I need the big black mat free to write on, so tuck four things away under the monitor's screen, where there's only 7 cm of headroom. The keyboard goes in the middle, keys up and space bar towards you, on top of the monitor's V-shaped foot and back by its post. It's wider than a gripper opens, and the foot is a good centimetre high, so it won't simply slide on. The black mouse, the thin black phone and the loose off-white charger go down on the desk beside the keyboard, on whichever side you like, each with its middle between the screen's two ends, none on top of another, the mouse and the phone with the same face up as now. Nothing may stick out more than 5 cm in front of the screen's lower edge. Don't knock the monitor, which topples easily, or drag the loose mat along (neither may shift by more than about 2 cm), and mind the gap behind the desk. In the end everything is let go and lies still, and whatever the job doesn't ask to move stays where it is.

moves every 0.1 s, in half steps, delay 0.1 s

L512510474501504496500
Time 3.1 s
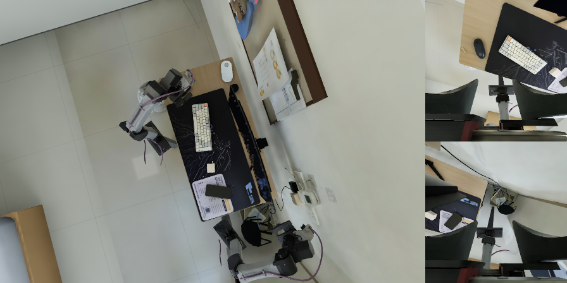C586 R588782156537589528561499421087 L454784334534591525558501419087

L523520448503508490500
L529522430503510485500
L527514421506510482500
L529512420507508480500
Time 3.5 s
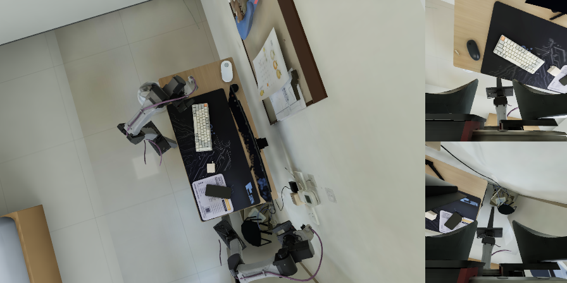C586 R588782156537589528561499421087 L458788326539589523553499416087

L529518420504508481500
L517514443502502487500
L517516446502502487500
L525518442506504485500
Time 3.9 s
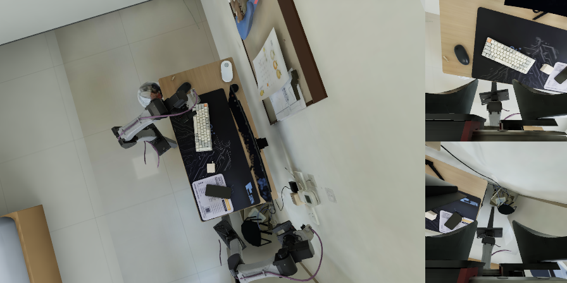C586 R588782156537589528561499421087 L463792314548585521547496412087

L527522428505506484500
L516514447505502486500
L516514450505500486500
L523516445505502484500
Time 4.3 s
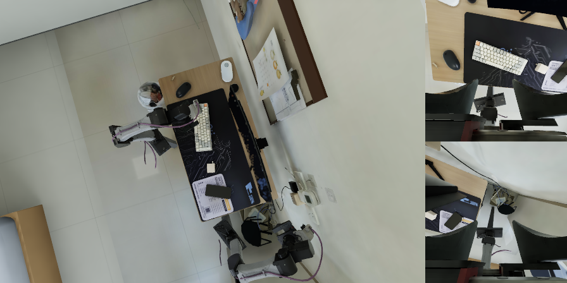C586 R588782156537589528561499421087 L468796303555581520541494409087

L526522433505504484500
L516514455504500488500
L517514456504498488500
L524516450505500484500
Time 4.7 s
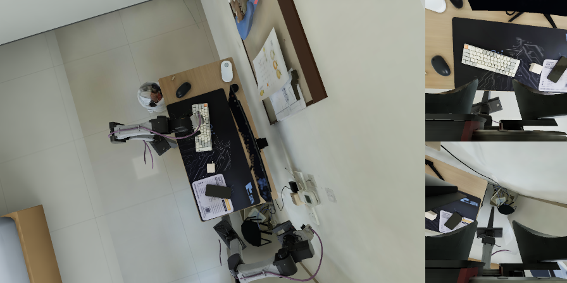C586 R588782156537589528561499421087 L473800292561577517535493407087

L527520436506504482500
L517516456505500486500
L518514458505500486500
L524514450506500482500
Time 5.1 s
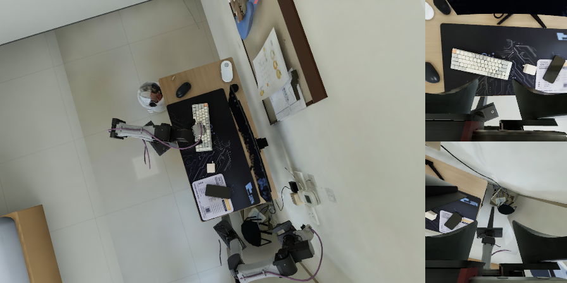C586 R588782156537589528561499421087 L477804282567572515529492405087

L527520438506504482500
L519518457505502486500
L521522458505500489500
L526526450505502486500
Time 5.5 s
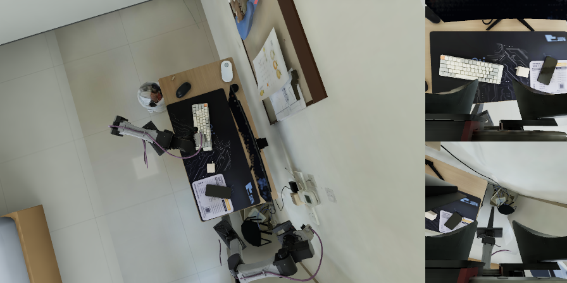C586 R588782156537589528561499421087 L482807271574566512524491403087

L531530436506504485500
L519526457507502490500
L518526458507502490500
L524524450508504486500
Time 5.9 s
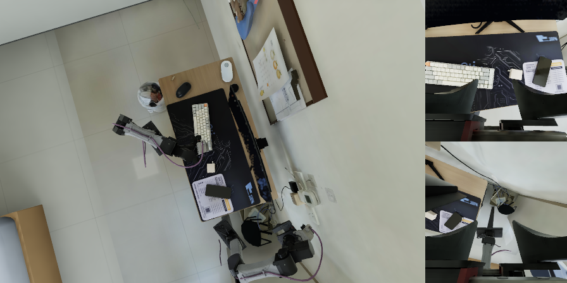C586 R588782156537589528561499421087 L487811261579560509518491402087

L526532437508506486500
L516530457509502491500
L513530458508502489500
L518528448506504485500
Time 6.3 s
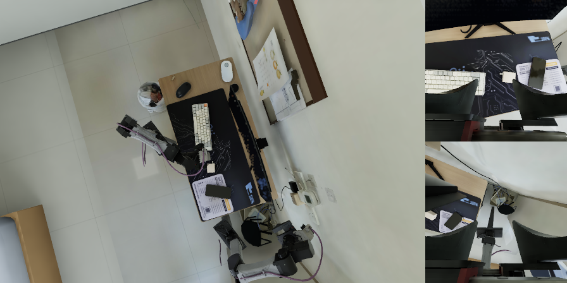C586 R588782156537589528561499421087 L491816250584554506512491401087

L517538436508506486500
L508536459510504493500
L505534459511504491500
L508530451509506487500
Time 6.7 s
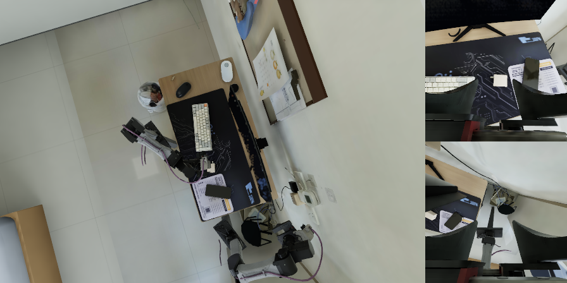C586 R588782156537589528561499421087 L494821240588548502507491401087

L509540437511508485500
L502540460513506492500
L499540460513504492500
L502536452511504488500
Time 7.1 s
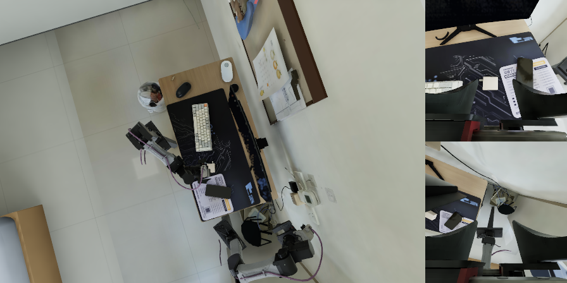C586 R588782156537589528561499421087 L496826229591542498501492400087

L500544438512508487500
L498540459513506492500
L498538459514504491500
L500534448509506487500
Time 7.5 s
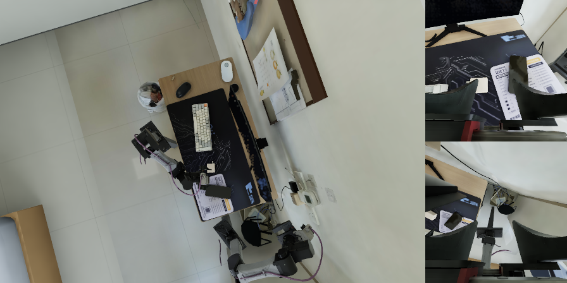C586 R588782156537589528561499421087 L496832219593536494496494400087

L499542437512508487500
L501532451513506489500
L506518455508504489500
L511500454503502485500
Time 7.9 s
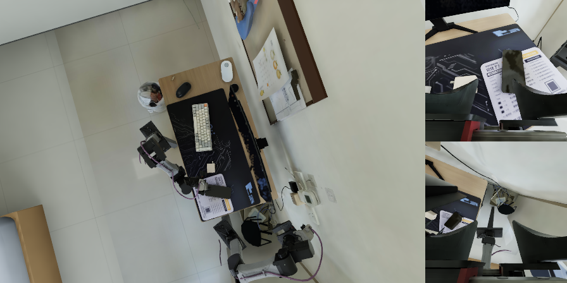C586 R588782156537589528561499421087 L495841211594532490491498400087

L510498453502504487500
L505502462505502489500
L506500467504502491500
L507496470503502492500
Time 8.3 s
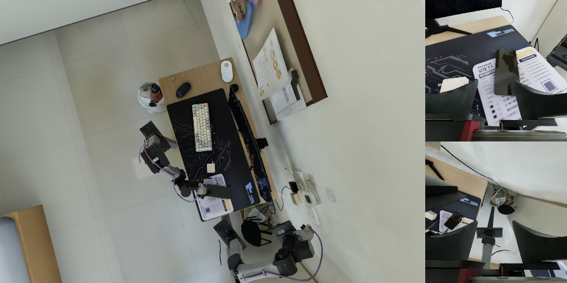C586 R588782156537589528561499421087 L496844205595528488488500401087

L507494473501502491500
L507492473501502491500
L506494472501502491500
L504496474502502494500
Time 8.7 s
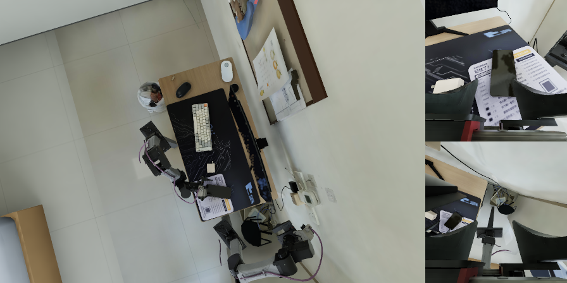C586 R588782156537589528561499421087 L496845202596526487487501401087

L505494476502500494500
L506490482
L505488486
L504486488
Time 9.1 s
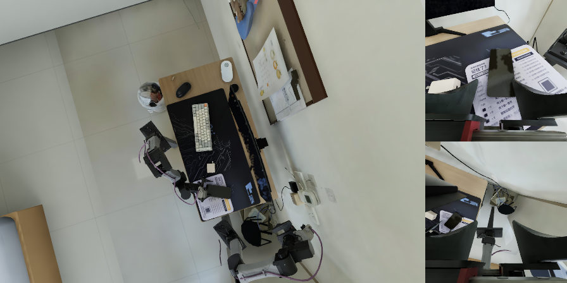C586 R588782156537589528561499421087 L496846200596526487486502401087

L504486488
L505486486
L505486486
L505486486
L504486488
L504486488
L504488491
L503490492
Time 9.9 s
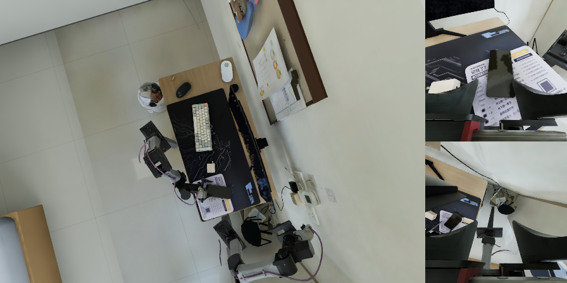C586 R588782156537589528561499421087 L497846200596525487486502401087

L503490492
L503492492
L503492492
L503492492
L503492492
L503492492
L502494494
L501494496
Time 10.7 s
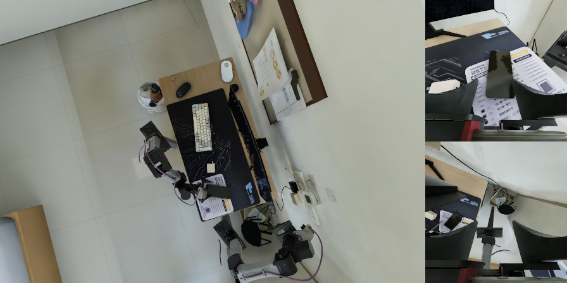C586 R588782156537589528561499421087 L497845199596524487486502401087

L501494496
L501496496
L501496496
L501496496
L501496496
L501496496
L495502489498502499500
L491506481498504499500
L488508482
L492510487
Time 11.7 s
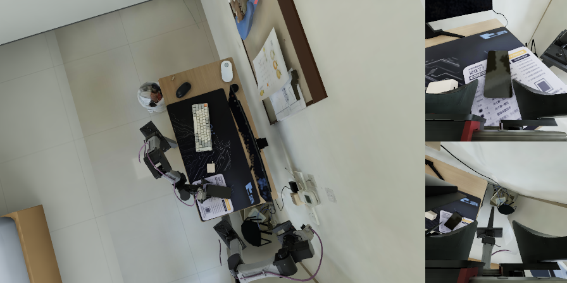C586 R588782156537589528561499421087 L496846198596524486485502401087

L497510493
L502510497
L501514498
L501514498
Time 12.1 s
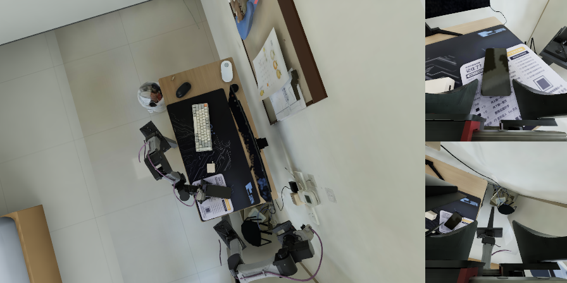C586 R588782156537589528561499421087 L495848197596524485484502401087

L501512498
L500508500
hold
hold
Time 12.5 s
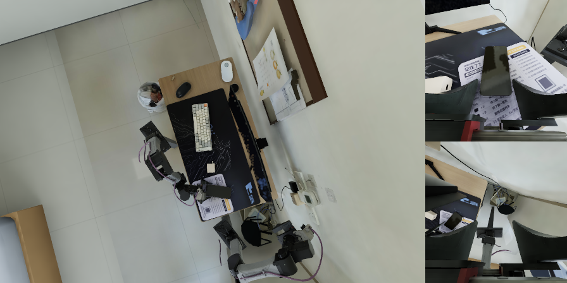C586 R588782156537589528561499421087 L495850197596524485484502401087

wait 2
L501508498
L500518500
L500516500
L499514502
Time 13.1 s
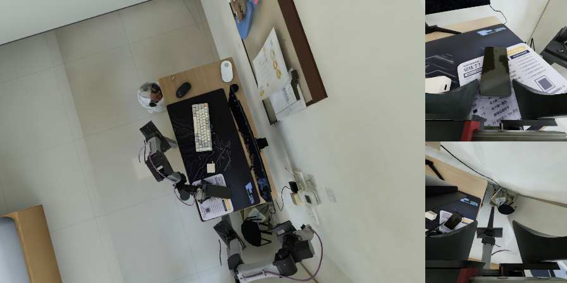C586 R588782156537589528561499421087 L496850197596522485485500401087

L497514500503502502460
L496514502503502502460
L496514502505502504460
L496514502505502504460
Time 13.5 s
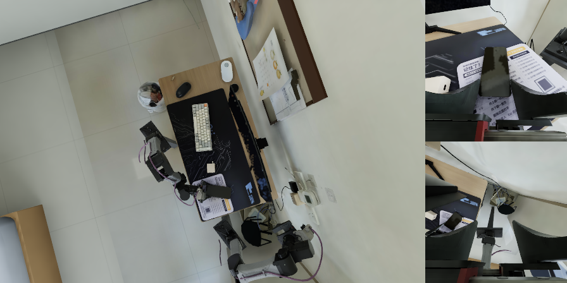C586 R588782156537589528561499421087 L496850196596522485485500401076

L498514503505502504460
L496514502
L496514502
L497498500502502501490
L498482499
L500448500500502500490
L500412500
L522406496496496499490
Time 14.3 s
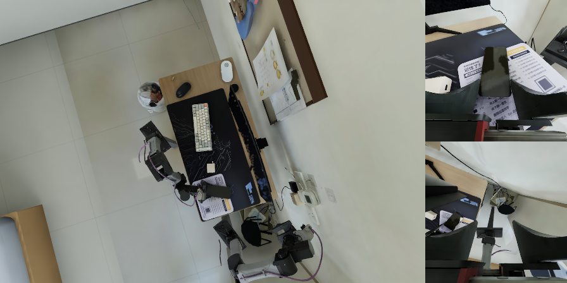C586 R588782156537589528561499421087 L496849197596524486485503401076

L547404487491492496490
L574422480486488492490
L593442488486482492490
L601470497491478496490
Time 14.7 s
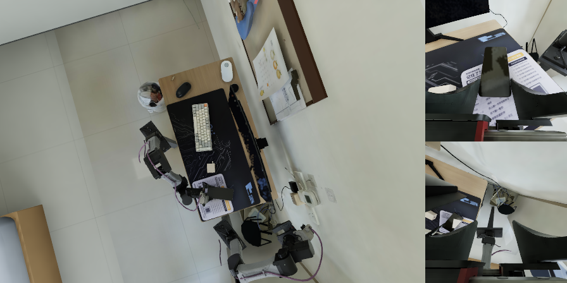C586 R588782156537589528561499421087 L501841194596525489487504401076

L575498505498482499490
L572500513498482499490
L581488514495480496490
L598478514494478495490
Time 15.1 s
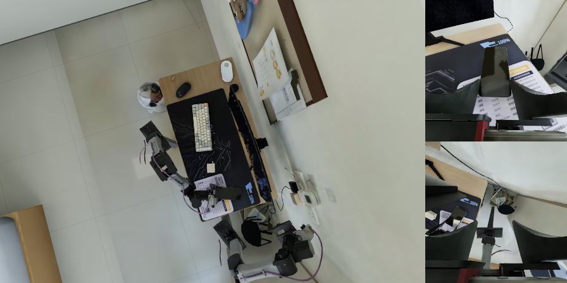C586 R588782156537589528561499421087 L513843193597526496495505400076

L580474519492480494490
L578480525494480495490
L582484527494478495490
L592486530494476495490
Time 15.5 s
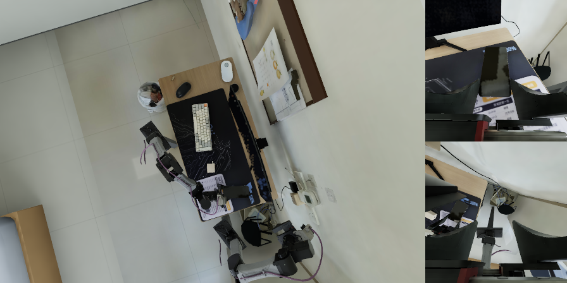C586 R588782156537589528561499421087 L525844194597526505503505400076

L575484532494480495490
L573482538494478495490
L578482539494478495490
L586482542493478493490
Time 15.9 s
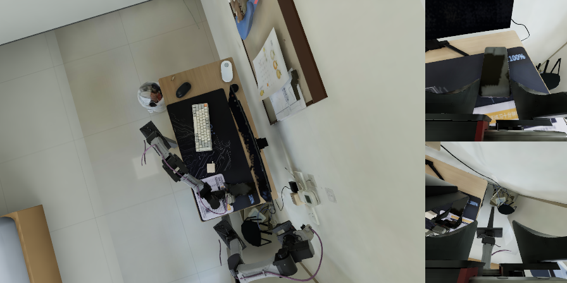C586 R588782156537589528561499421087 L536846198596526513512505401076

L573484543493480493490
L562484547495480494490
L552484540496482495490
L547480534495484494490
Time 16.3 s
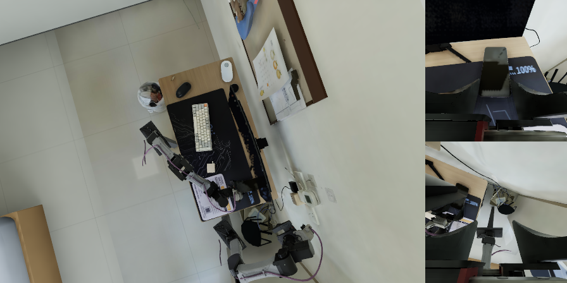C586 R588782156537589528561499421087 L547848203594526521520505402076

L543478533495486494490
L537478534495488494490
L534478532495488494490
L530478529495488496490
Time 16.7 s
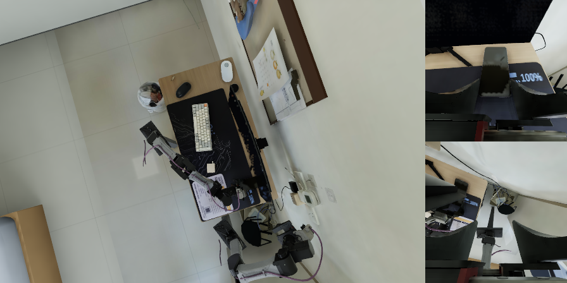C586 R588782156537589528561499421087 L551848206594525525524505403076

L528478526495490496490
L528478526495490494490
L528476526495490494490
L524478525495490494490
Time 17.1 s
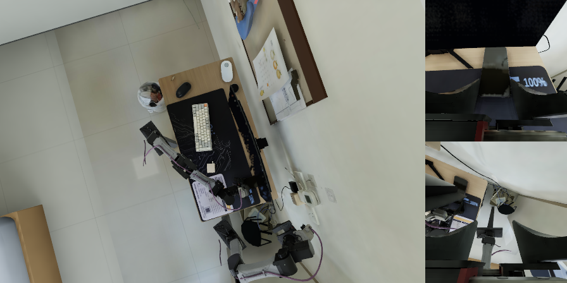C586 R588782156537589528561499421087 L554849208593525527526505404076

L521476522496490495490
L516476519496492495490
L514474518495492494490
L514474518495494494490
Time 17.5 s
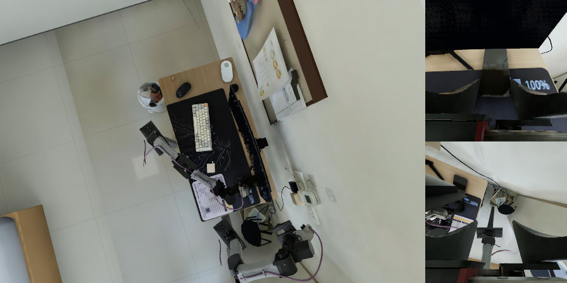C586 R588782156537589528561499421087 L555849208593525528528505404076

L513474517495494494490
L513476517495494494490
L513476517495494494490
L513476517496494495490
L513476517496494495490
L514476518496494495490
L514476518496494495490
L513476517496494495490
L513476517496494495490
L513476517496494495490
L513476517496494495490
L514476518496494495490
L513476517496494495490
L509478511496494495490
L506480505495496496490
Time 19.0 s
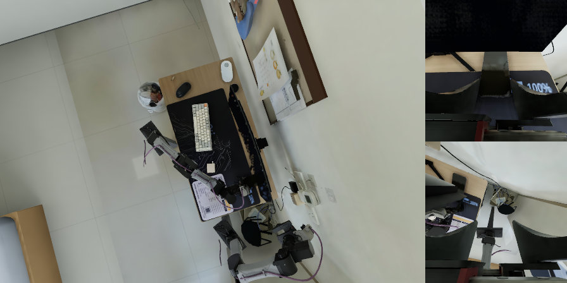C586 R588782156537589528561499421087 L556849210592525529529504404076

L504480501495498496490
L504482501
L504484501
L504484501
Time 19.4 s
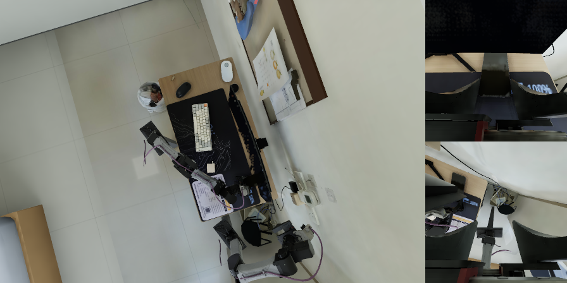C586 R588782156537589528561499421087 L556848210592525530530504405076

L503484502
L503484502
L524486508
L545490513
L560494519
L561506525499502502490
L550516519
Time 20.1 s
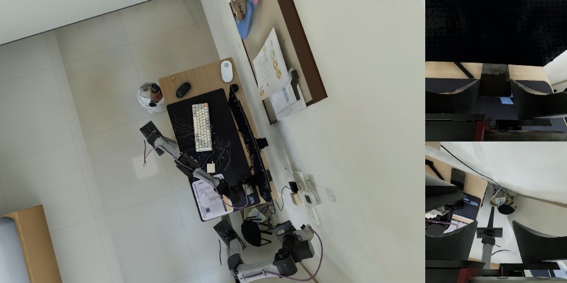C586 R588782156537589528561499421087 L563847212592523532532501405076

L540520509499508502490
L527518497500508500490
L520518492500508500490
L513510492502508501490
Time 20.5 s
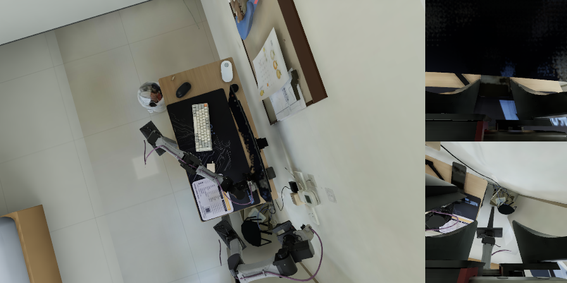C586 R588782156537589528561499421087 L569851216592524532533501405076

L506506495500506503490
L505506496502506504514
L505506496500506503512
L505506496500506503511
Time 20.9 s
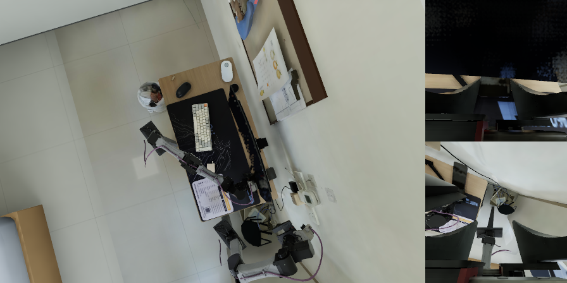C586 R588782156537589528561499421087 L570851215592523531532501405081

L501512498502506504500
L501514498502506504500
L501514498502506504500
L501516498504506505500
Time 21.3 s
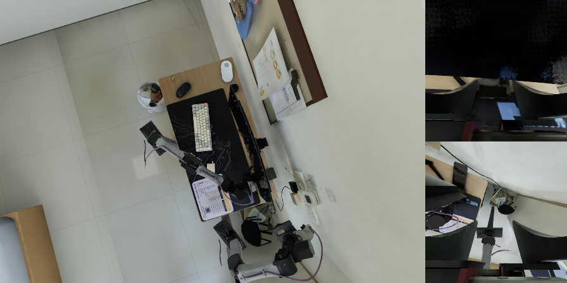C586 R588782156537589528561499421087 L570850215592522531532500405087

L501516498503506507500
L501516498503506507500
L489496495502506504500
L479480492502506504500
L456462486503504507500
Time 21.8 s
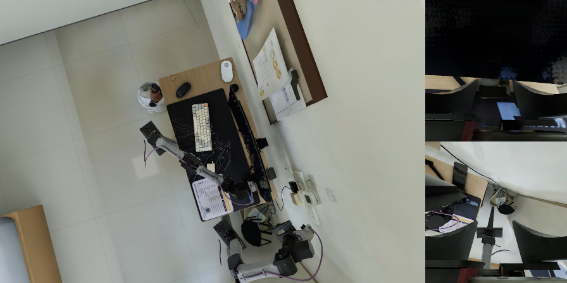C586 R588782156537589528561499421087 L569851215592523531532500405087

L442430478
L442422475
L436416473497506498500
L431420480497506498500
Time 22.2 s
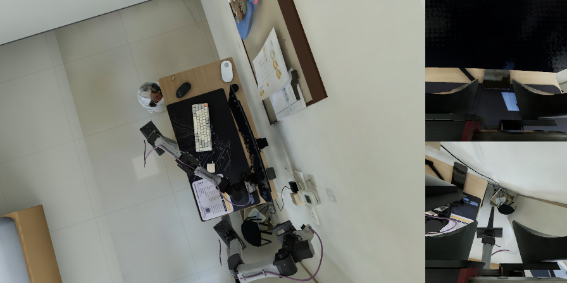C586 R588782156537589528561499421087 L563846215591525532532504405087

R483508507504496498500 L431434507497510500500
R466518513507492497500 L434442524498514503500
R443524518512488494500 L441456541499516504500
R426522528517484490500 L449464547500522507500
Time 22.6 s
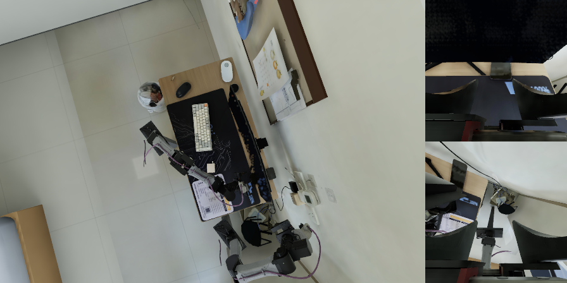C586 R586786157537589528563499422087 L552838217592525529529503404087

R428516527517486493500 L461476541501522508500
R429520530518486496500 L464480550503522510500
R429528533520486497500 L460482552501524508500
R428530532518486498500 L455480549501524508500
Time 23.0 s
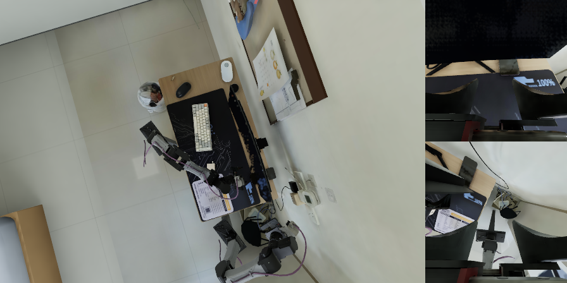C586 R575790161539584538570499429087 L546836225593528523523504403087

R428526532518488498500 L452476552501528508500
R430526536520488500500 L447474556501530508500
R430530536518488498500 L444478561502532511500
R455520522513496499500 L460482535501526508500
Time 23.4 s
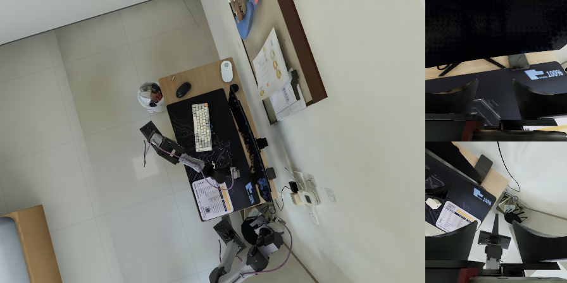C586 R563796167536579550578503438087 L539833236594531516515506401087

R459520519513498499500 L458484531500526507500
R458524527512498497500 L449490537501530508500
R446530530514494498500 L437492556502532511500
R462520522511500498500 L454484543500526507500
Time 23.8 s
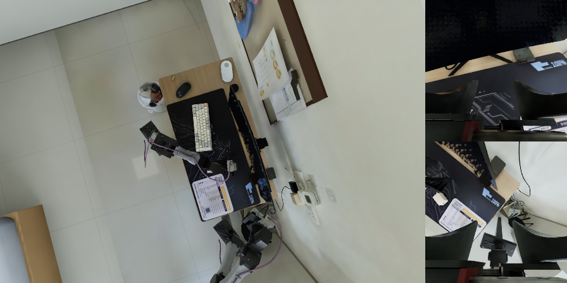C586 R555800172533575558583506445087 L533832245593535508506507400087

R466522523511502498500 L453482538500528507500
R463526530512500497500 L443492538501532508500
R454532533512496497500 L432498552503534512500
R469522522510500497500 L446498537502528511500
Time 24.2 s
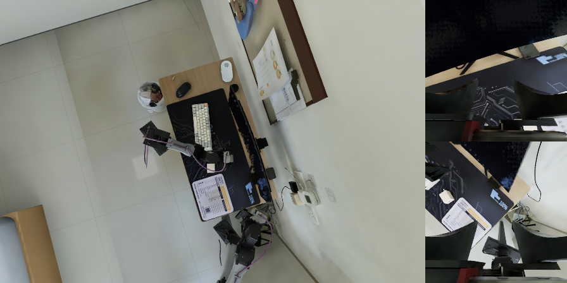C586 R546805177530570565587507452087 L528828256593537501499507400087

R471522526510502497500 L445498532500530510500
R467524535514500495500 L438502534502534511500
R457532543515496496500 L429504550502534511500
R471526526510500497500 L443498531501530508500
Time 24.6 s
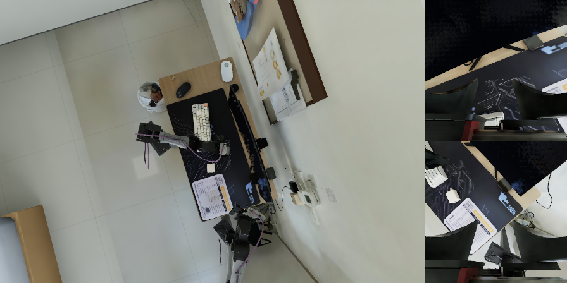C586 R539809184527565571591508459087 L522826266591542494491507401087

R472524529511500495500 L442498525500532507500
R465526539514498495500 L436504527500536510500
R454536546514494495500 L428504544499536512500
R471532530508498496500 L442500525500532507500
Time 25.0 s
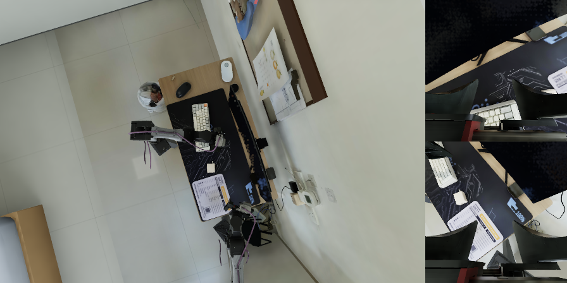C586 R531813191523558578594509466087 L515824277588546488482507402087

R471534530508498496500 L443500518498534506500
R465534539512496494500 L436506523499536509500
R454536546515492493500 L429506540499536509500
R470534528506496495500 L447498518499534502500
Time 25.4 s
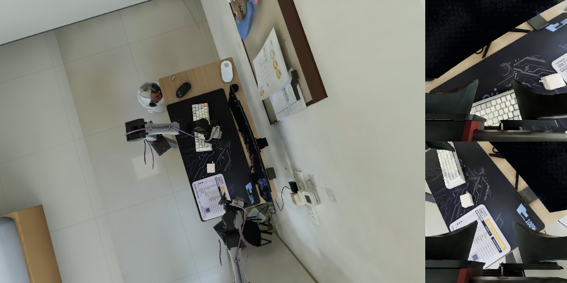C586 R524818199519552584596508473087 L508824287584551481474506404087

R471534526505496494495 L451492514498536499500
R466530537510494493495 L449494520497538500500
R456538544511490491500 L445490539498538499500
R472536524504492491500 L468474521500534490500
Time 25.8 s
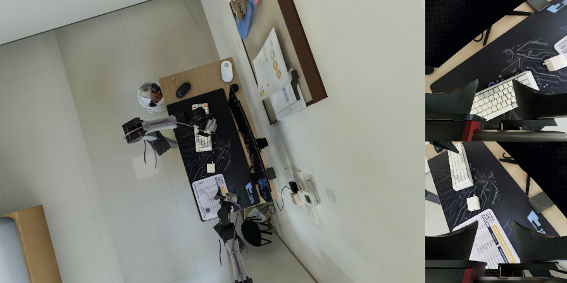C586 R516823206515545588597509479083 L498827296577558473466502406087

R474534523503492490500 L472480519501536488500
R468528531509492491500 L464494523497538493500
R457536538510488490500 L455504542498536496500
R473536520503492490500 L474498523499532492500
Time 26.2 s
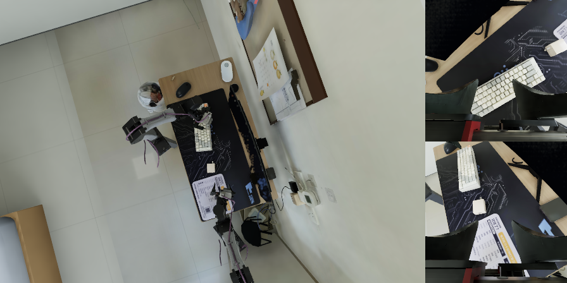C586 R510827213510539592599508486083 L491827305572560466457500410087

R473536520503492490500 L478496524502534487500
R466528530509490491500 L472502529498534489500
R459538537508488489500 L464512546500534490500
R472536522503492490500 L481506530501528486500
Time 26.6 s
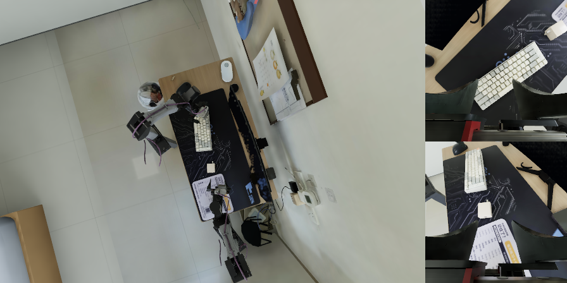C586 R504832219506533594600505492083 L484830313565563458448496415087

R471532523503490490500 L485502534504530481500
R464522533510490493500 L479504536501528486500
R455528539510488493500 L472512549499528487500
R461522531506488492500 L483512537502524484500
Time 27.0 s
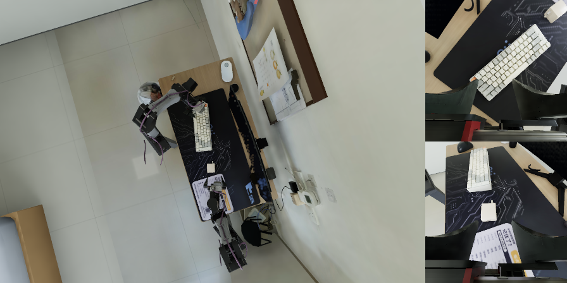C586 R499838223502530595600501497083 L478833321559564451439494421087

R474500523506492495500 L489508532505522484500
R480480520507494500500 L490504525503520485500
R483478517506496502500 L487506525501516488500
R483480517506496502500 L488508521500512490500
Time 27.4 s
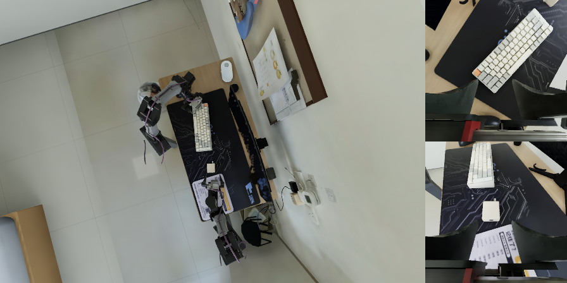C586 R497842224501530595600498500083 L475836328555564446432497427087

R484482515506496502500 L489508515499510492500
R482482514506496502500 L493504510497508493500
R482482514505496504500 L494504508496508495500
R482482514505496504500 L494502505495506496500
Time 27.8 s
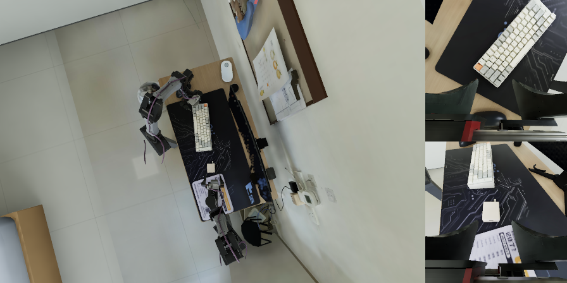C586 R497842224501530595600497500083 L472837332553565445428499430087

R482482514505496504500 L494504505494504495500
R483482513505496504500 L493504503494504495500
R483482513505496504500 L496502499494502495500
R483482513505496504500 L499498494494502495500
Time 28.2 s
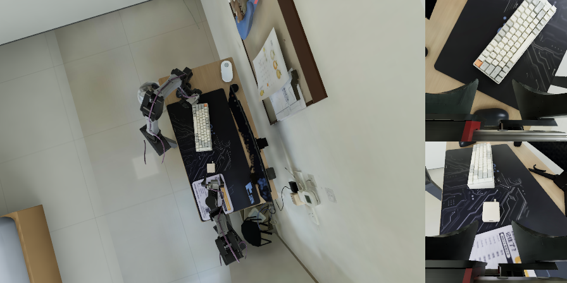C586 R497842225501530595600497500083 L471838334551565444426499432087

R485482514505496504500 L501496491494500495500
R485482514505496504500 L503496490492498494500
R486486512 L503496490491498496500
R489488509 L503498490491498496500
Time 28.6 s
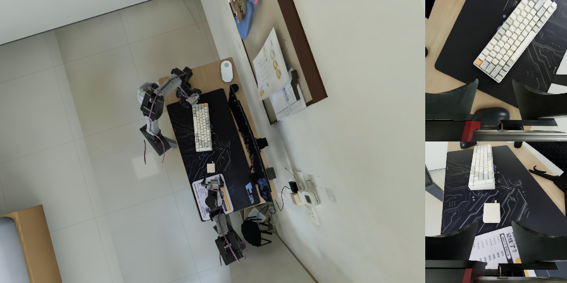C586 R497841225500529596600498500083 L470839335550566444426499433087

R489488509 L503496490491498496500
R489488509 L501496488491498496500
R489488509 L504496488491498496500
R489488509 L501496488491498496500
R489488509 L502496487491498496500
R489488509 L502496487491498496500
R491492506 L502496487491498496500
R495496504 L502496487491498496500
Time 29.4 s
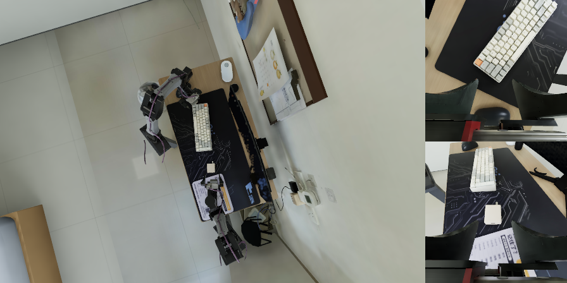C586 R496840226499528596600498501083 L470839335550566444425500433087

L502496487491498496500
L503496490491498496500
L504498491491496496500
L505500494494498495500
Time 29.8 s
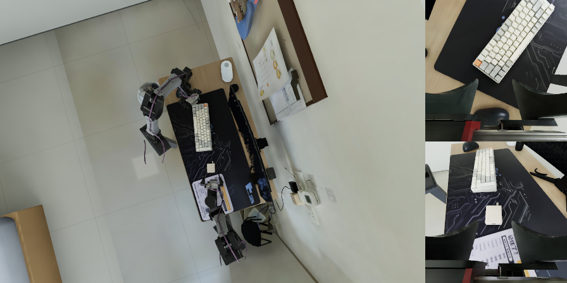C586 R495840226499528596600499501083 L470838334550565443425499433087

L505500494495498496500
L502500494
L502500494
L502500494
L502500494
L502500494
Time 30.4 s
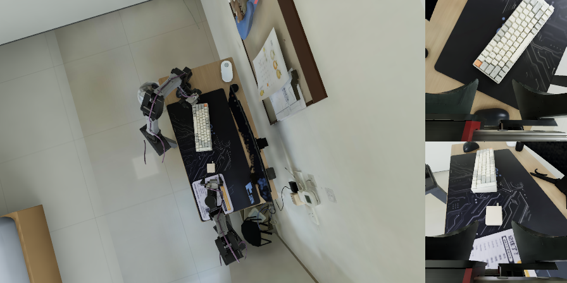C586 R495839226499528596600499502083 L470838334551564442426499433087

L502500494
L501502496
L499502494
L499504494
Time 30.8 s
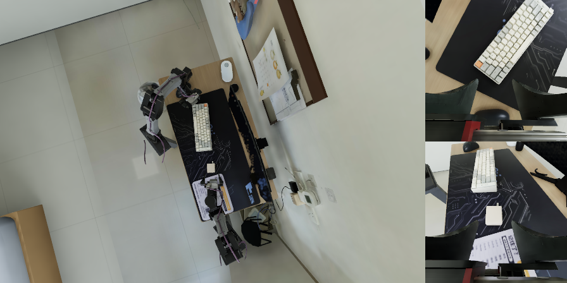C586 R495840226499528596600499502083 L471838334552563442426499433087

L498504496
R497514508 L498504496
R494524515503502500500 L498504496
R495524514 L498504496
R497522510 L498504496
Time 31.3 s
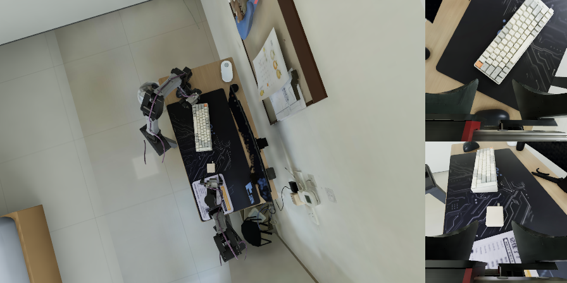C586 R494842228499527596600499502083 L471838334552563442426499433087

R499514512 L498504496
R499512512 L498504496
R501512508 L498504496
R503510510
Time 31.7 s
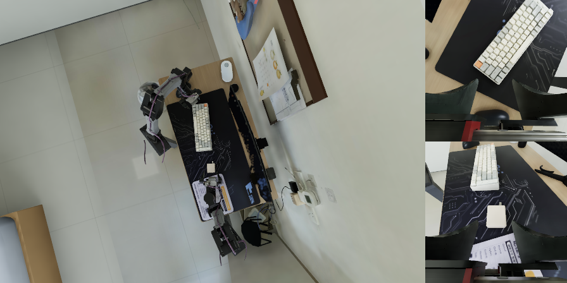C586 R493846230498527596600499502083 L471838334552563442426499433087

R503510510
R505512511
R506510509
R507504507
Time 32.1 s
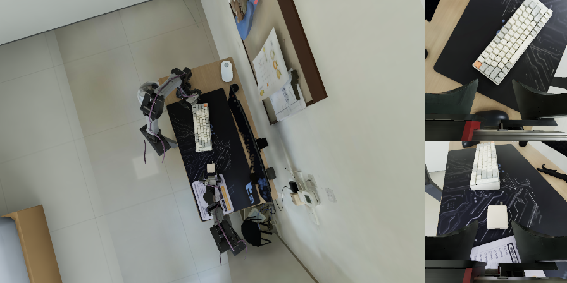C586 R493848231498527596600499502083 L471838333552563442426498433087

R506500505
R508496503
R508498503
R507498500
R506498502
R509498501
R509498501
R509498501
R509498501
R509498501
R507498500
R507498500
R506500502
R506500502
R504500501
R504500501
R504500501
R506500499
R507500500
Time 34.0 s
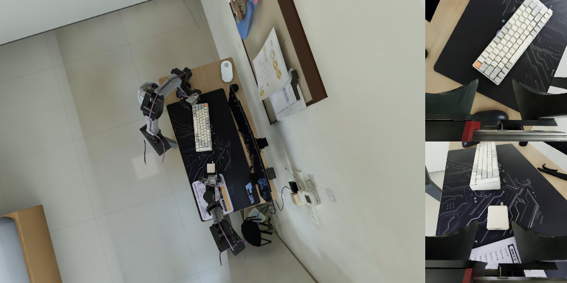C586 R493848231498527596600499502083 L471838333552563442426498433087

R506500499
R506502499
R506502499
R506502499
R506502499
R506502499500500500460
R506502499500500500460
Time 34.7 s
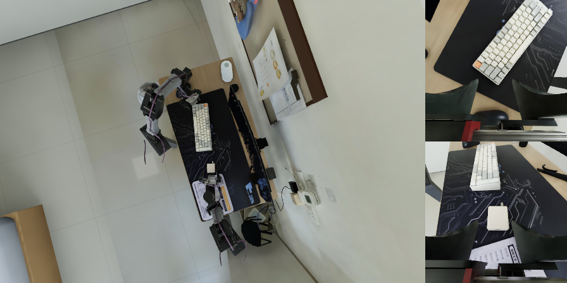C586 R492848231498526596600499502074 L471838333552563442426498433087

R506504499498500499460
R507504497498502499460
R507504497498502499460
R507504497498502499460
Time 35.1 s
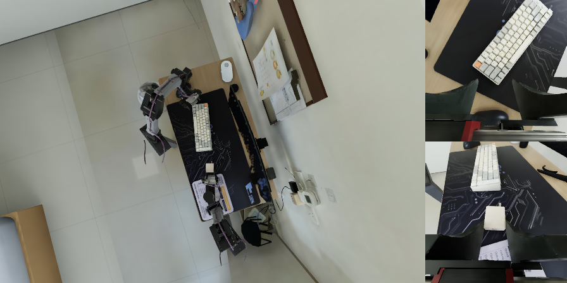C586 R492847232498526597600499502050 L471838333552563442426498433087

R504504498
R504504498
R503488500500500500490
R502470501503500502490
R506442499505502504490
R508414496506504505490
R531412488511518505490
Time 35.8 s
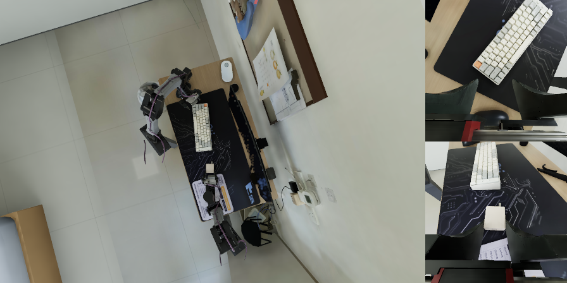C586 R493846231498529596600498503050 L471838333552563442426498433087

R552424479513530507490
R577460465508544506490
R594488449502550504490
R582498455500544503490
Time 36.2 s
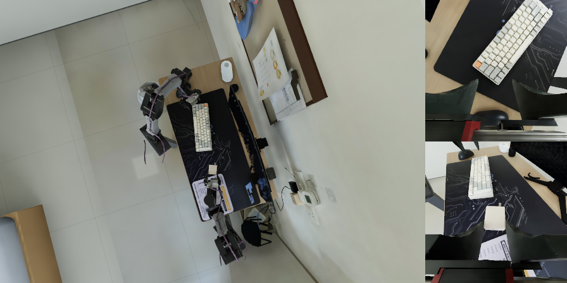C586 R498837228508525597600499492050 L471838333552563442426498433087

R583496454502546504490
R590492451505550504490
R583494454505546504490
R588494453506548505490
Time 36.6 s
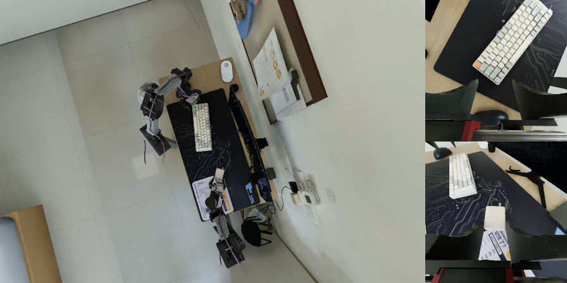C586 R508838223526526593596498473050 L471838333552563442426498433087

R596496449505552504490
R587494452505546504490
R588494450508548503490
R591496445508550503490
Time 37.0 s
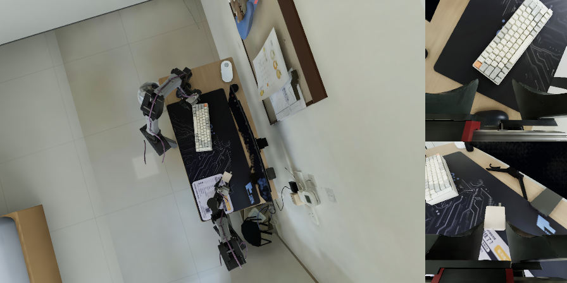C586 R519839217543526586590498456050 L471838333552563442426498433087

R584500449505546504490
R586500446506548502490
R588500443506550502490
R580500447507544500490
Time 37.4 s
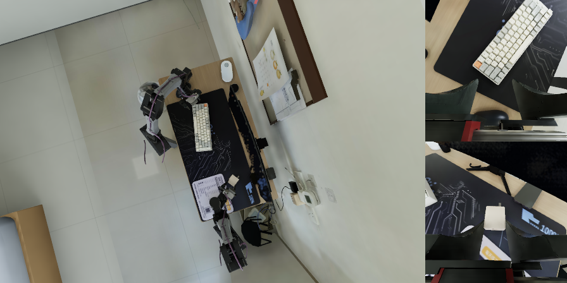C586 R529840211559527576579497439050 L471838333552563442426498433087

R581498445507546500490
R587498442506550499490
R579496446508546499490
R575486451514546498490
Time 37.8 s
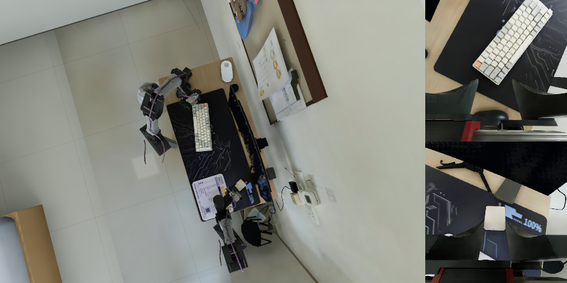C586 R541843204573530562566493425050 L471838333552563442426498433087

R572486451514544498490
R571484453512544497490
R551480468514532498490
R543476474517528497490
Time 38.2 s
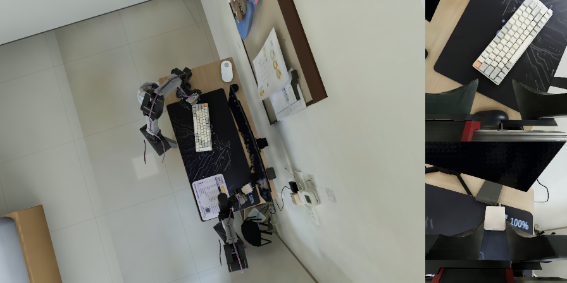C586 R550845198583530547552492415050 L471838333552563442426498433087

R541474478515526496490
R540476475512526497490
R536476477512524497490
R532472483514522495490
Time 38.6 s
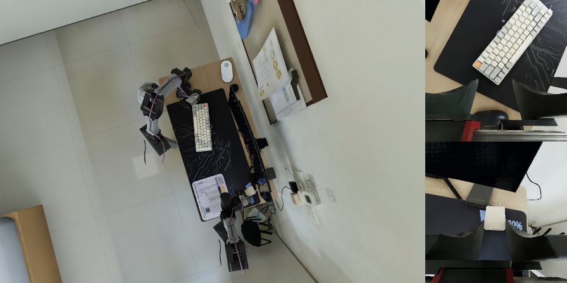C586 R555846195587530540544493411050 L471838333552563442426498433087

R531472488515522493490
R529472487514520495490
R531474485512520494490
R528476486509520494490
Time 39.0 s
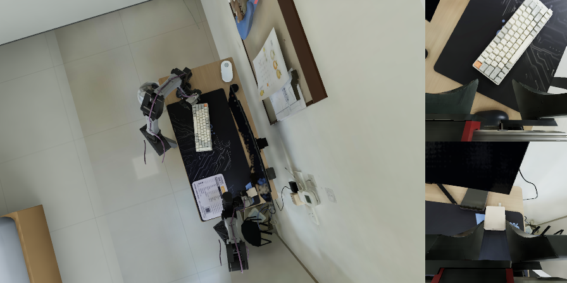C586 R558845193589529536539495408050 L471838333552563442426498433087

R521476488510516493490
R516476492512514494490
R515476493510512493490
R515478493509512494490
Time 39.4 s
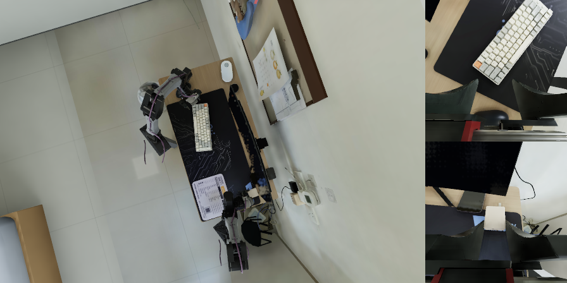C586 R559845193590529533536495407050 L471838333552563442426498433087

R513478492507510493490
R513478492509510494490
R513478492507510493490
R513478492507510493490
R513478492507510493490
R513478492507510493490
R513478492507510493490
R512480494509510494490
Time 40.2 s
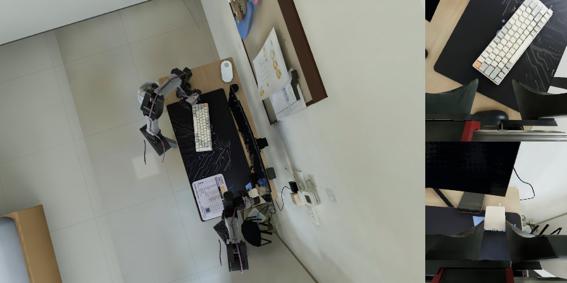C586 R559845192590528532535495406050 L471838333552563442426498433087

R508484496508506496490
R504490498504504498490
R503494500
R503494500
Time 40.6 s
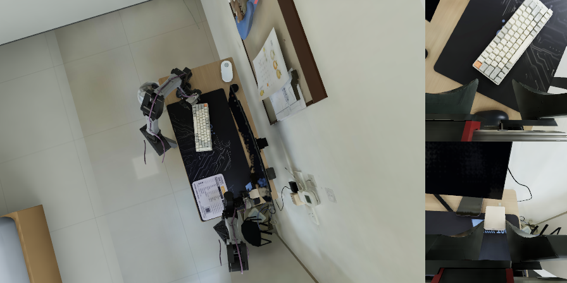C586 R560843192592526530532497405050 L471838333552563442426498433087

R502494501
R502494501
R502494501
R500496500
R500496500
R500496500
R500496500
R502496501
R502496501
hold
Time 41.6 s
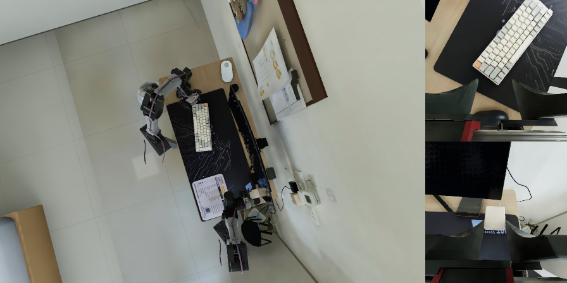C586 R561843192592526530532497405050 L471838333552563442426498433087

hold
R518506506
R535516513500498497490
R543530509489496495490
R541556495469492495490
R531564491465488497490
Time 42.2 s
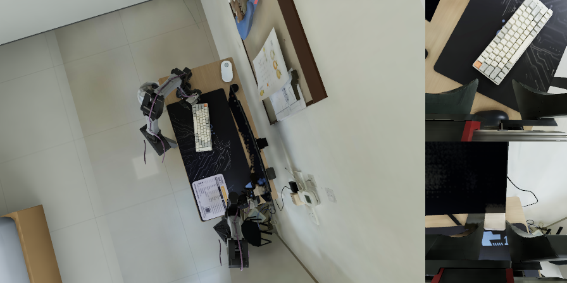C586 R567840197594519529527510404050 L471838333552563442426498433087

R523562492470488501490
R510558490472486502490
R503552490476488502490
R497544490480488503515
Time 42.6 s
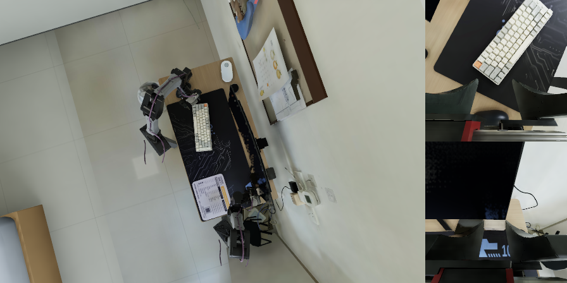C586 R572844198594519528528504404050 L471838333552563442426498433087

R494538488482490504515
R494534488483490503513
R492532487485490504500
R492534487485490504500
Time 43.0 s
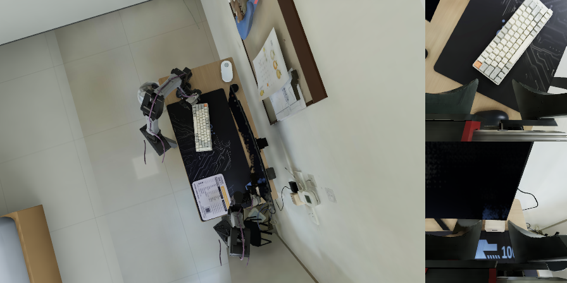C586 R573845198594519528528503404064 L471838333552563442426498433087

R492536487484490505500
R492534487484490505500
R492534487485490504500
R491534489485490504500
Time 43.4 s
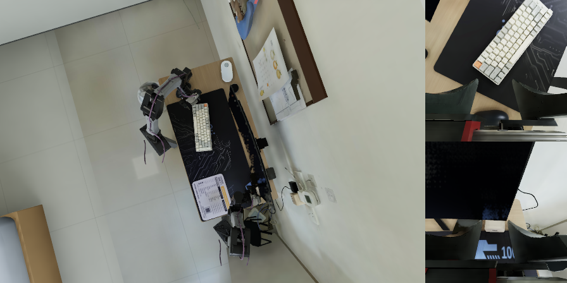C586 R573845198594519528528502404064 L471838333552563442426498433087

R491534489485492504500
R492534487485492504500
R479510485488492503500
R466488483488492503500
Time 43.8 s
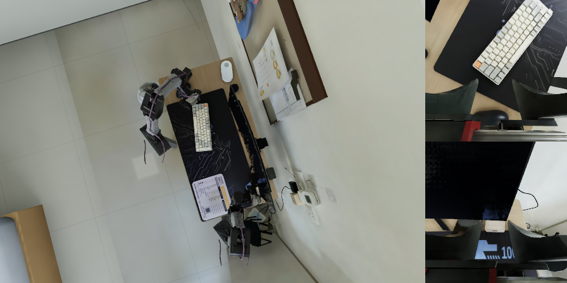C586 R573845197594520528528501404064 L471838333552563442426498433087

R449462485496492502500
R437444494509494501500
R426454510510492503500
R420462526515490503500
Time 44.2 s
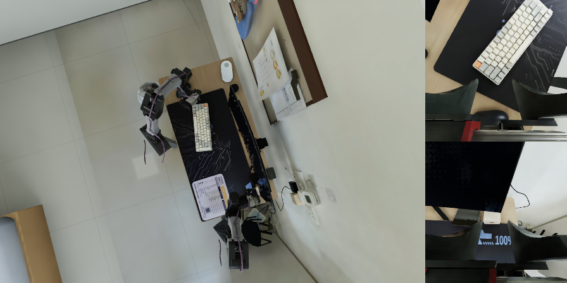C586 R566840194593523529531492405064 L471838333552563442426498433087

R438478527516492505500
R439492533514490505500
R433500541506486505500
R421506551504482505500
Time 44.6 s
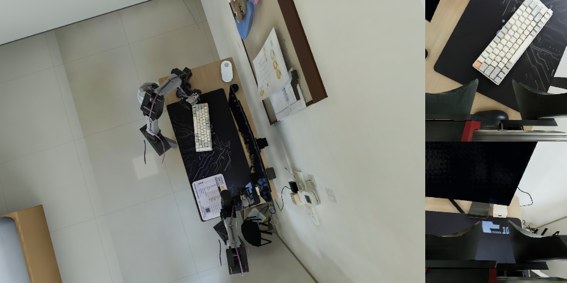C586 R556835198591522534536495407064 L471838333552563442426498433087

R418514552501480506507
R418518549498480506507
R416516551498480506500
R440516535499486504500
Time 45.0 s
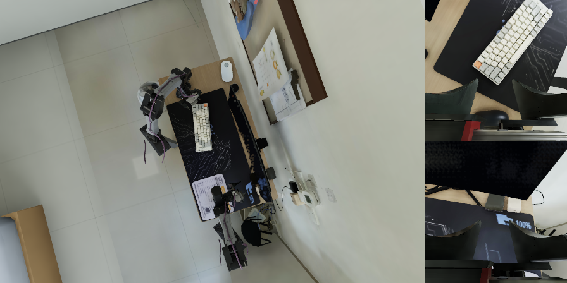C586 R543834206587523543545496411070 L471838333552563442426498433087

R438518534496484505500
R431520537493482503500
R417520546492478504500
R438522531492482504500
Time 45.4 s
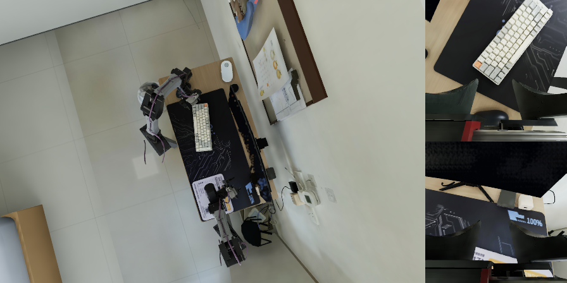C586 R534833213583524550552498414070 L471838333552563442426498433087

R438524531492482504506
R427526536489478505506
R410528546488474503500
R431530531486478502500
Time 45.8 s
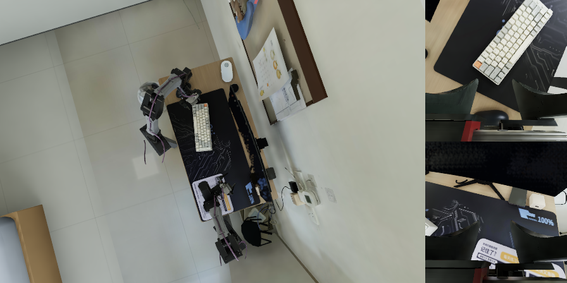C586 R525832220579524556558501418075 L471838333552563442426498433087

R431532531484478501500
R425530535484476501500
R408530545486472502500
R429532530486476502500
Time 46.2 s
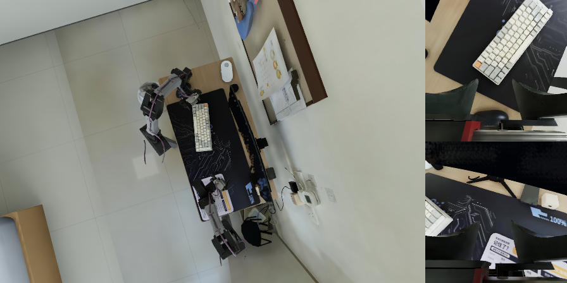C586 R515832226574526562564501423075 L471838333552563442426498433087

R429532530484476501506
R423532535484474501506
R406532545484472501500
R423534531484476498500
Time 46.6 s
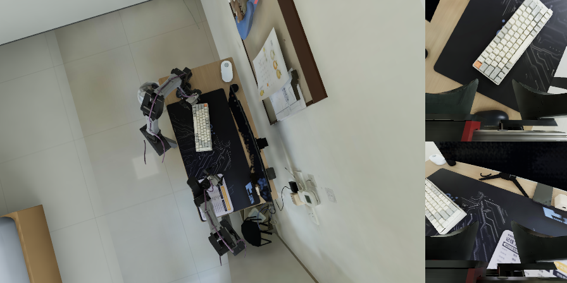C586 R506832233568527568570502429081 L471838333552563442426498433087

R424534529484474498500
R421536534484474498500
R405534542484470501500
R423536528486474499500
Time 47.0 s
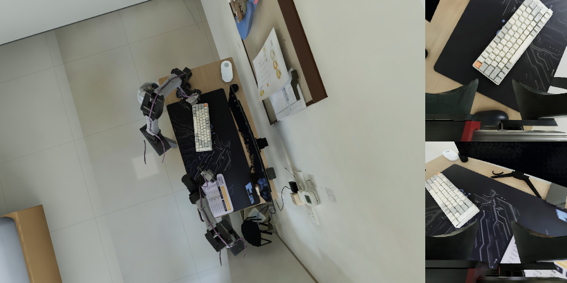C586 R496831240563529573576501434081 L471838333552563442426498433087

R423540528486474499506
R421540534486474499506
R416542538486472499500
R423542531486474499500
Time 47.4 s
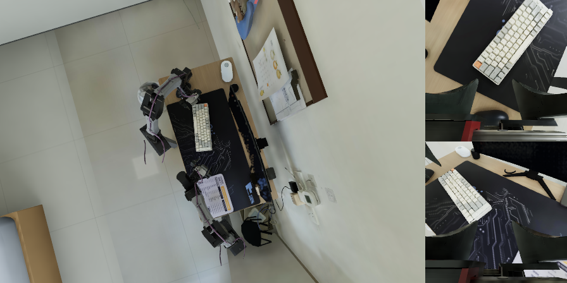C586 R487831246556530577580502441086 L471838333552563442426498433087

R438548527487478498500
R452552525487482498500
R462556522488484496500
R467554518488486496500
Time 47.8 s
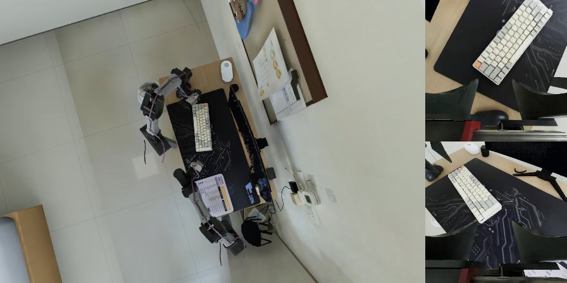C586 R481833251552531580584502445086 L471838333552563442426498433087

R471552516488486496500
R472548514488488496500
R473548513488488499500
R473548513488488499500
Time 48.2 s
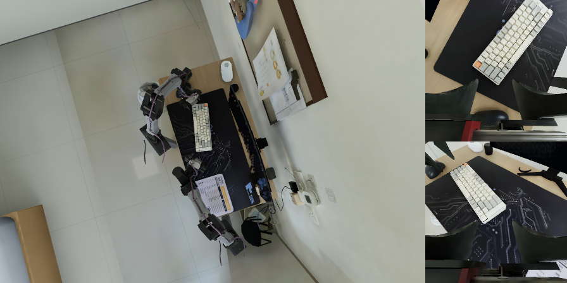C586 R479835254550531580585501447086 L471838333552563442426498433087

R477550511490488497500
R481548506488490496500
R483546503488490496500
R484544501490490497500
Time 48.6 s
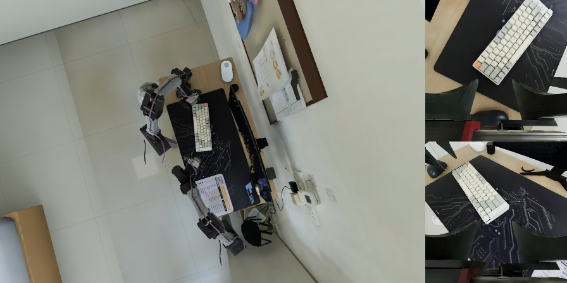C586 R477836256549532581585501448086 L471838333552563442426498433087

R486544499488490496500
R486544499488490496500
R486544499490490497500
R486544499490490497500
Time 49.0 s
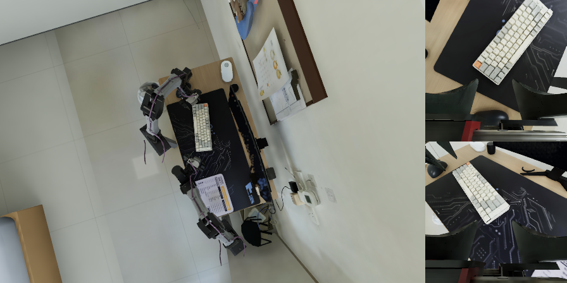C586 R477836256549532581585501448086 L471838333552563442426498433087

R487544498490492497500
R487544498488492496500
R487544498488492496500
R487544498488492496500
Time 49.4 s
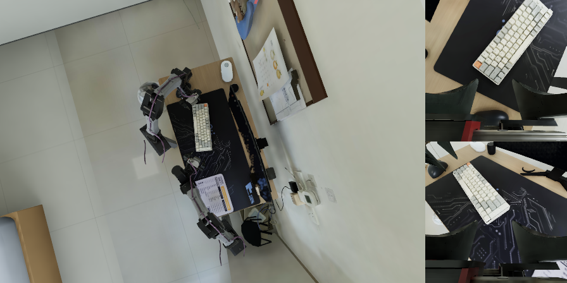C586 R477835256549531581585501448086 L471838333552563442426498433087

R487546498488492496500
R487546498488492496500
R487546498488492496500
R488544496490492497500
R487544498490492497500
R490540497490492497500
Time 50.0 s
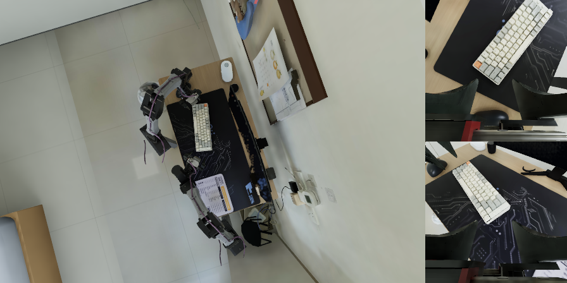C586 R477837256549532581586500448086 L471838333552563442426498433087

R490532497491492499500
R490530497491492499500
R491530496491494499500
R492528497491494499500
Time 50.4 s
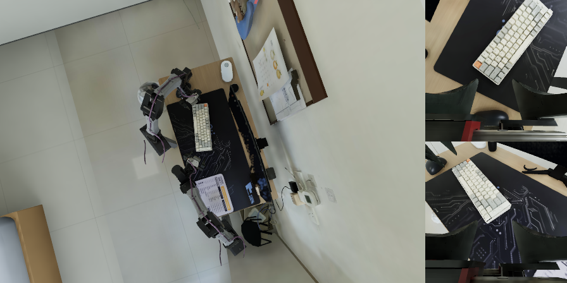C586 R476838256548533581586500449086 L471838333552563442426498433087

R492528497492494497500
R491526499494494498500
R491526499494494498500
R491526499494494498500
R492540511494494498500 L500518503
R492550521494496498500 L501534506
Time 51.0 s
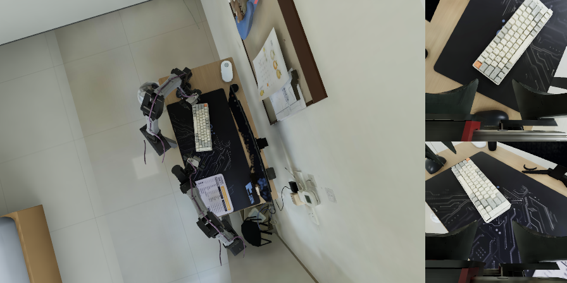C586 R476838256548533581586500449086 L471838334552563442426498433087

R493552520491496499500 L500536503
R496552519491496499500 L497536498
R496544519493496500500 L498532499
R497542518494496498500 L497530498
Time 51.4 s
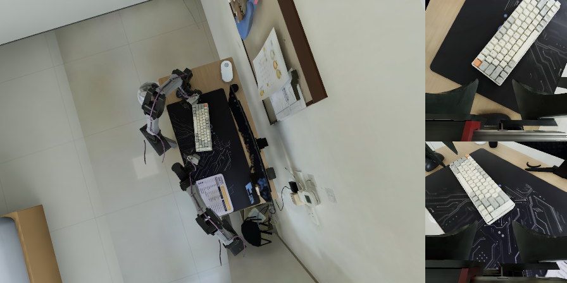C586 R476842259549533581586499449086 L471843334552563442426499433087

R496540512494496498500 L497524498
R496538512494496498500 L496522495
R495536514496496499500 L496522495
R495536514496496499500 L497522493
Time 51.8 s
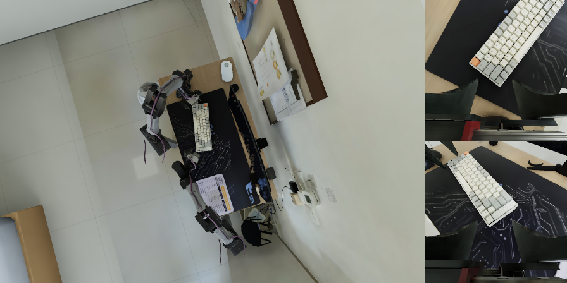C586 R476845261549533580585499448086 L471846334552563442426499433087

R496538512496496499500 L499522492
R497538510493496500500 L499520492
R497532508493494500500 L499516492
R496528505493494500500 L497510493
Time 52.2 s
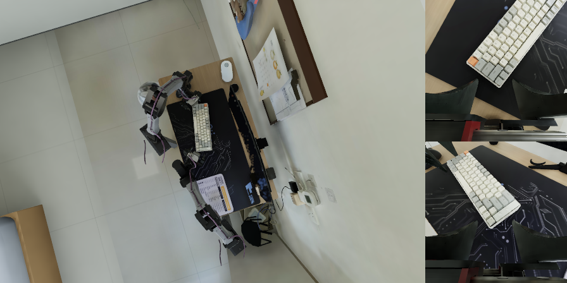C586 R476846263550533580585499448086 L471849334552563442426499433087

R496528502494494498500 L499508494
R496526502494494498500 L499506494
R496528502494496498500 L499506494
R496528499494496498500 L498506496
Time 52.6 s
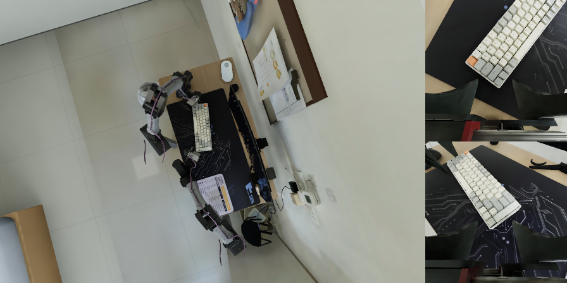C586 R476846263549533580585499448086 L471849334552563442426499433087

R496528499494496498500 L500506497
R498528499494496498500 L501506496
R496528499494496498500 L501506496
R497528498494496498500 L501506496
R497528500494496498500 L500506497
R497528498494496498500 L500506497
R496528499494496498500 L500504497
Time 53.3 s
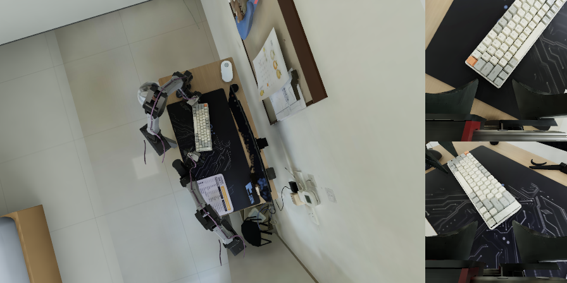C586 R476846264549533580585499448086 L471850334552563442426499433087

R498528499494496498500 L500504497
R496528499494496498500
R496528499494496498500
R496528499494496498500 L500502497
R497528498494496498500 L500502497
R497528498494496498500
R497524498494496498500
R496520499496496499500
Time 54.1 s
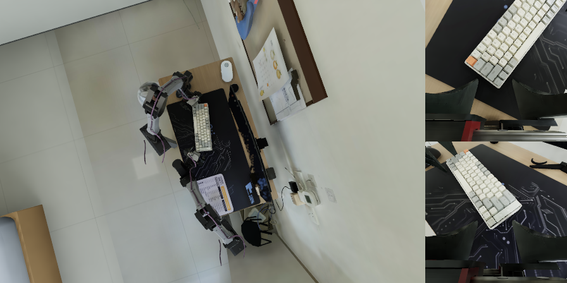C586 R476847264549533580585499448086 L471850333552563442426498433087

R497520500496496499500
R496520499496496499500
R496520499496496499500
R497520500496496499500
R497520500496496499500
R496534505494496498500 L502506497
R497550510494496498500 L506510492501500498500
R498548516491496499500 L505504484504498498500
R500538520491496499500 L506492477505500496500
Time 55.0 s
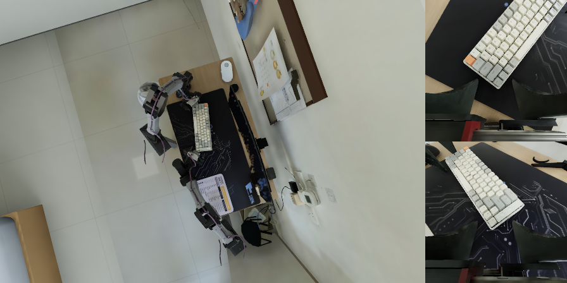C586 R475850265549534580585499448086 L471851333553563443427499432087

R502530518491496499500 L503488475
R501530513492496497500 L504490478
R497526508493494500500 L503492482502504501500
R498522506495492504500 L504496481497504500500
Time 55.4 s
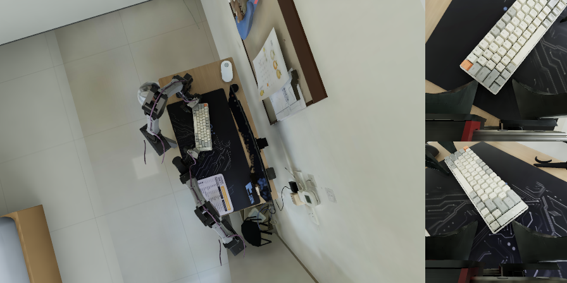C586 R475850267550534580585498448086 L471852330554562443428499431087

R494514508497490508500 L506496475494506501500
R491508509497488510500 L508498469489506502500
R492496514502490511500 L510492463487506501500
R492484519503490512500 L513488458486506499500
R493458520506490512500 L517470460486506495500
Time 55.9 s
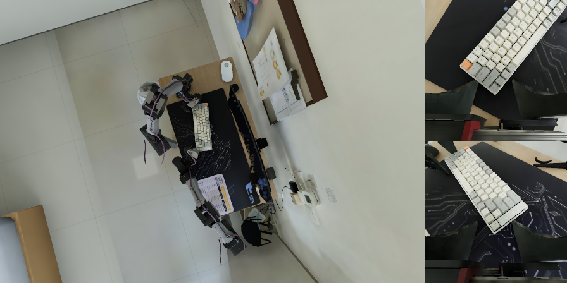C586 R475850267550534580585498448087 L471852330554562443428499431087

R495434521508492513500 L521452464489506492500
R496430519509492514500 L524444463490506490500
R497424518509492514500 L527440463491506489500
R498416516511490515500 L531438461492506487500
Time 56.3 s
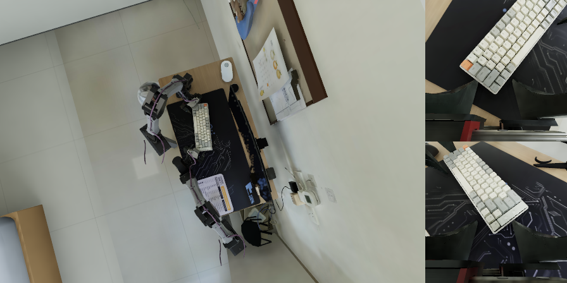C586 R475850267550534580585498448087 L471851330553562442428497431088

R502410514512490514500 L533436457492504487500
R510406507514490515500 L537436445489504485500
R515400503515488516500 L540440435487502483500
R529402491517486515500 L552442422482500480500
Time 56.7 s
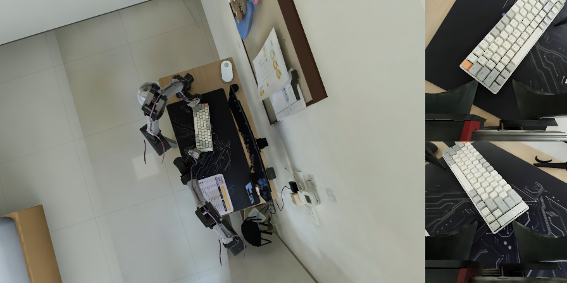C586 R477850266548536580586497450087 L472848328553562442428497431088

R539402484517484515500 L562444411479500478500
R545408478516482512500 L569442402476500478500
R544414477516482512500 L568440399472500477500
R539420477515480511500 L565436394469500478500
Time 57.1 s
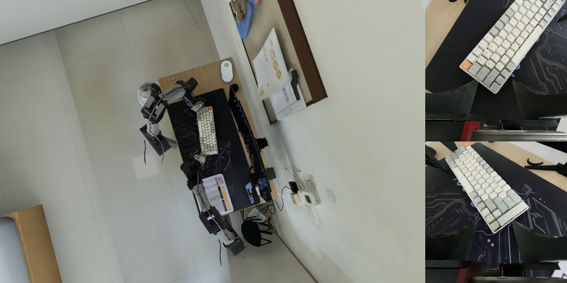C586 R486847259545535582588499452087 L479848322557559443429501430088

R535424476513478512500 L561434391466502478500
R532428476513476512500 L561430389466504478500
R529428477516474512500 L560428386465506477500
R526432477515472511500 L556426382464508479500
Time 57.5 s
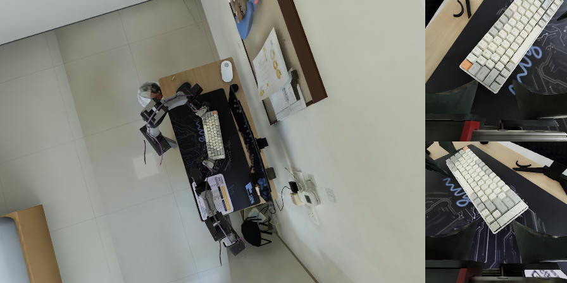C586 R497845252543535584589500455087 L488848315561555443431503428088

R523436475515470511500 L551426379461512479500
R519436477515470511500 L546426375462514480500
R516438477516468509500 L544426374462518480500
R515438479516468509500 L540426373464520481500
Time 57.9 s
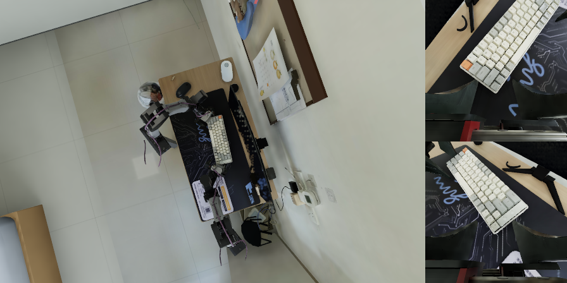C586 R509844244540534585591500458087 L496847306566550444434503425088

R512438479517466510500 L539428375466522483500
R510438480517464510500 L535438373468522487500
R503440482519462508500 L532444375468522489500
R484440495519464508500 L518448390471524492500
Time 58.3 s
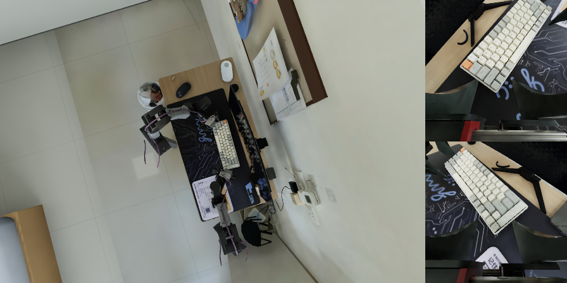C586 R520843237538534586592500460087 L504846298570544444436503423088

R474442501519464508500 L512454398473524493500
R466442505519462508500 L513456403477526491500
R466440505520462510500 L515458405480528490500
R464440509520464510500 L511462407481528489500
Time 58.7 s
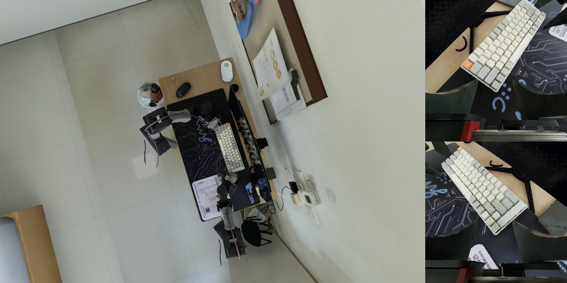C586 R527843232536535587593499462087 L508845292571542444438499421088

R456440513520464510500 L507462411482530487500
R452438515520466510500 L505460415484530488500
R452440515520466510500 L505458415484530488500
R454438516521466508500 L507456416485530487500
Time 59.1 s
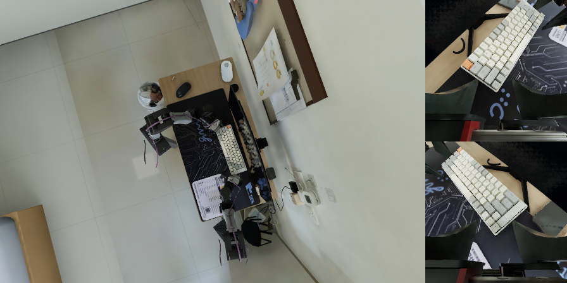C586 R530843230534535587593499464087 L510846290572541444440497420088

R454440516521466508500 L507456416487530488500
R451440516521466508500 L507458416488532486500
R447440518521466508500 L503458421488532486500
R445438522523466509500 L501456424488532486500
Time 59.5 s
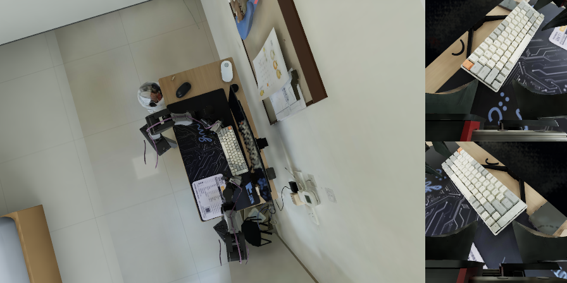C586 R532843228534536587594498465087 L511846288573540444440497420088

R441438527523468509500 L498454427489532485500
R440438525520468510500 L498454427489532485500
R440438525520468510500 L498454427489534485500
R440438525522468511500 L498454427489534485500
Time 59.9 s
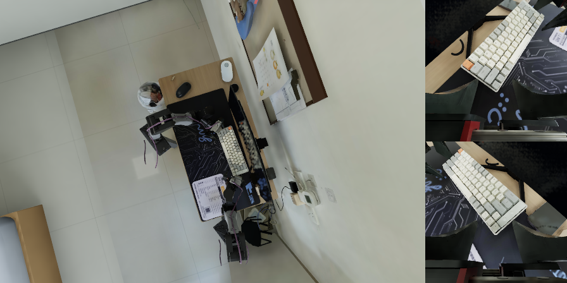C586 R533843228533535588594499465087 L511846288573540444441496419088

R441440527521468508500 L498454427489534485500
R440440525521468508500 L498454427489534485500
R446456530519468508500 L515446435491532481500
R453472535516468509500 L533440440492532477500
R464470543517468507500 L550440445492532477500
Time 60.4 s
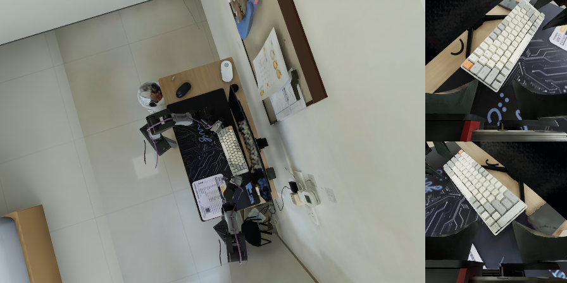C586 R533843229533534588594499465087 L512847288573541445441495419088

R471470550517466507500 L563434447492534477500
R481458558518466506500 L572428448492534477500
R489446563521466505500 L575426448492534477500
R481440563522466504500 L563430444492534477500
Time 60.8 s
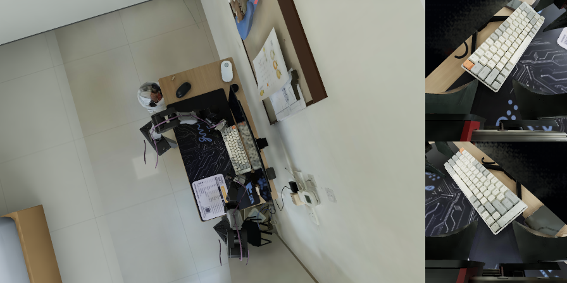C586 R539846230532536588594500466088 L519848290572541444441495420088

R471440560522466504500 L548434441494534478500
R455458552522466504500 L528450434491532481500
R447470546519466504500 L518462431491532481500
R441472541518466506500 L514462429491532481500
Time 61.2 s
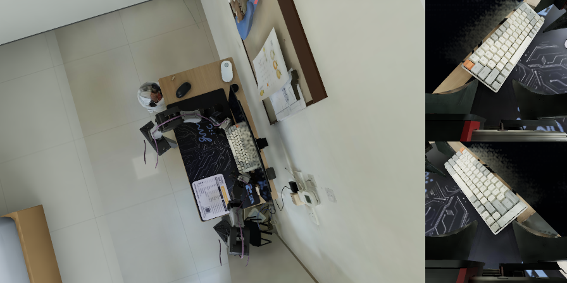C586 R544847232532535588594500465088 L524849292573540444441495419088

R437470539516466505500 L508466427492532484500
R436472537517466507500 L504470426491532486500
R435478535515466506500 L502476425489532487500
R433482531514466508500 L499480423488532489500
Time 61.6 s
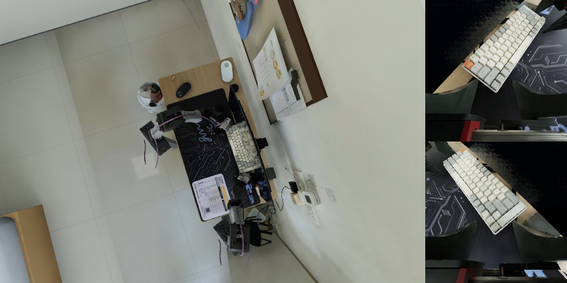C586 R545848232533534588594499465088 L525850292574540445441497419088

R432488530511464508500 L495486422487532493500
R430492526510464510500 L491490420486532495500
R430498526507464510500 L488496417488532496500
R428498524507464510500 L487496419487532498500
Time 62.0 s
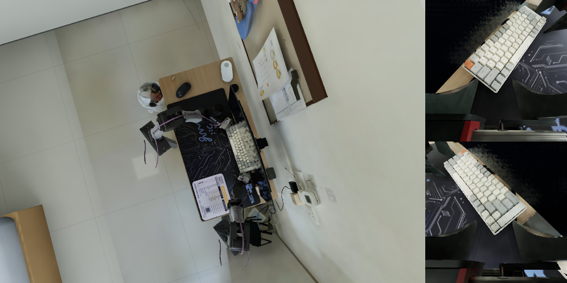C586 R545848233534532588594499465088 L526850293574539445441499419088

R428496524507464510500 L487496419487532498500
R428496524507464510500 L487496416487532498500
R428496524506464512500 L487496416487532498500
R428496524506464512500 L487496416487532498500
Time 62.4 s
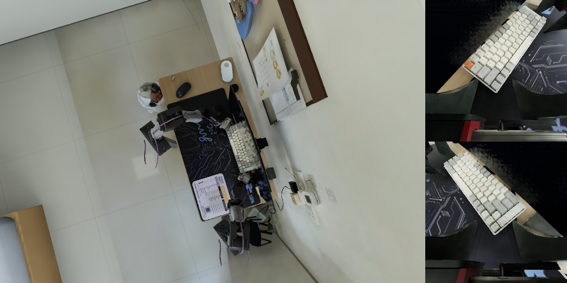C586 R545848233534532588593498464088 L526850293575538445441499419088

R426496523506464512500 L487496416487532498500
R426496523506462512500 L487496416487532498500
R428496524506464512500 L485496418487532498500
R426496523506464512500 L487494416487532498500
R445496512503470510500 L487496443490526500500
R463496500500476507500 L488496469493518503500
R478496489495482506500 L490494493498512503500
R494496478494488505500 L494492518499502504500
R496492475498502503492 L496488529500490500492
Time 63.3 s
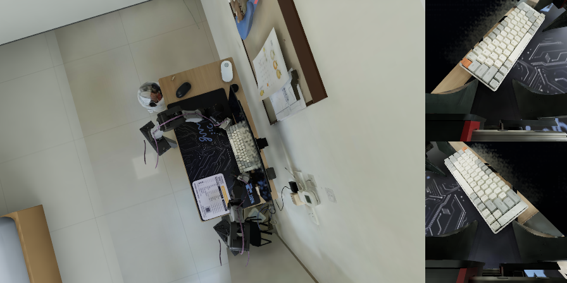C586 R544849232531535588594498467088 L525851293572540444439497420088

R501492471500516500492 L497486535502478497492
R490500466500530500481 L489488532502464494481
R484504464503540500485 L483488527499452494485
R480502463506546499478 L480488525495444496477
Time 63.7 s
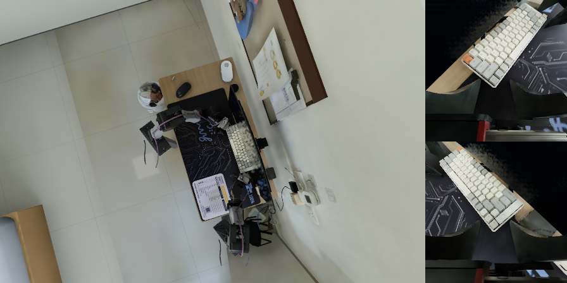C586 R544848231539534586592498460070 L523851294577537449445499417070

R488504462506554499485 L480488525495440496485
R500506466504552498483 L491488526495444496483
R508500476508546499490 L498486526497448498491
R524496488508534499494 L518484530498460499494
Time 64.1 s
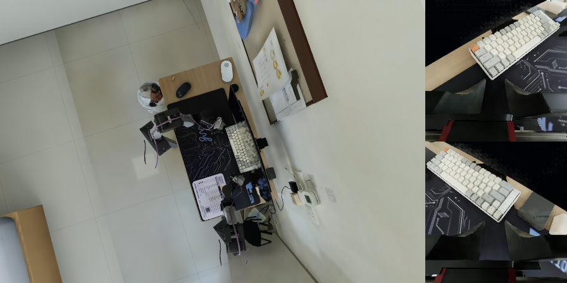C586 R541849227557533575581496441046 L519851296589532467465499406046

R530498492506522499500 L531482532500470500500
R534502497503512500500 L540478537501478498500
R534504500 L551476539505482496500
R539502504 L557474537506484495500
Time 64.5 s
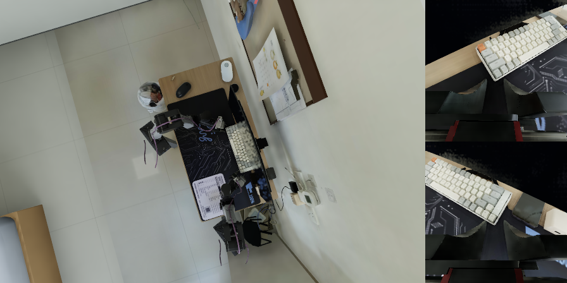C586 R545848227565530570574498433043 L521851298591533476476497403043

R541502505 L557474534506486495500
R533504502 L551472532507488493500
R532506501 L547472531509488491500
R530506499497502498500 L545472530509488491500
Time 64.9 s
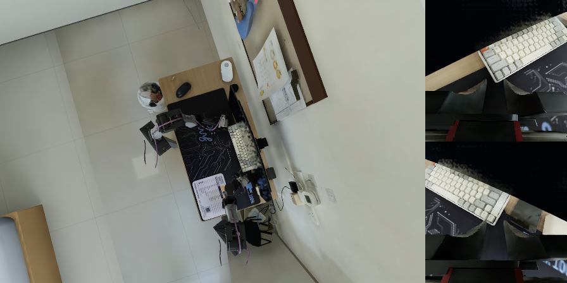C586 R549847228565530570573500432043 L526851300591534477477496403043

R532506501 L548470530509488491500
R526508499495504496500 L542470528507490493500
R528508498495504496500 L542470528507490493500
R528508498 L543470526507490490500
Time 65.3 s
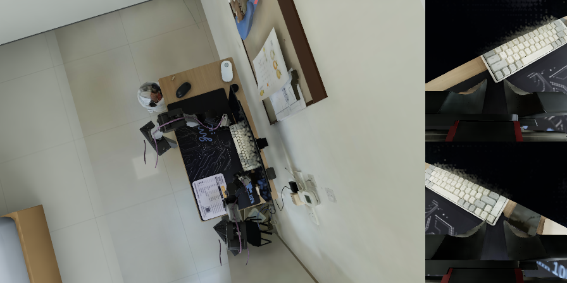C586 R551847229565529570573500432043 L528851301591534478478496403043

R533508499 L544472527507490490500
R527508497 L540472527509490491500
R522510496 L535472523509490491500
R516512495 L531472522507490493500
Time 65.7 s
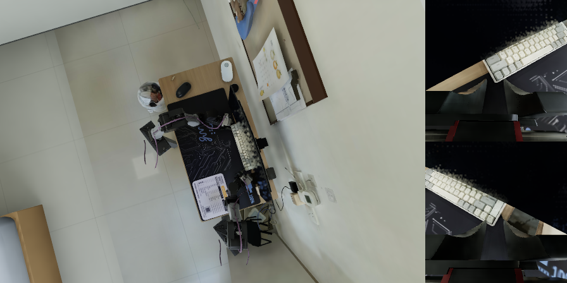C586 R553846230566529570573500431043 L530851301592533478478496403043

R515512493 L529472521507492493500
R515512493 L529472521507492493500
R515512493 L529472521507490493500
R515512493 L529472521509492491500
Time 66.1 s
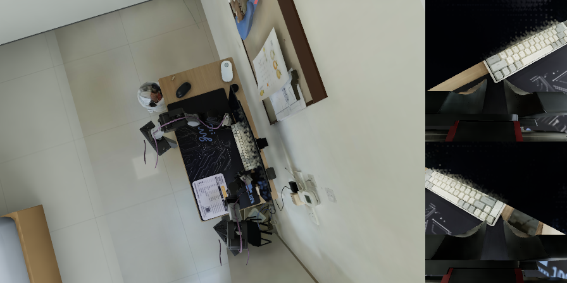C586 R553846230566529570573500431043 L531851302592534478478496402043

R515512493 L529472521509492491500
R513512492 L529472521509492491500
R513512492 L529472521507492493500
R513512492 L529472521509492491500
R513512492 L523472519509492491500
R511512491 L522474518507492493500
R511512491 L522474518506492492500
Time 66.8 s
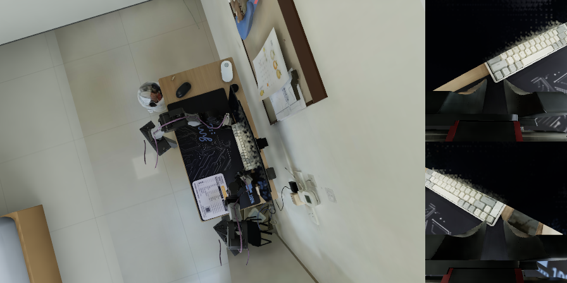C586 R554846230565529570573500432043 L531851302592534479479496402043

R511512491 L522474518506492492500
R511512491 L520474517507492493500
R511512491 L520474517507492493500
R511512491 L522474518506492492500
R511512491 L522474518506492492500
R511512491 L522474518507492493500
R511512491 L520474517507492493500
R511512491 L522474518506492492500
R511512491 L522474518506492492500
R511512491 L520474517507492493500
R511512491 L522474518507492493500
R511512491 L522474518506492492500
R504498495497500498500 L499476504506494492500
R497484500498498499500 L477480494505496494500
R486472499 L452476485505496496500
R474460498500496500500 L432470475503498500500
R455452487 L426448479
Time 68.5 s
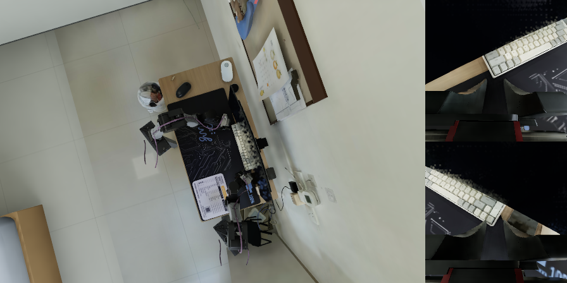C586 R554846230566531569573497432043 L527851301592534480480497402043

R439442483508498499500 L429432488504496495500
R428442480510498500500 L436424496503496492500
R426448466509502501500 L436432513505490494500
R427450454508506503500 L432448525504484495500
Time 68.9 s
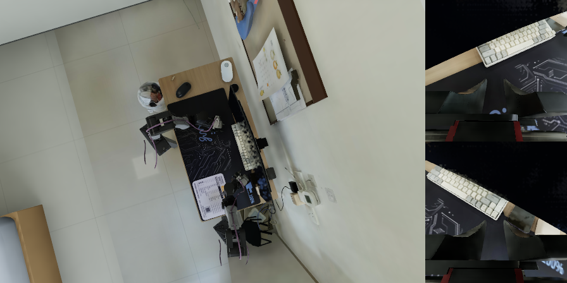C586 R547840227565531569574494433043 L515843297592534480480497402043

R422448451510506503500 L427456539502478497500
R446456466515506503500 L449468532502482497500
R470468481516506505500 L450472542502478497510
R488480486512506504500 L441480554501472498510
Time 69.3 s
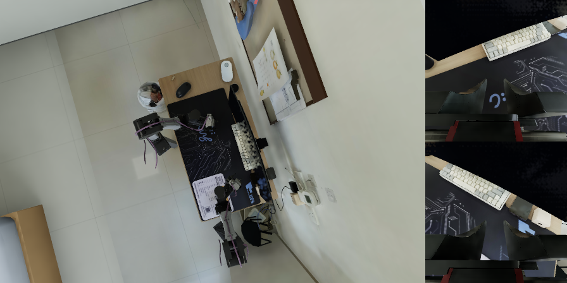C586 R537835222566531568573493432043 L506837300594533486486498401044

R488486489508502503500 L427478566502466501506
R484486491506498505500 L449478550501472498500
R483486493506498505500 L449478550502472497506
R482486494509498504500 L438486554501470498506
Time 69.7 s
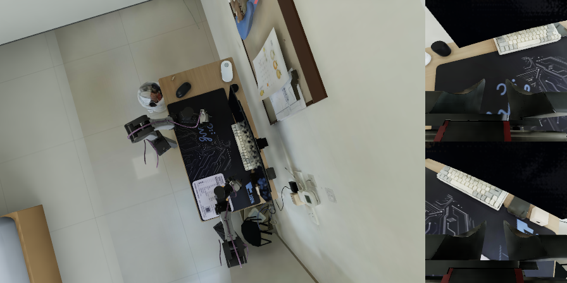C586 R538835221568530566571493430043 L497835308594533498499498400053

R481484496509496504500 L426484565501464498500
R481486496508496503500 L446484547504474498500
R481486496508496503500 L446488547503474500506
R481486496508496503500 L437494553502470501506
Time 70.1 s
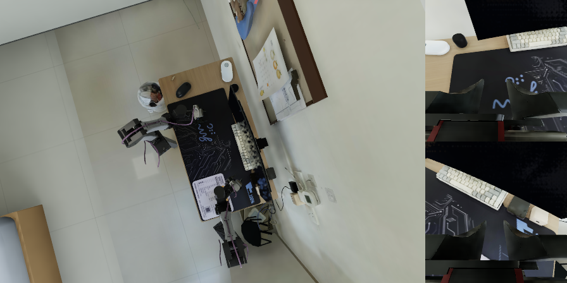C586 R538835221569530566571493430043 L488833316594533512513498401059

R481486496509496504500 L424494561503466500500
R481486496509496504500 L446492545504474498500
R486488495506498505500 L445498542503474500507
R490494493 L436504547500472500507
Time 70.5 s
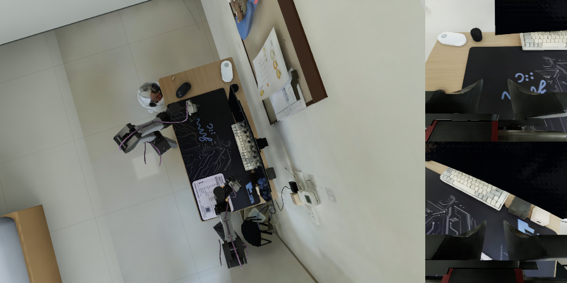C586 R537834221568530567571495430043 L479832324591533525527499404064

R490494493 L423504558500468500500
R490494493 L446502540500476500500
R490494493 L448504534502480501506
R490494493 L440510538502476501506
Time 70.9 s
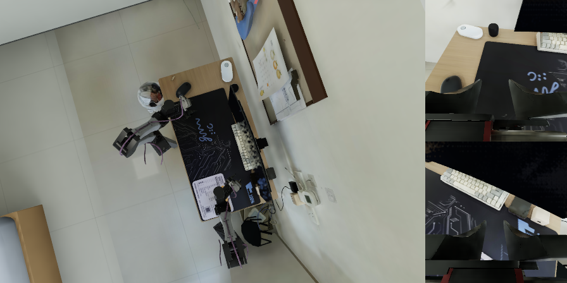C586 R537834221568530567571496430043 L470833333586533538541498409070

R490494493 L425512549502472501500
R492498494 L448510531502482501500
R496504495 L449508530503482500507
R499508494 L443512535503480500507
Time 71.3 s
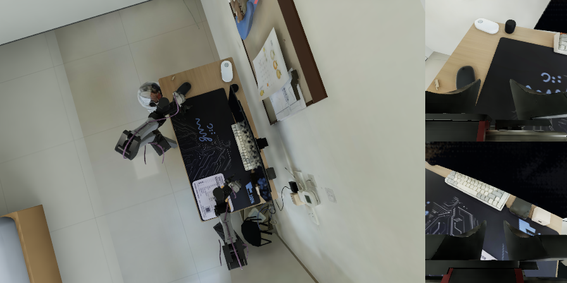C586 R536832221567529568572498430043 L460834340579534550554497416076

R500508493 L434514544504476501500
R500508493 L451512531503482502500
R500508493 L459516522500486503506
R499506494 L462512522502488501506
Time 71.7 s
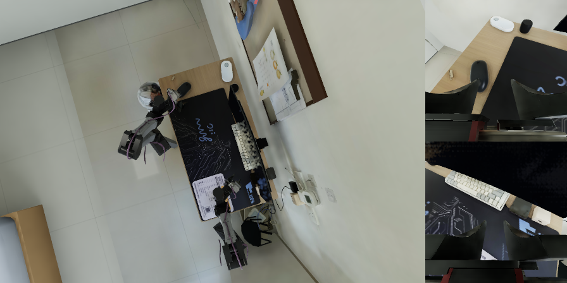C586 R536832221567529568572498430043 L452836347572534560564498424082

R499506494 L462514522502488501500
R501504496 L467512515502490501500
R501504496 L473510510500492503500
R500504497 L477508508502494501500
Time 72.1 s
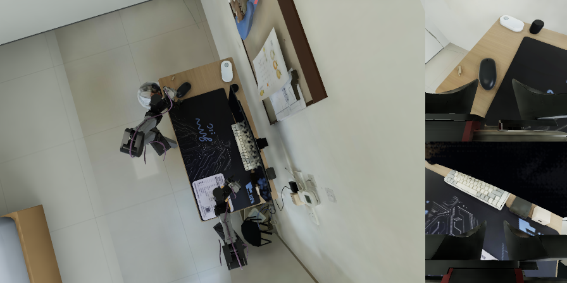C586 R536833221567529568572498430043 L446837351568534565570498429086

L480508508502494501500
L481508506502494501500
L481506506502494501500
L481506506502494501500
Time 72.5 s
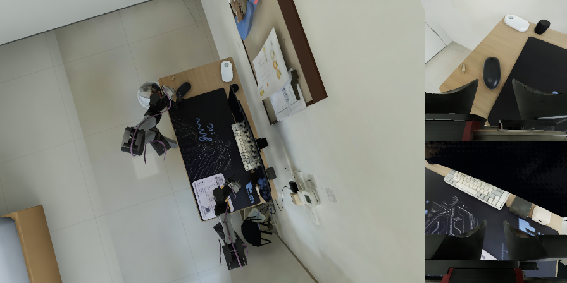C586 R536833221567529568572498430043 L444838353566534568572498431086

L485506504
L488504499
L492502497
L494502495
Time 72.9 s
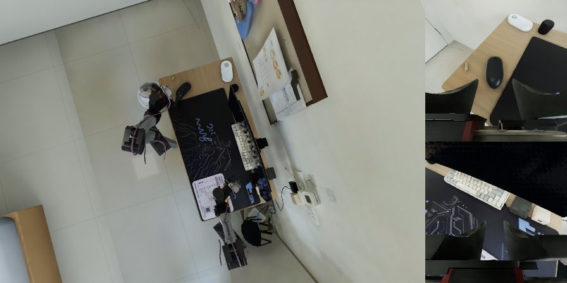C586 R536833221567529568572498431043 L442839354564534569574497433086

L495502496
L495502496
L494502495
L494502495
L494502495
L494502495
L494502495
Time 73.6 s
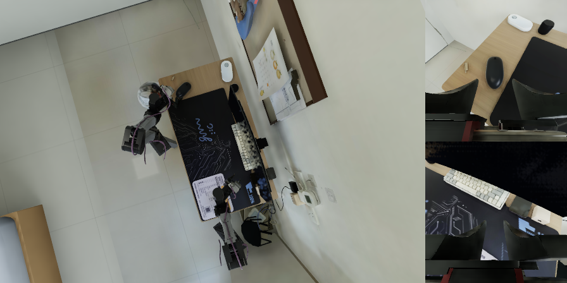C586 R536833221567529568572498431043 L442839355564534569574497433086

L495500496
L498496499
L500494500
L500494500
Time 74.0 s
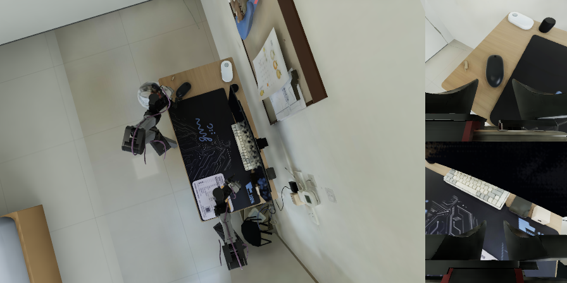C586 R536833221567529568572498431043 L442840354564535569574497433086

L500494500
L500492500
L500494500
hold
hold
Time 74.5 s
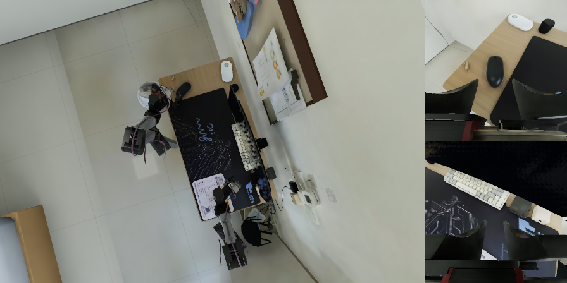C586 R536833221567529568572498431043 L442839354564534569574498433086

hold
L504516508
L509530514
L511550515
L510558510492500504500
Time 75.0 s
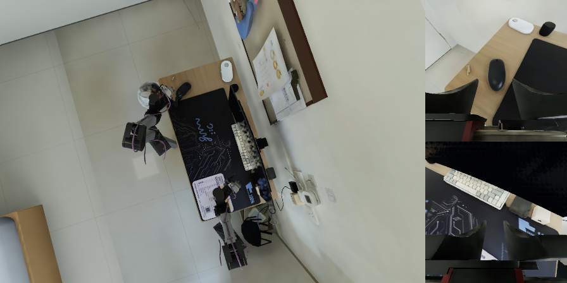C586 R536833221567529568572498431043 L442839357564530570574500433086

L508544506493500503500
L508538506493500503500
L510532507
L511530508
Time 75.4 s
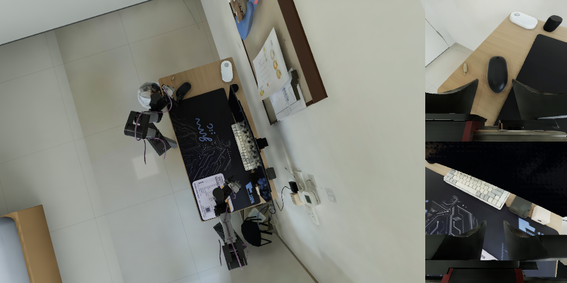C586 R536833221567529568572498431043 L443845358565531570573500432086

L509522509
L509518511
L511514515
L513516517
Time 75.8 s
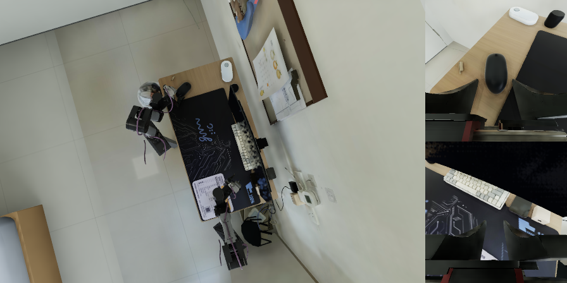C586 R536833221567529568572498431043 L444849358565533568573499431086

L512512521
L510504520
L508498520
L507496517
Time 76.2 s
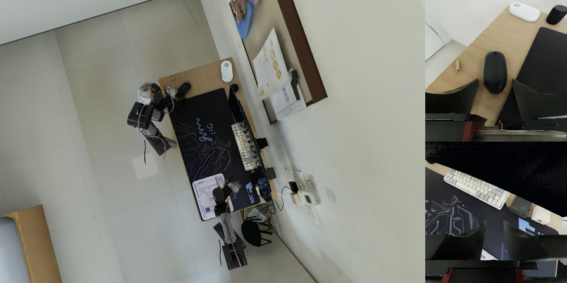C586 R536833221567529568572498431043 L445851358565534568572499431086

L507496517
L507496517
L507498517
L507496517
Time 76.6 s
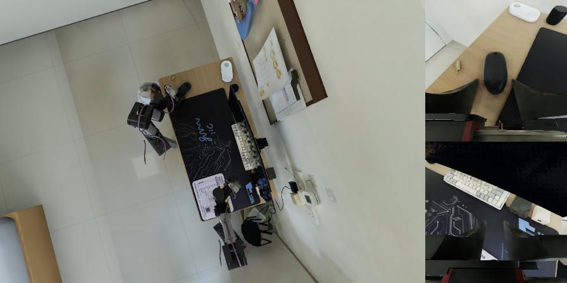C586 R536833221567529568572498430043 L445851358565534568572499431086

L507496517
L507496517
L507496517
L507496517
L507496517
L507496517
L507496517
L506498512
L503502507
hold
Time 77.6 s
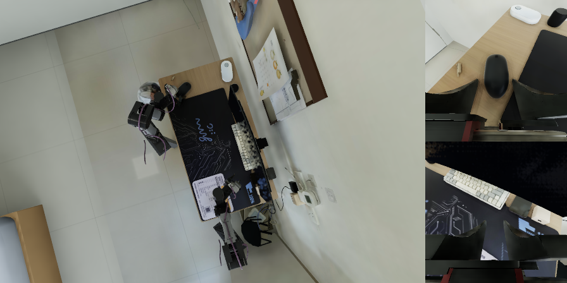C586 R536833221567529568572498430043 L446850360565533569573499432086

hold
hold
hold
hold
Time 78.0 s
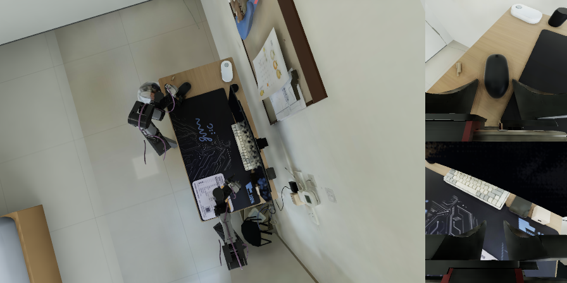C586 R536833221567529568572498430043 L446851360564534569573499432086

hold
hold
L500498500501500498460
L500498500500500500460
L501502498500500500460
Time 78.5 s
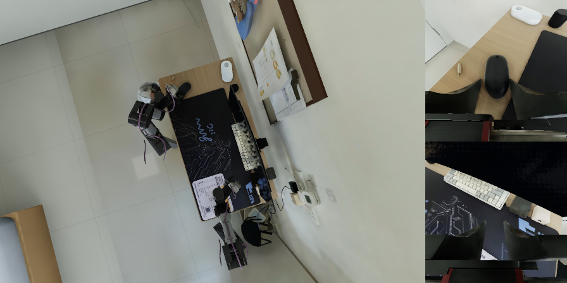C586 R536833221567529568572498430043 L446850361564533569574499432066

L500502497500500500460
L500502497500500500460
L500502497499500502460
L500502497
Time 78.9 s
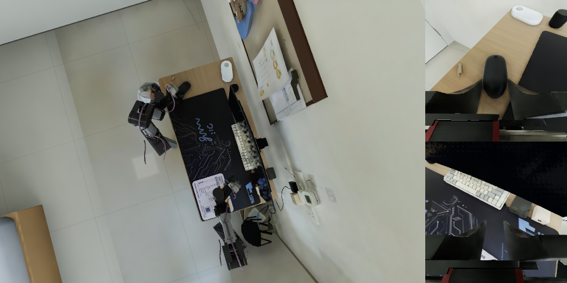C586 R536833221567529568572498430043 L446850361564533570574499433062

L500502497
L500502497
L501502496
L503462500503502500490
L503424502508502499490
L521418485511508495490
L539420477516512495490
L557454459511516495490
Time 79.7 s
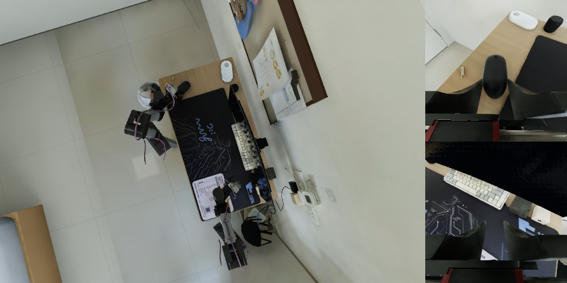C586 R536833221567529568572498430043 L448843359565533568573499431062

L562474451506516495490
L560488447505516494490
L557502445502514497490
L552516442498512499490
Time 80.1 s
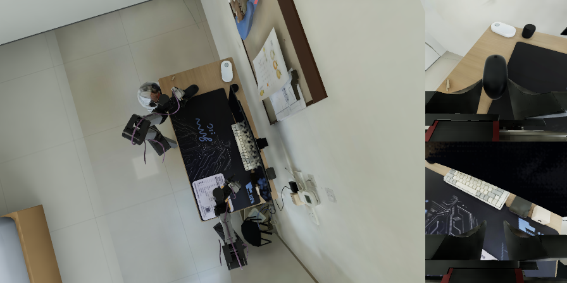C586 R536833221567529568572498430043 L460838352575528561563501422062

L545526444493510503490
L546528450493508503490
L553520454494508501490
L558516458497508500490
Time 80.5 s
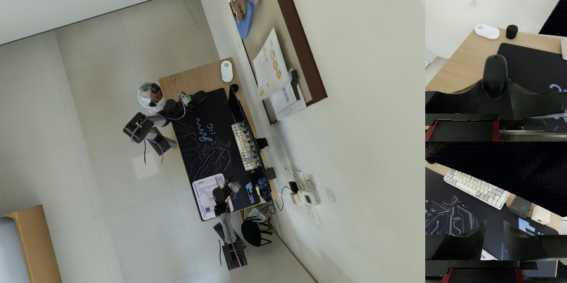C586 R536833221567529568572498430043 L472840343580528553555500416062

L562510466498508499490
L570500474501506498490
L575498475501506498490
L551494488
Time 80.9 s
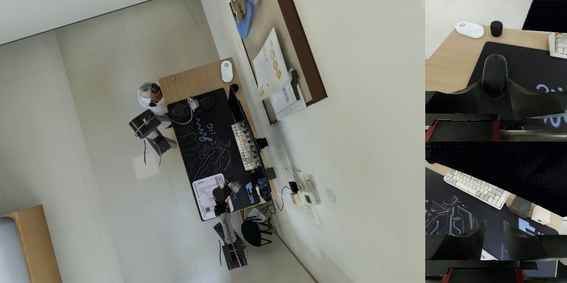C586 R536833221567529568572498430043 L483844334584530545547499412062

L551494490502502497490
L560496489502504497490
L577498479502508497490
L557494487502506497490
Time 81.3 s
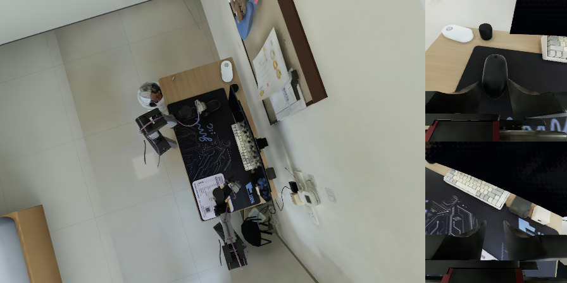C586 R536833221567529568572498430043 L493845330586530541543499410062

L557492489502504497490
L565492488502506497490
L575494482501508496490
L551498488501506498490
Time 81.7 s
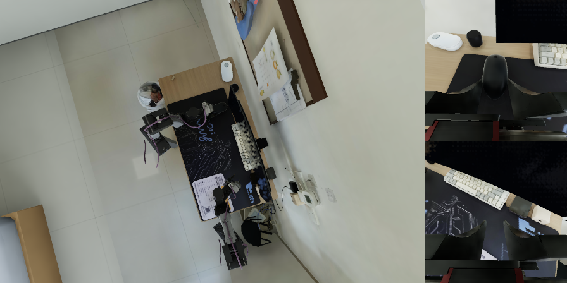C586 R536833221567529568572498430043 L505844327589528537538500408062

L540500489500504500490
L537500493500502500490
L539498491501504498490
L532498493
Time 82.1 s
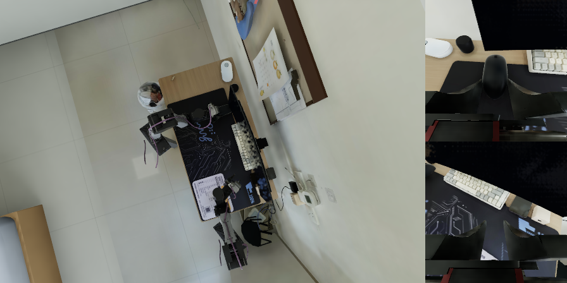C586 R536833221567529568572498430043 L513845325590528533535499406062

L525500496
L521498498500502500490
L520498497
L518498498
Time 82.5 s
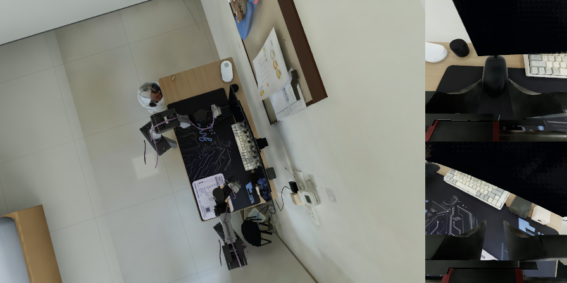C586 R536833221567529568572498430043 L517845323591527532533500406062

L520498497500502500490
L520498497
L513498499
L507498500
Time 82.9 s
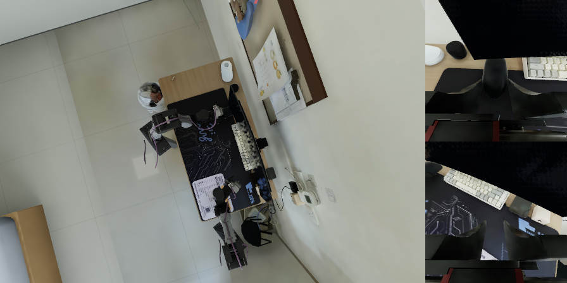C586 R536833221567529568572498430043 L520845322591527531532499405062

hold
hold
hold
hold
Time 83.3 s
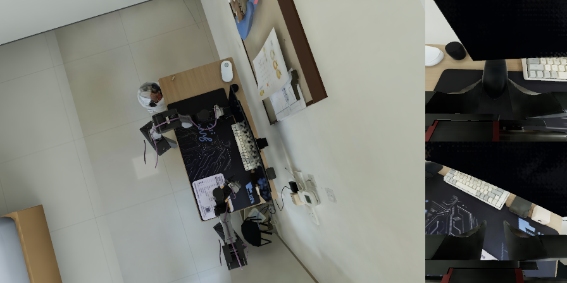C586 R536833221567529568572498430043 L520845322591527531532499405062

hold
hold
L519504504501502498490
L540508507502502497490
L551512508502502494490
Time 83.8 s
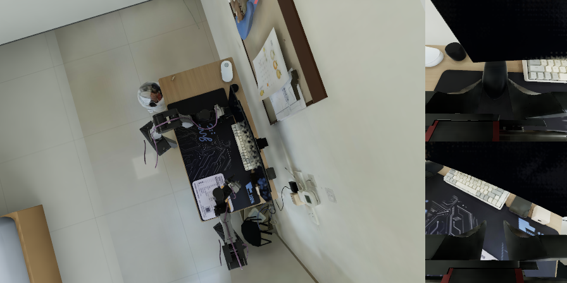C586 R536833221567529568572498430043 L522845323591527531532500405062

L554510504502502494490
L545510506502500494490
L538510505
L525512506
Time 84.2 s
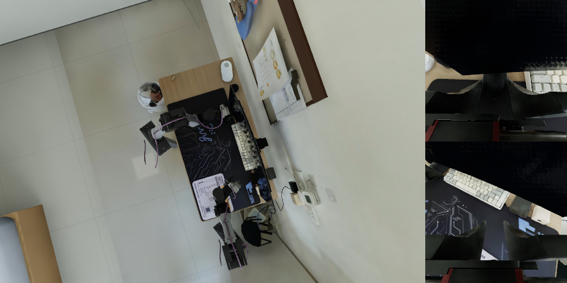C586 R536833221567529568572498430043 L530849324592525530531500405062

L518512506
L508512503501500498527
L500512500500500500527
L496512499499500502523
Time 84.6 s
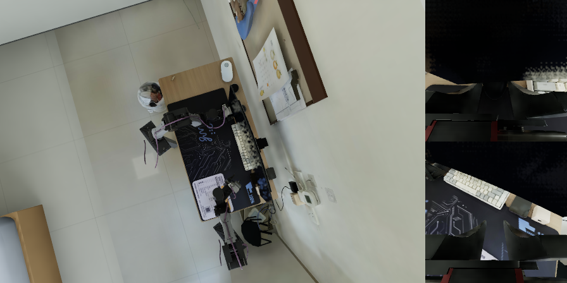C586 R536833221567529568572498430043 L534849325592523531532500405075

L497508498
L497508498
L496508499
L496508499
L497508498
L497508498
L496508499
L497508498
L485496494
L473484490
L442462481
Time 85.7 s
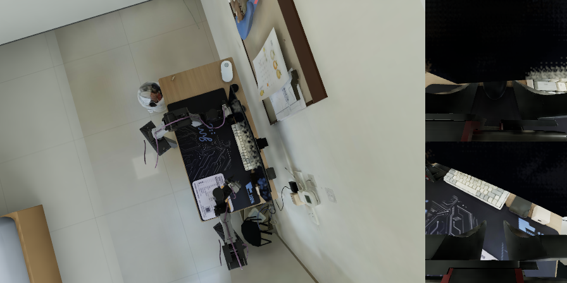C586 R536833221567529568572498430043 L534850325592524531532499405087

L414438472
L399416466
L393412464
L421446473
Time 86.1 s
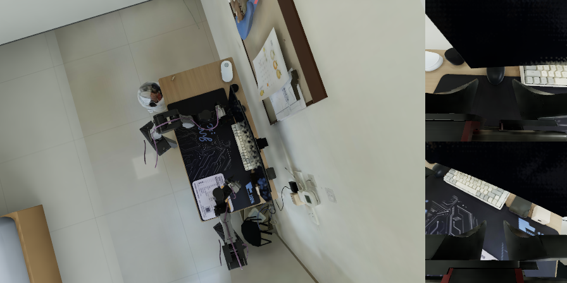C586 R536833221567529568572498430043 L522841321592524531532499405087

L455476484
L476506492
L477518491498500506500
L479514492
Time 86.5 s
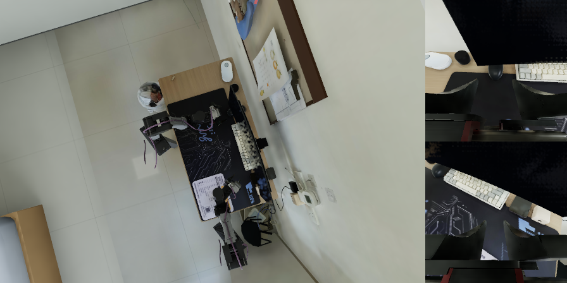C586 R536833221567529568572498430043 L517834320593521531532499405087

L479514492
L480514493
L480514493
L480514493
L480512493
L480512493
L485506494
L486502495
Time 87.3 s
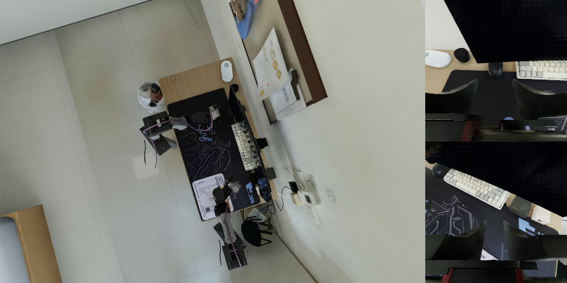C586 R536833221567529568572498430043 L516835319592523531532499405087

L486502495
L488502496
L488500496
L488500496
L488500496
L488500496
L488500496
L488500496
L488500496
L491498496
L494498498
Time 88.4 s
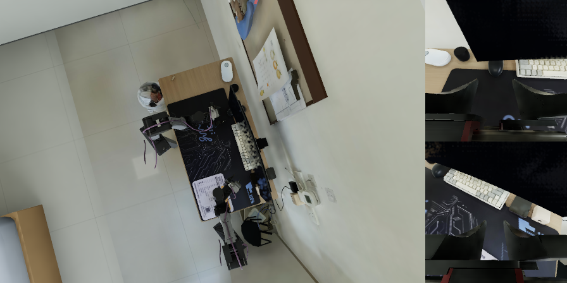C586 R536833221567529568572498430043 L514836319592524531532499405087

hold
hold
hold
hold
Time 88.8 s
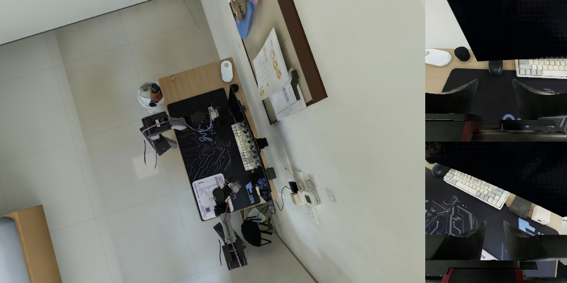C586 R536833221567529568572498430043 L514836319592524531532499405087

hold
hold
hold
hold
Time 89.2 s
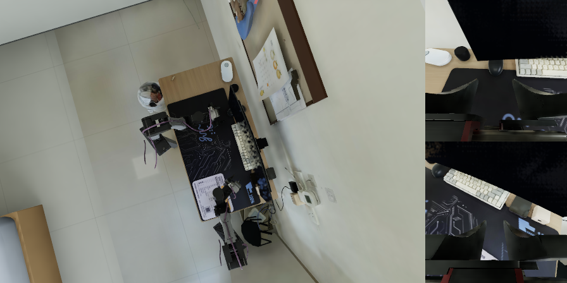C586 R536833221567529568572498430043 L514836319592524531532499405087

hold
hold
hold
hold
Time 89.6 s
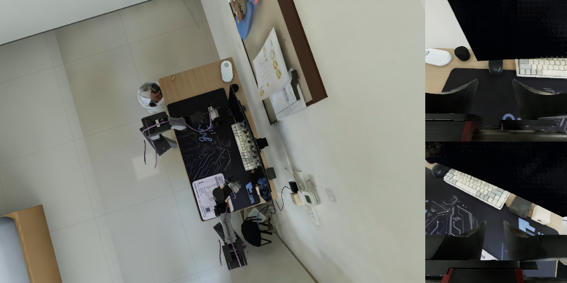C586 R536833221567529568572498430043 L514836319592524531532499405087

hold
hold
hold
hold
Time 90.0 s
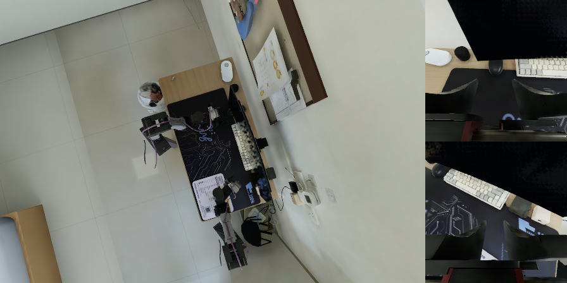C586 R536833221567529568572498430043 L514836319592524531532499405087

done
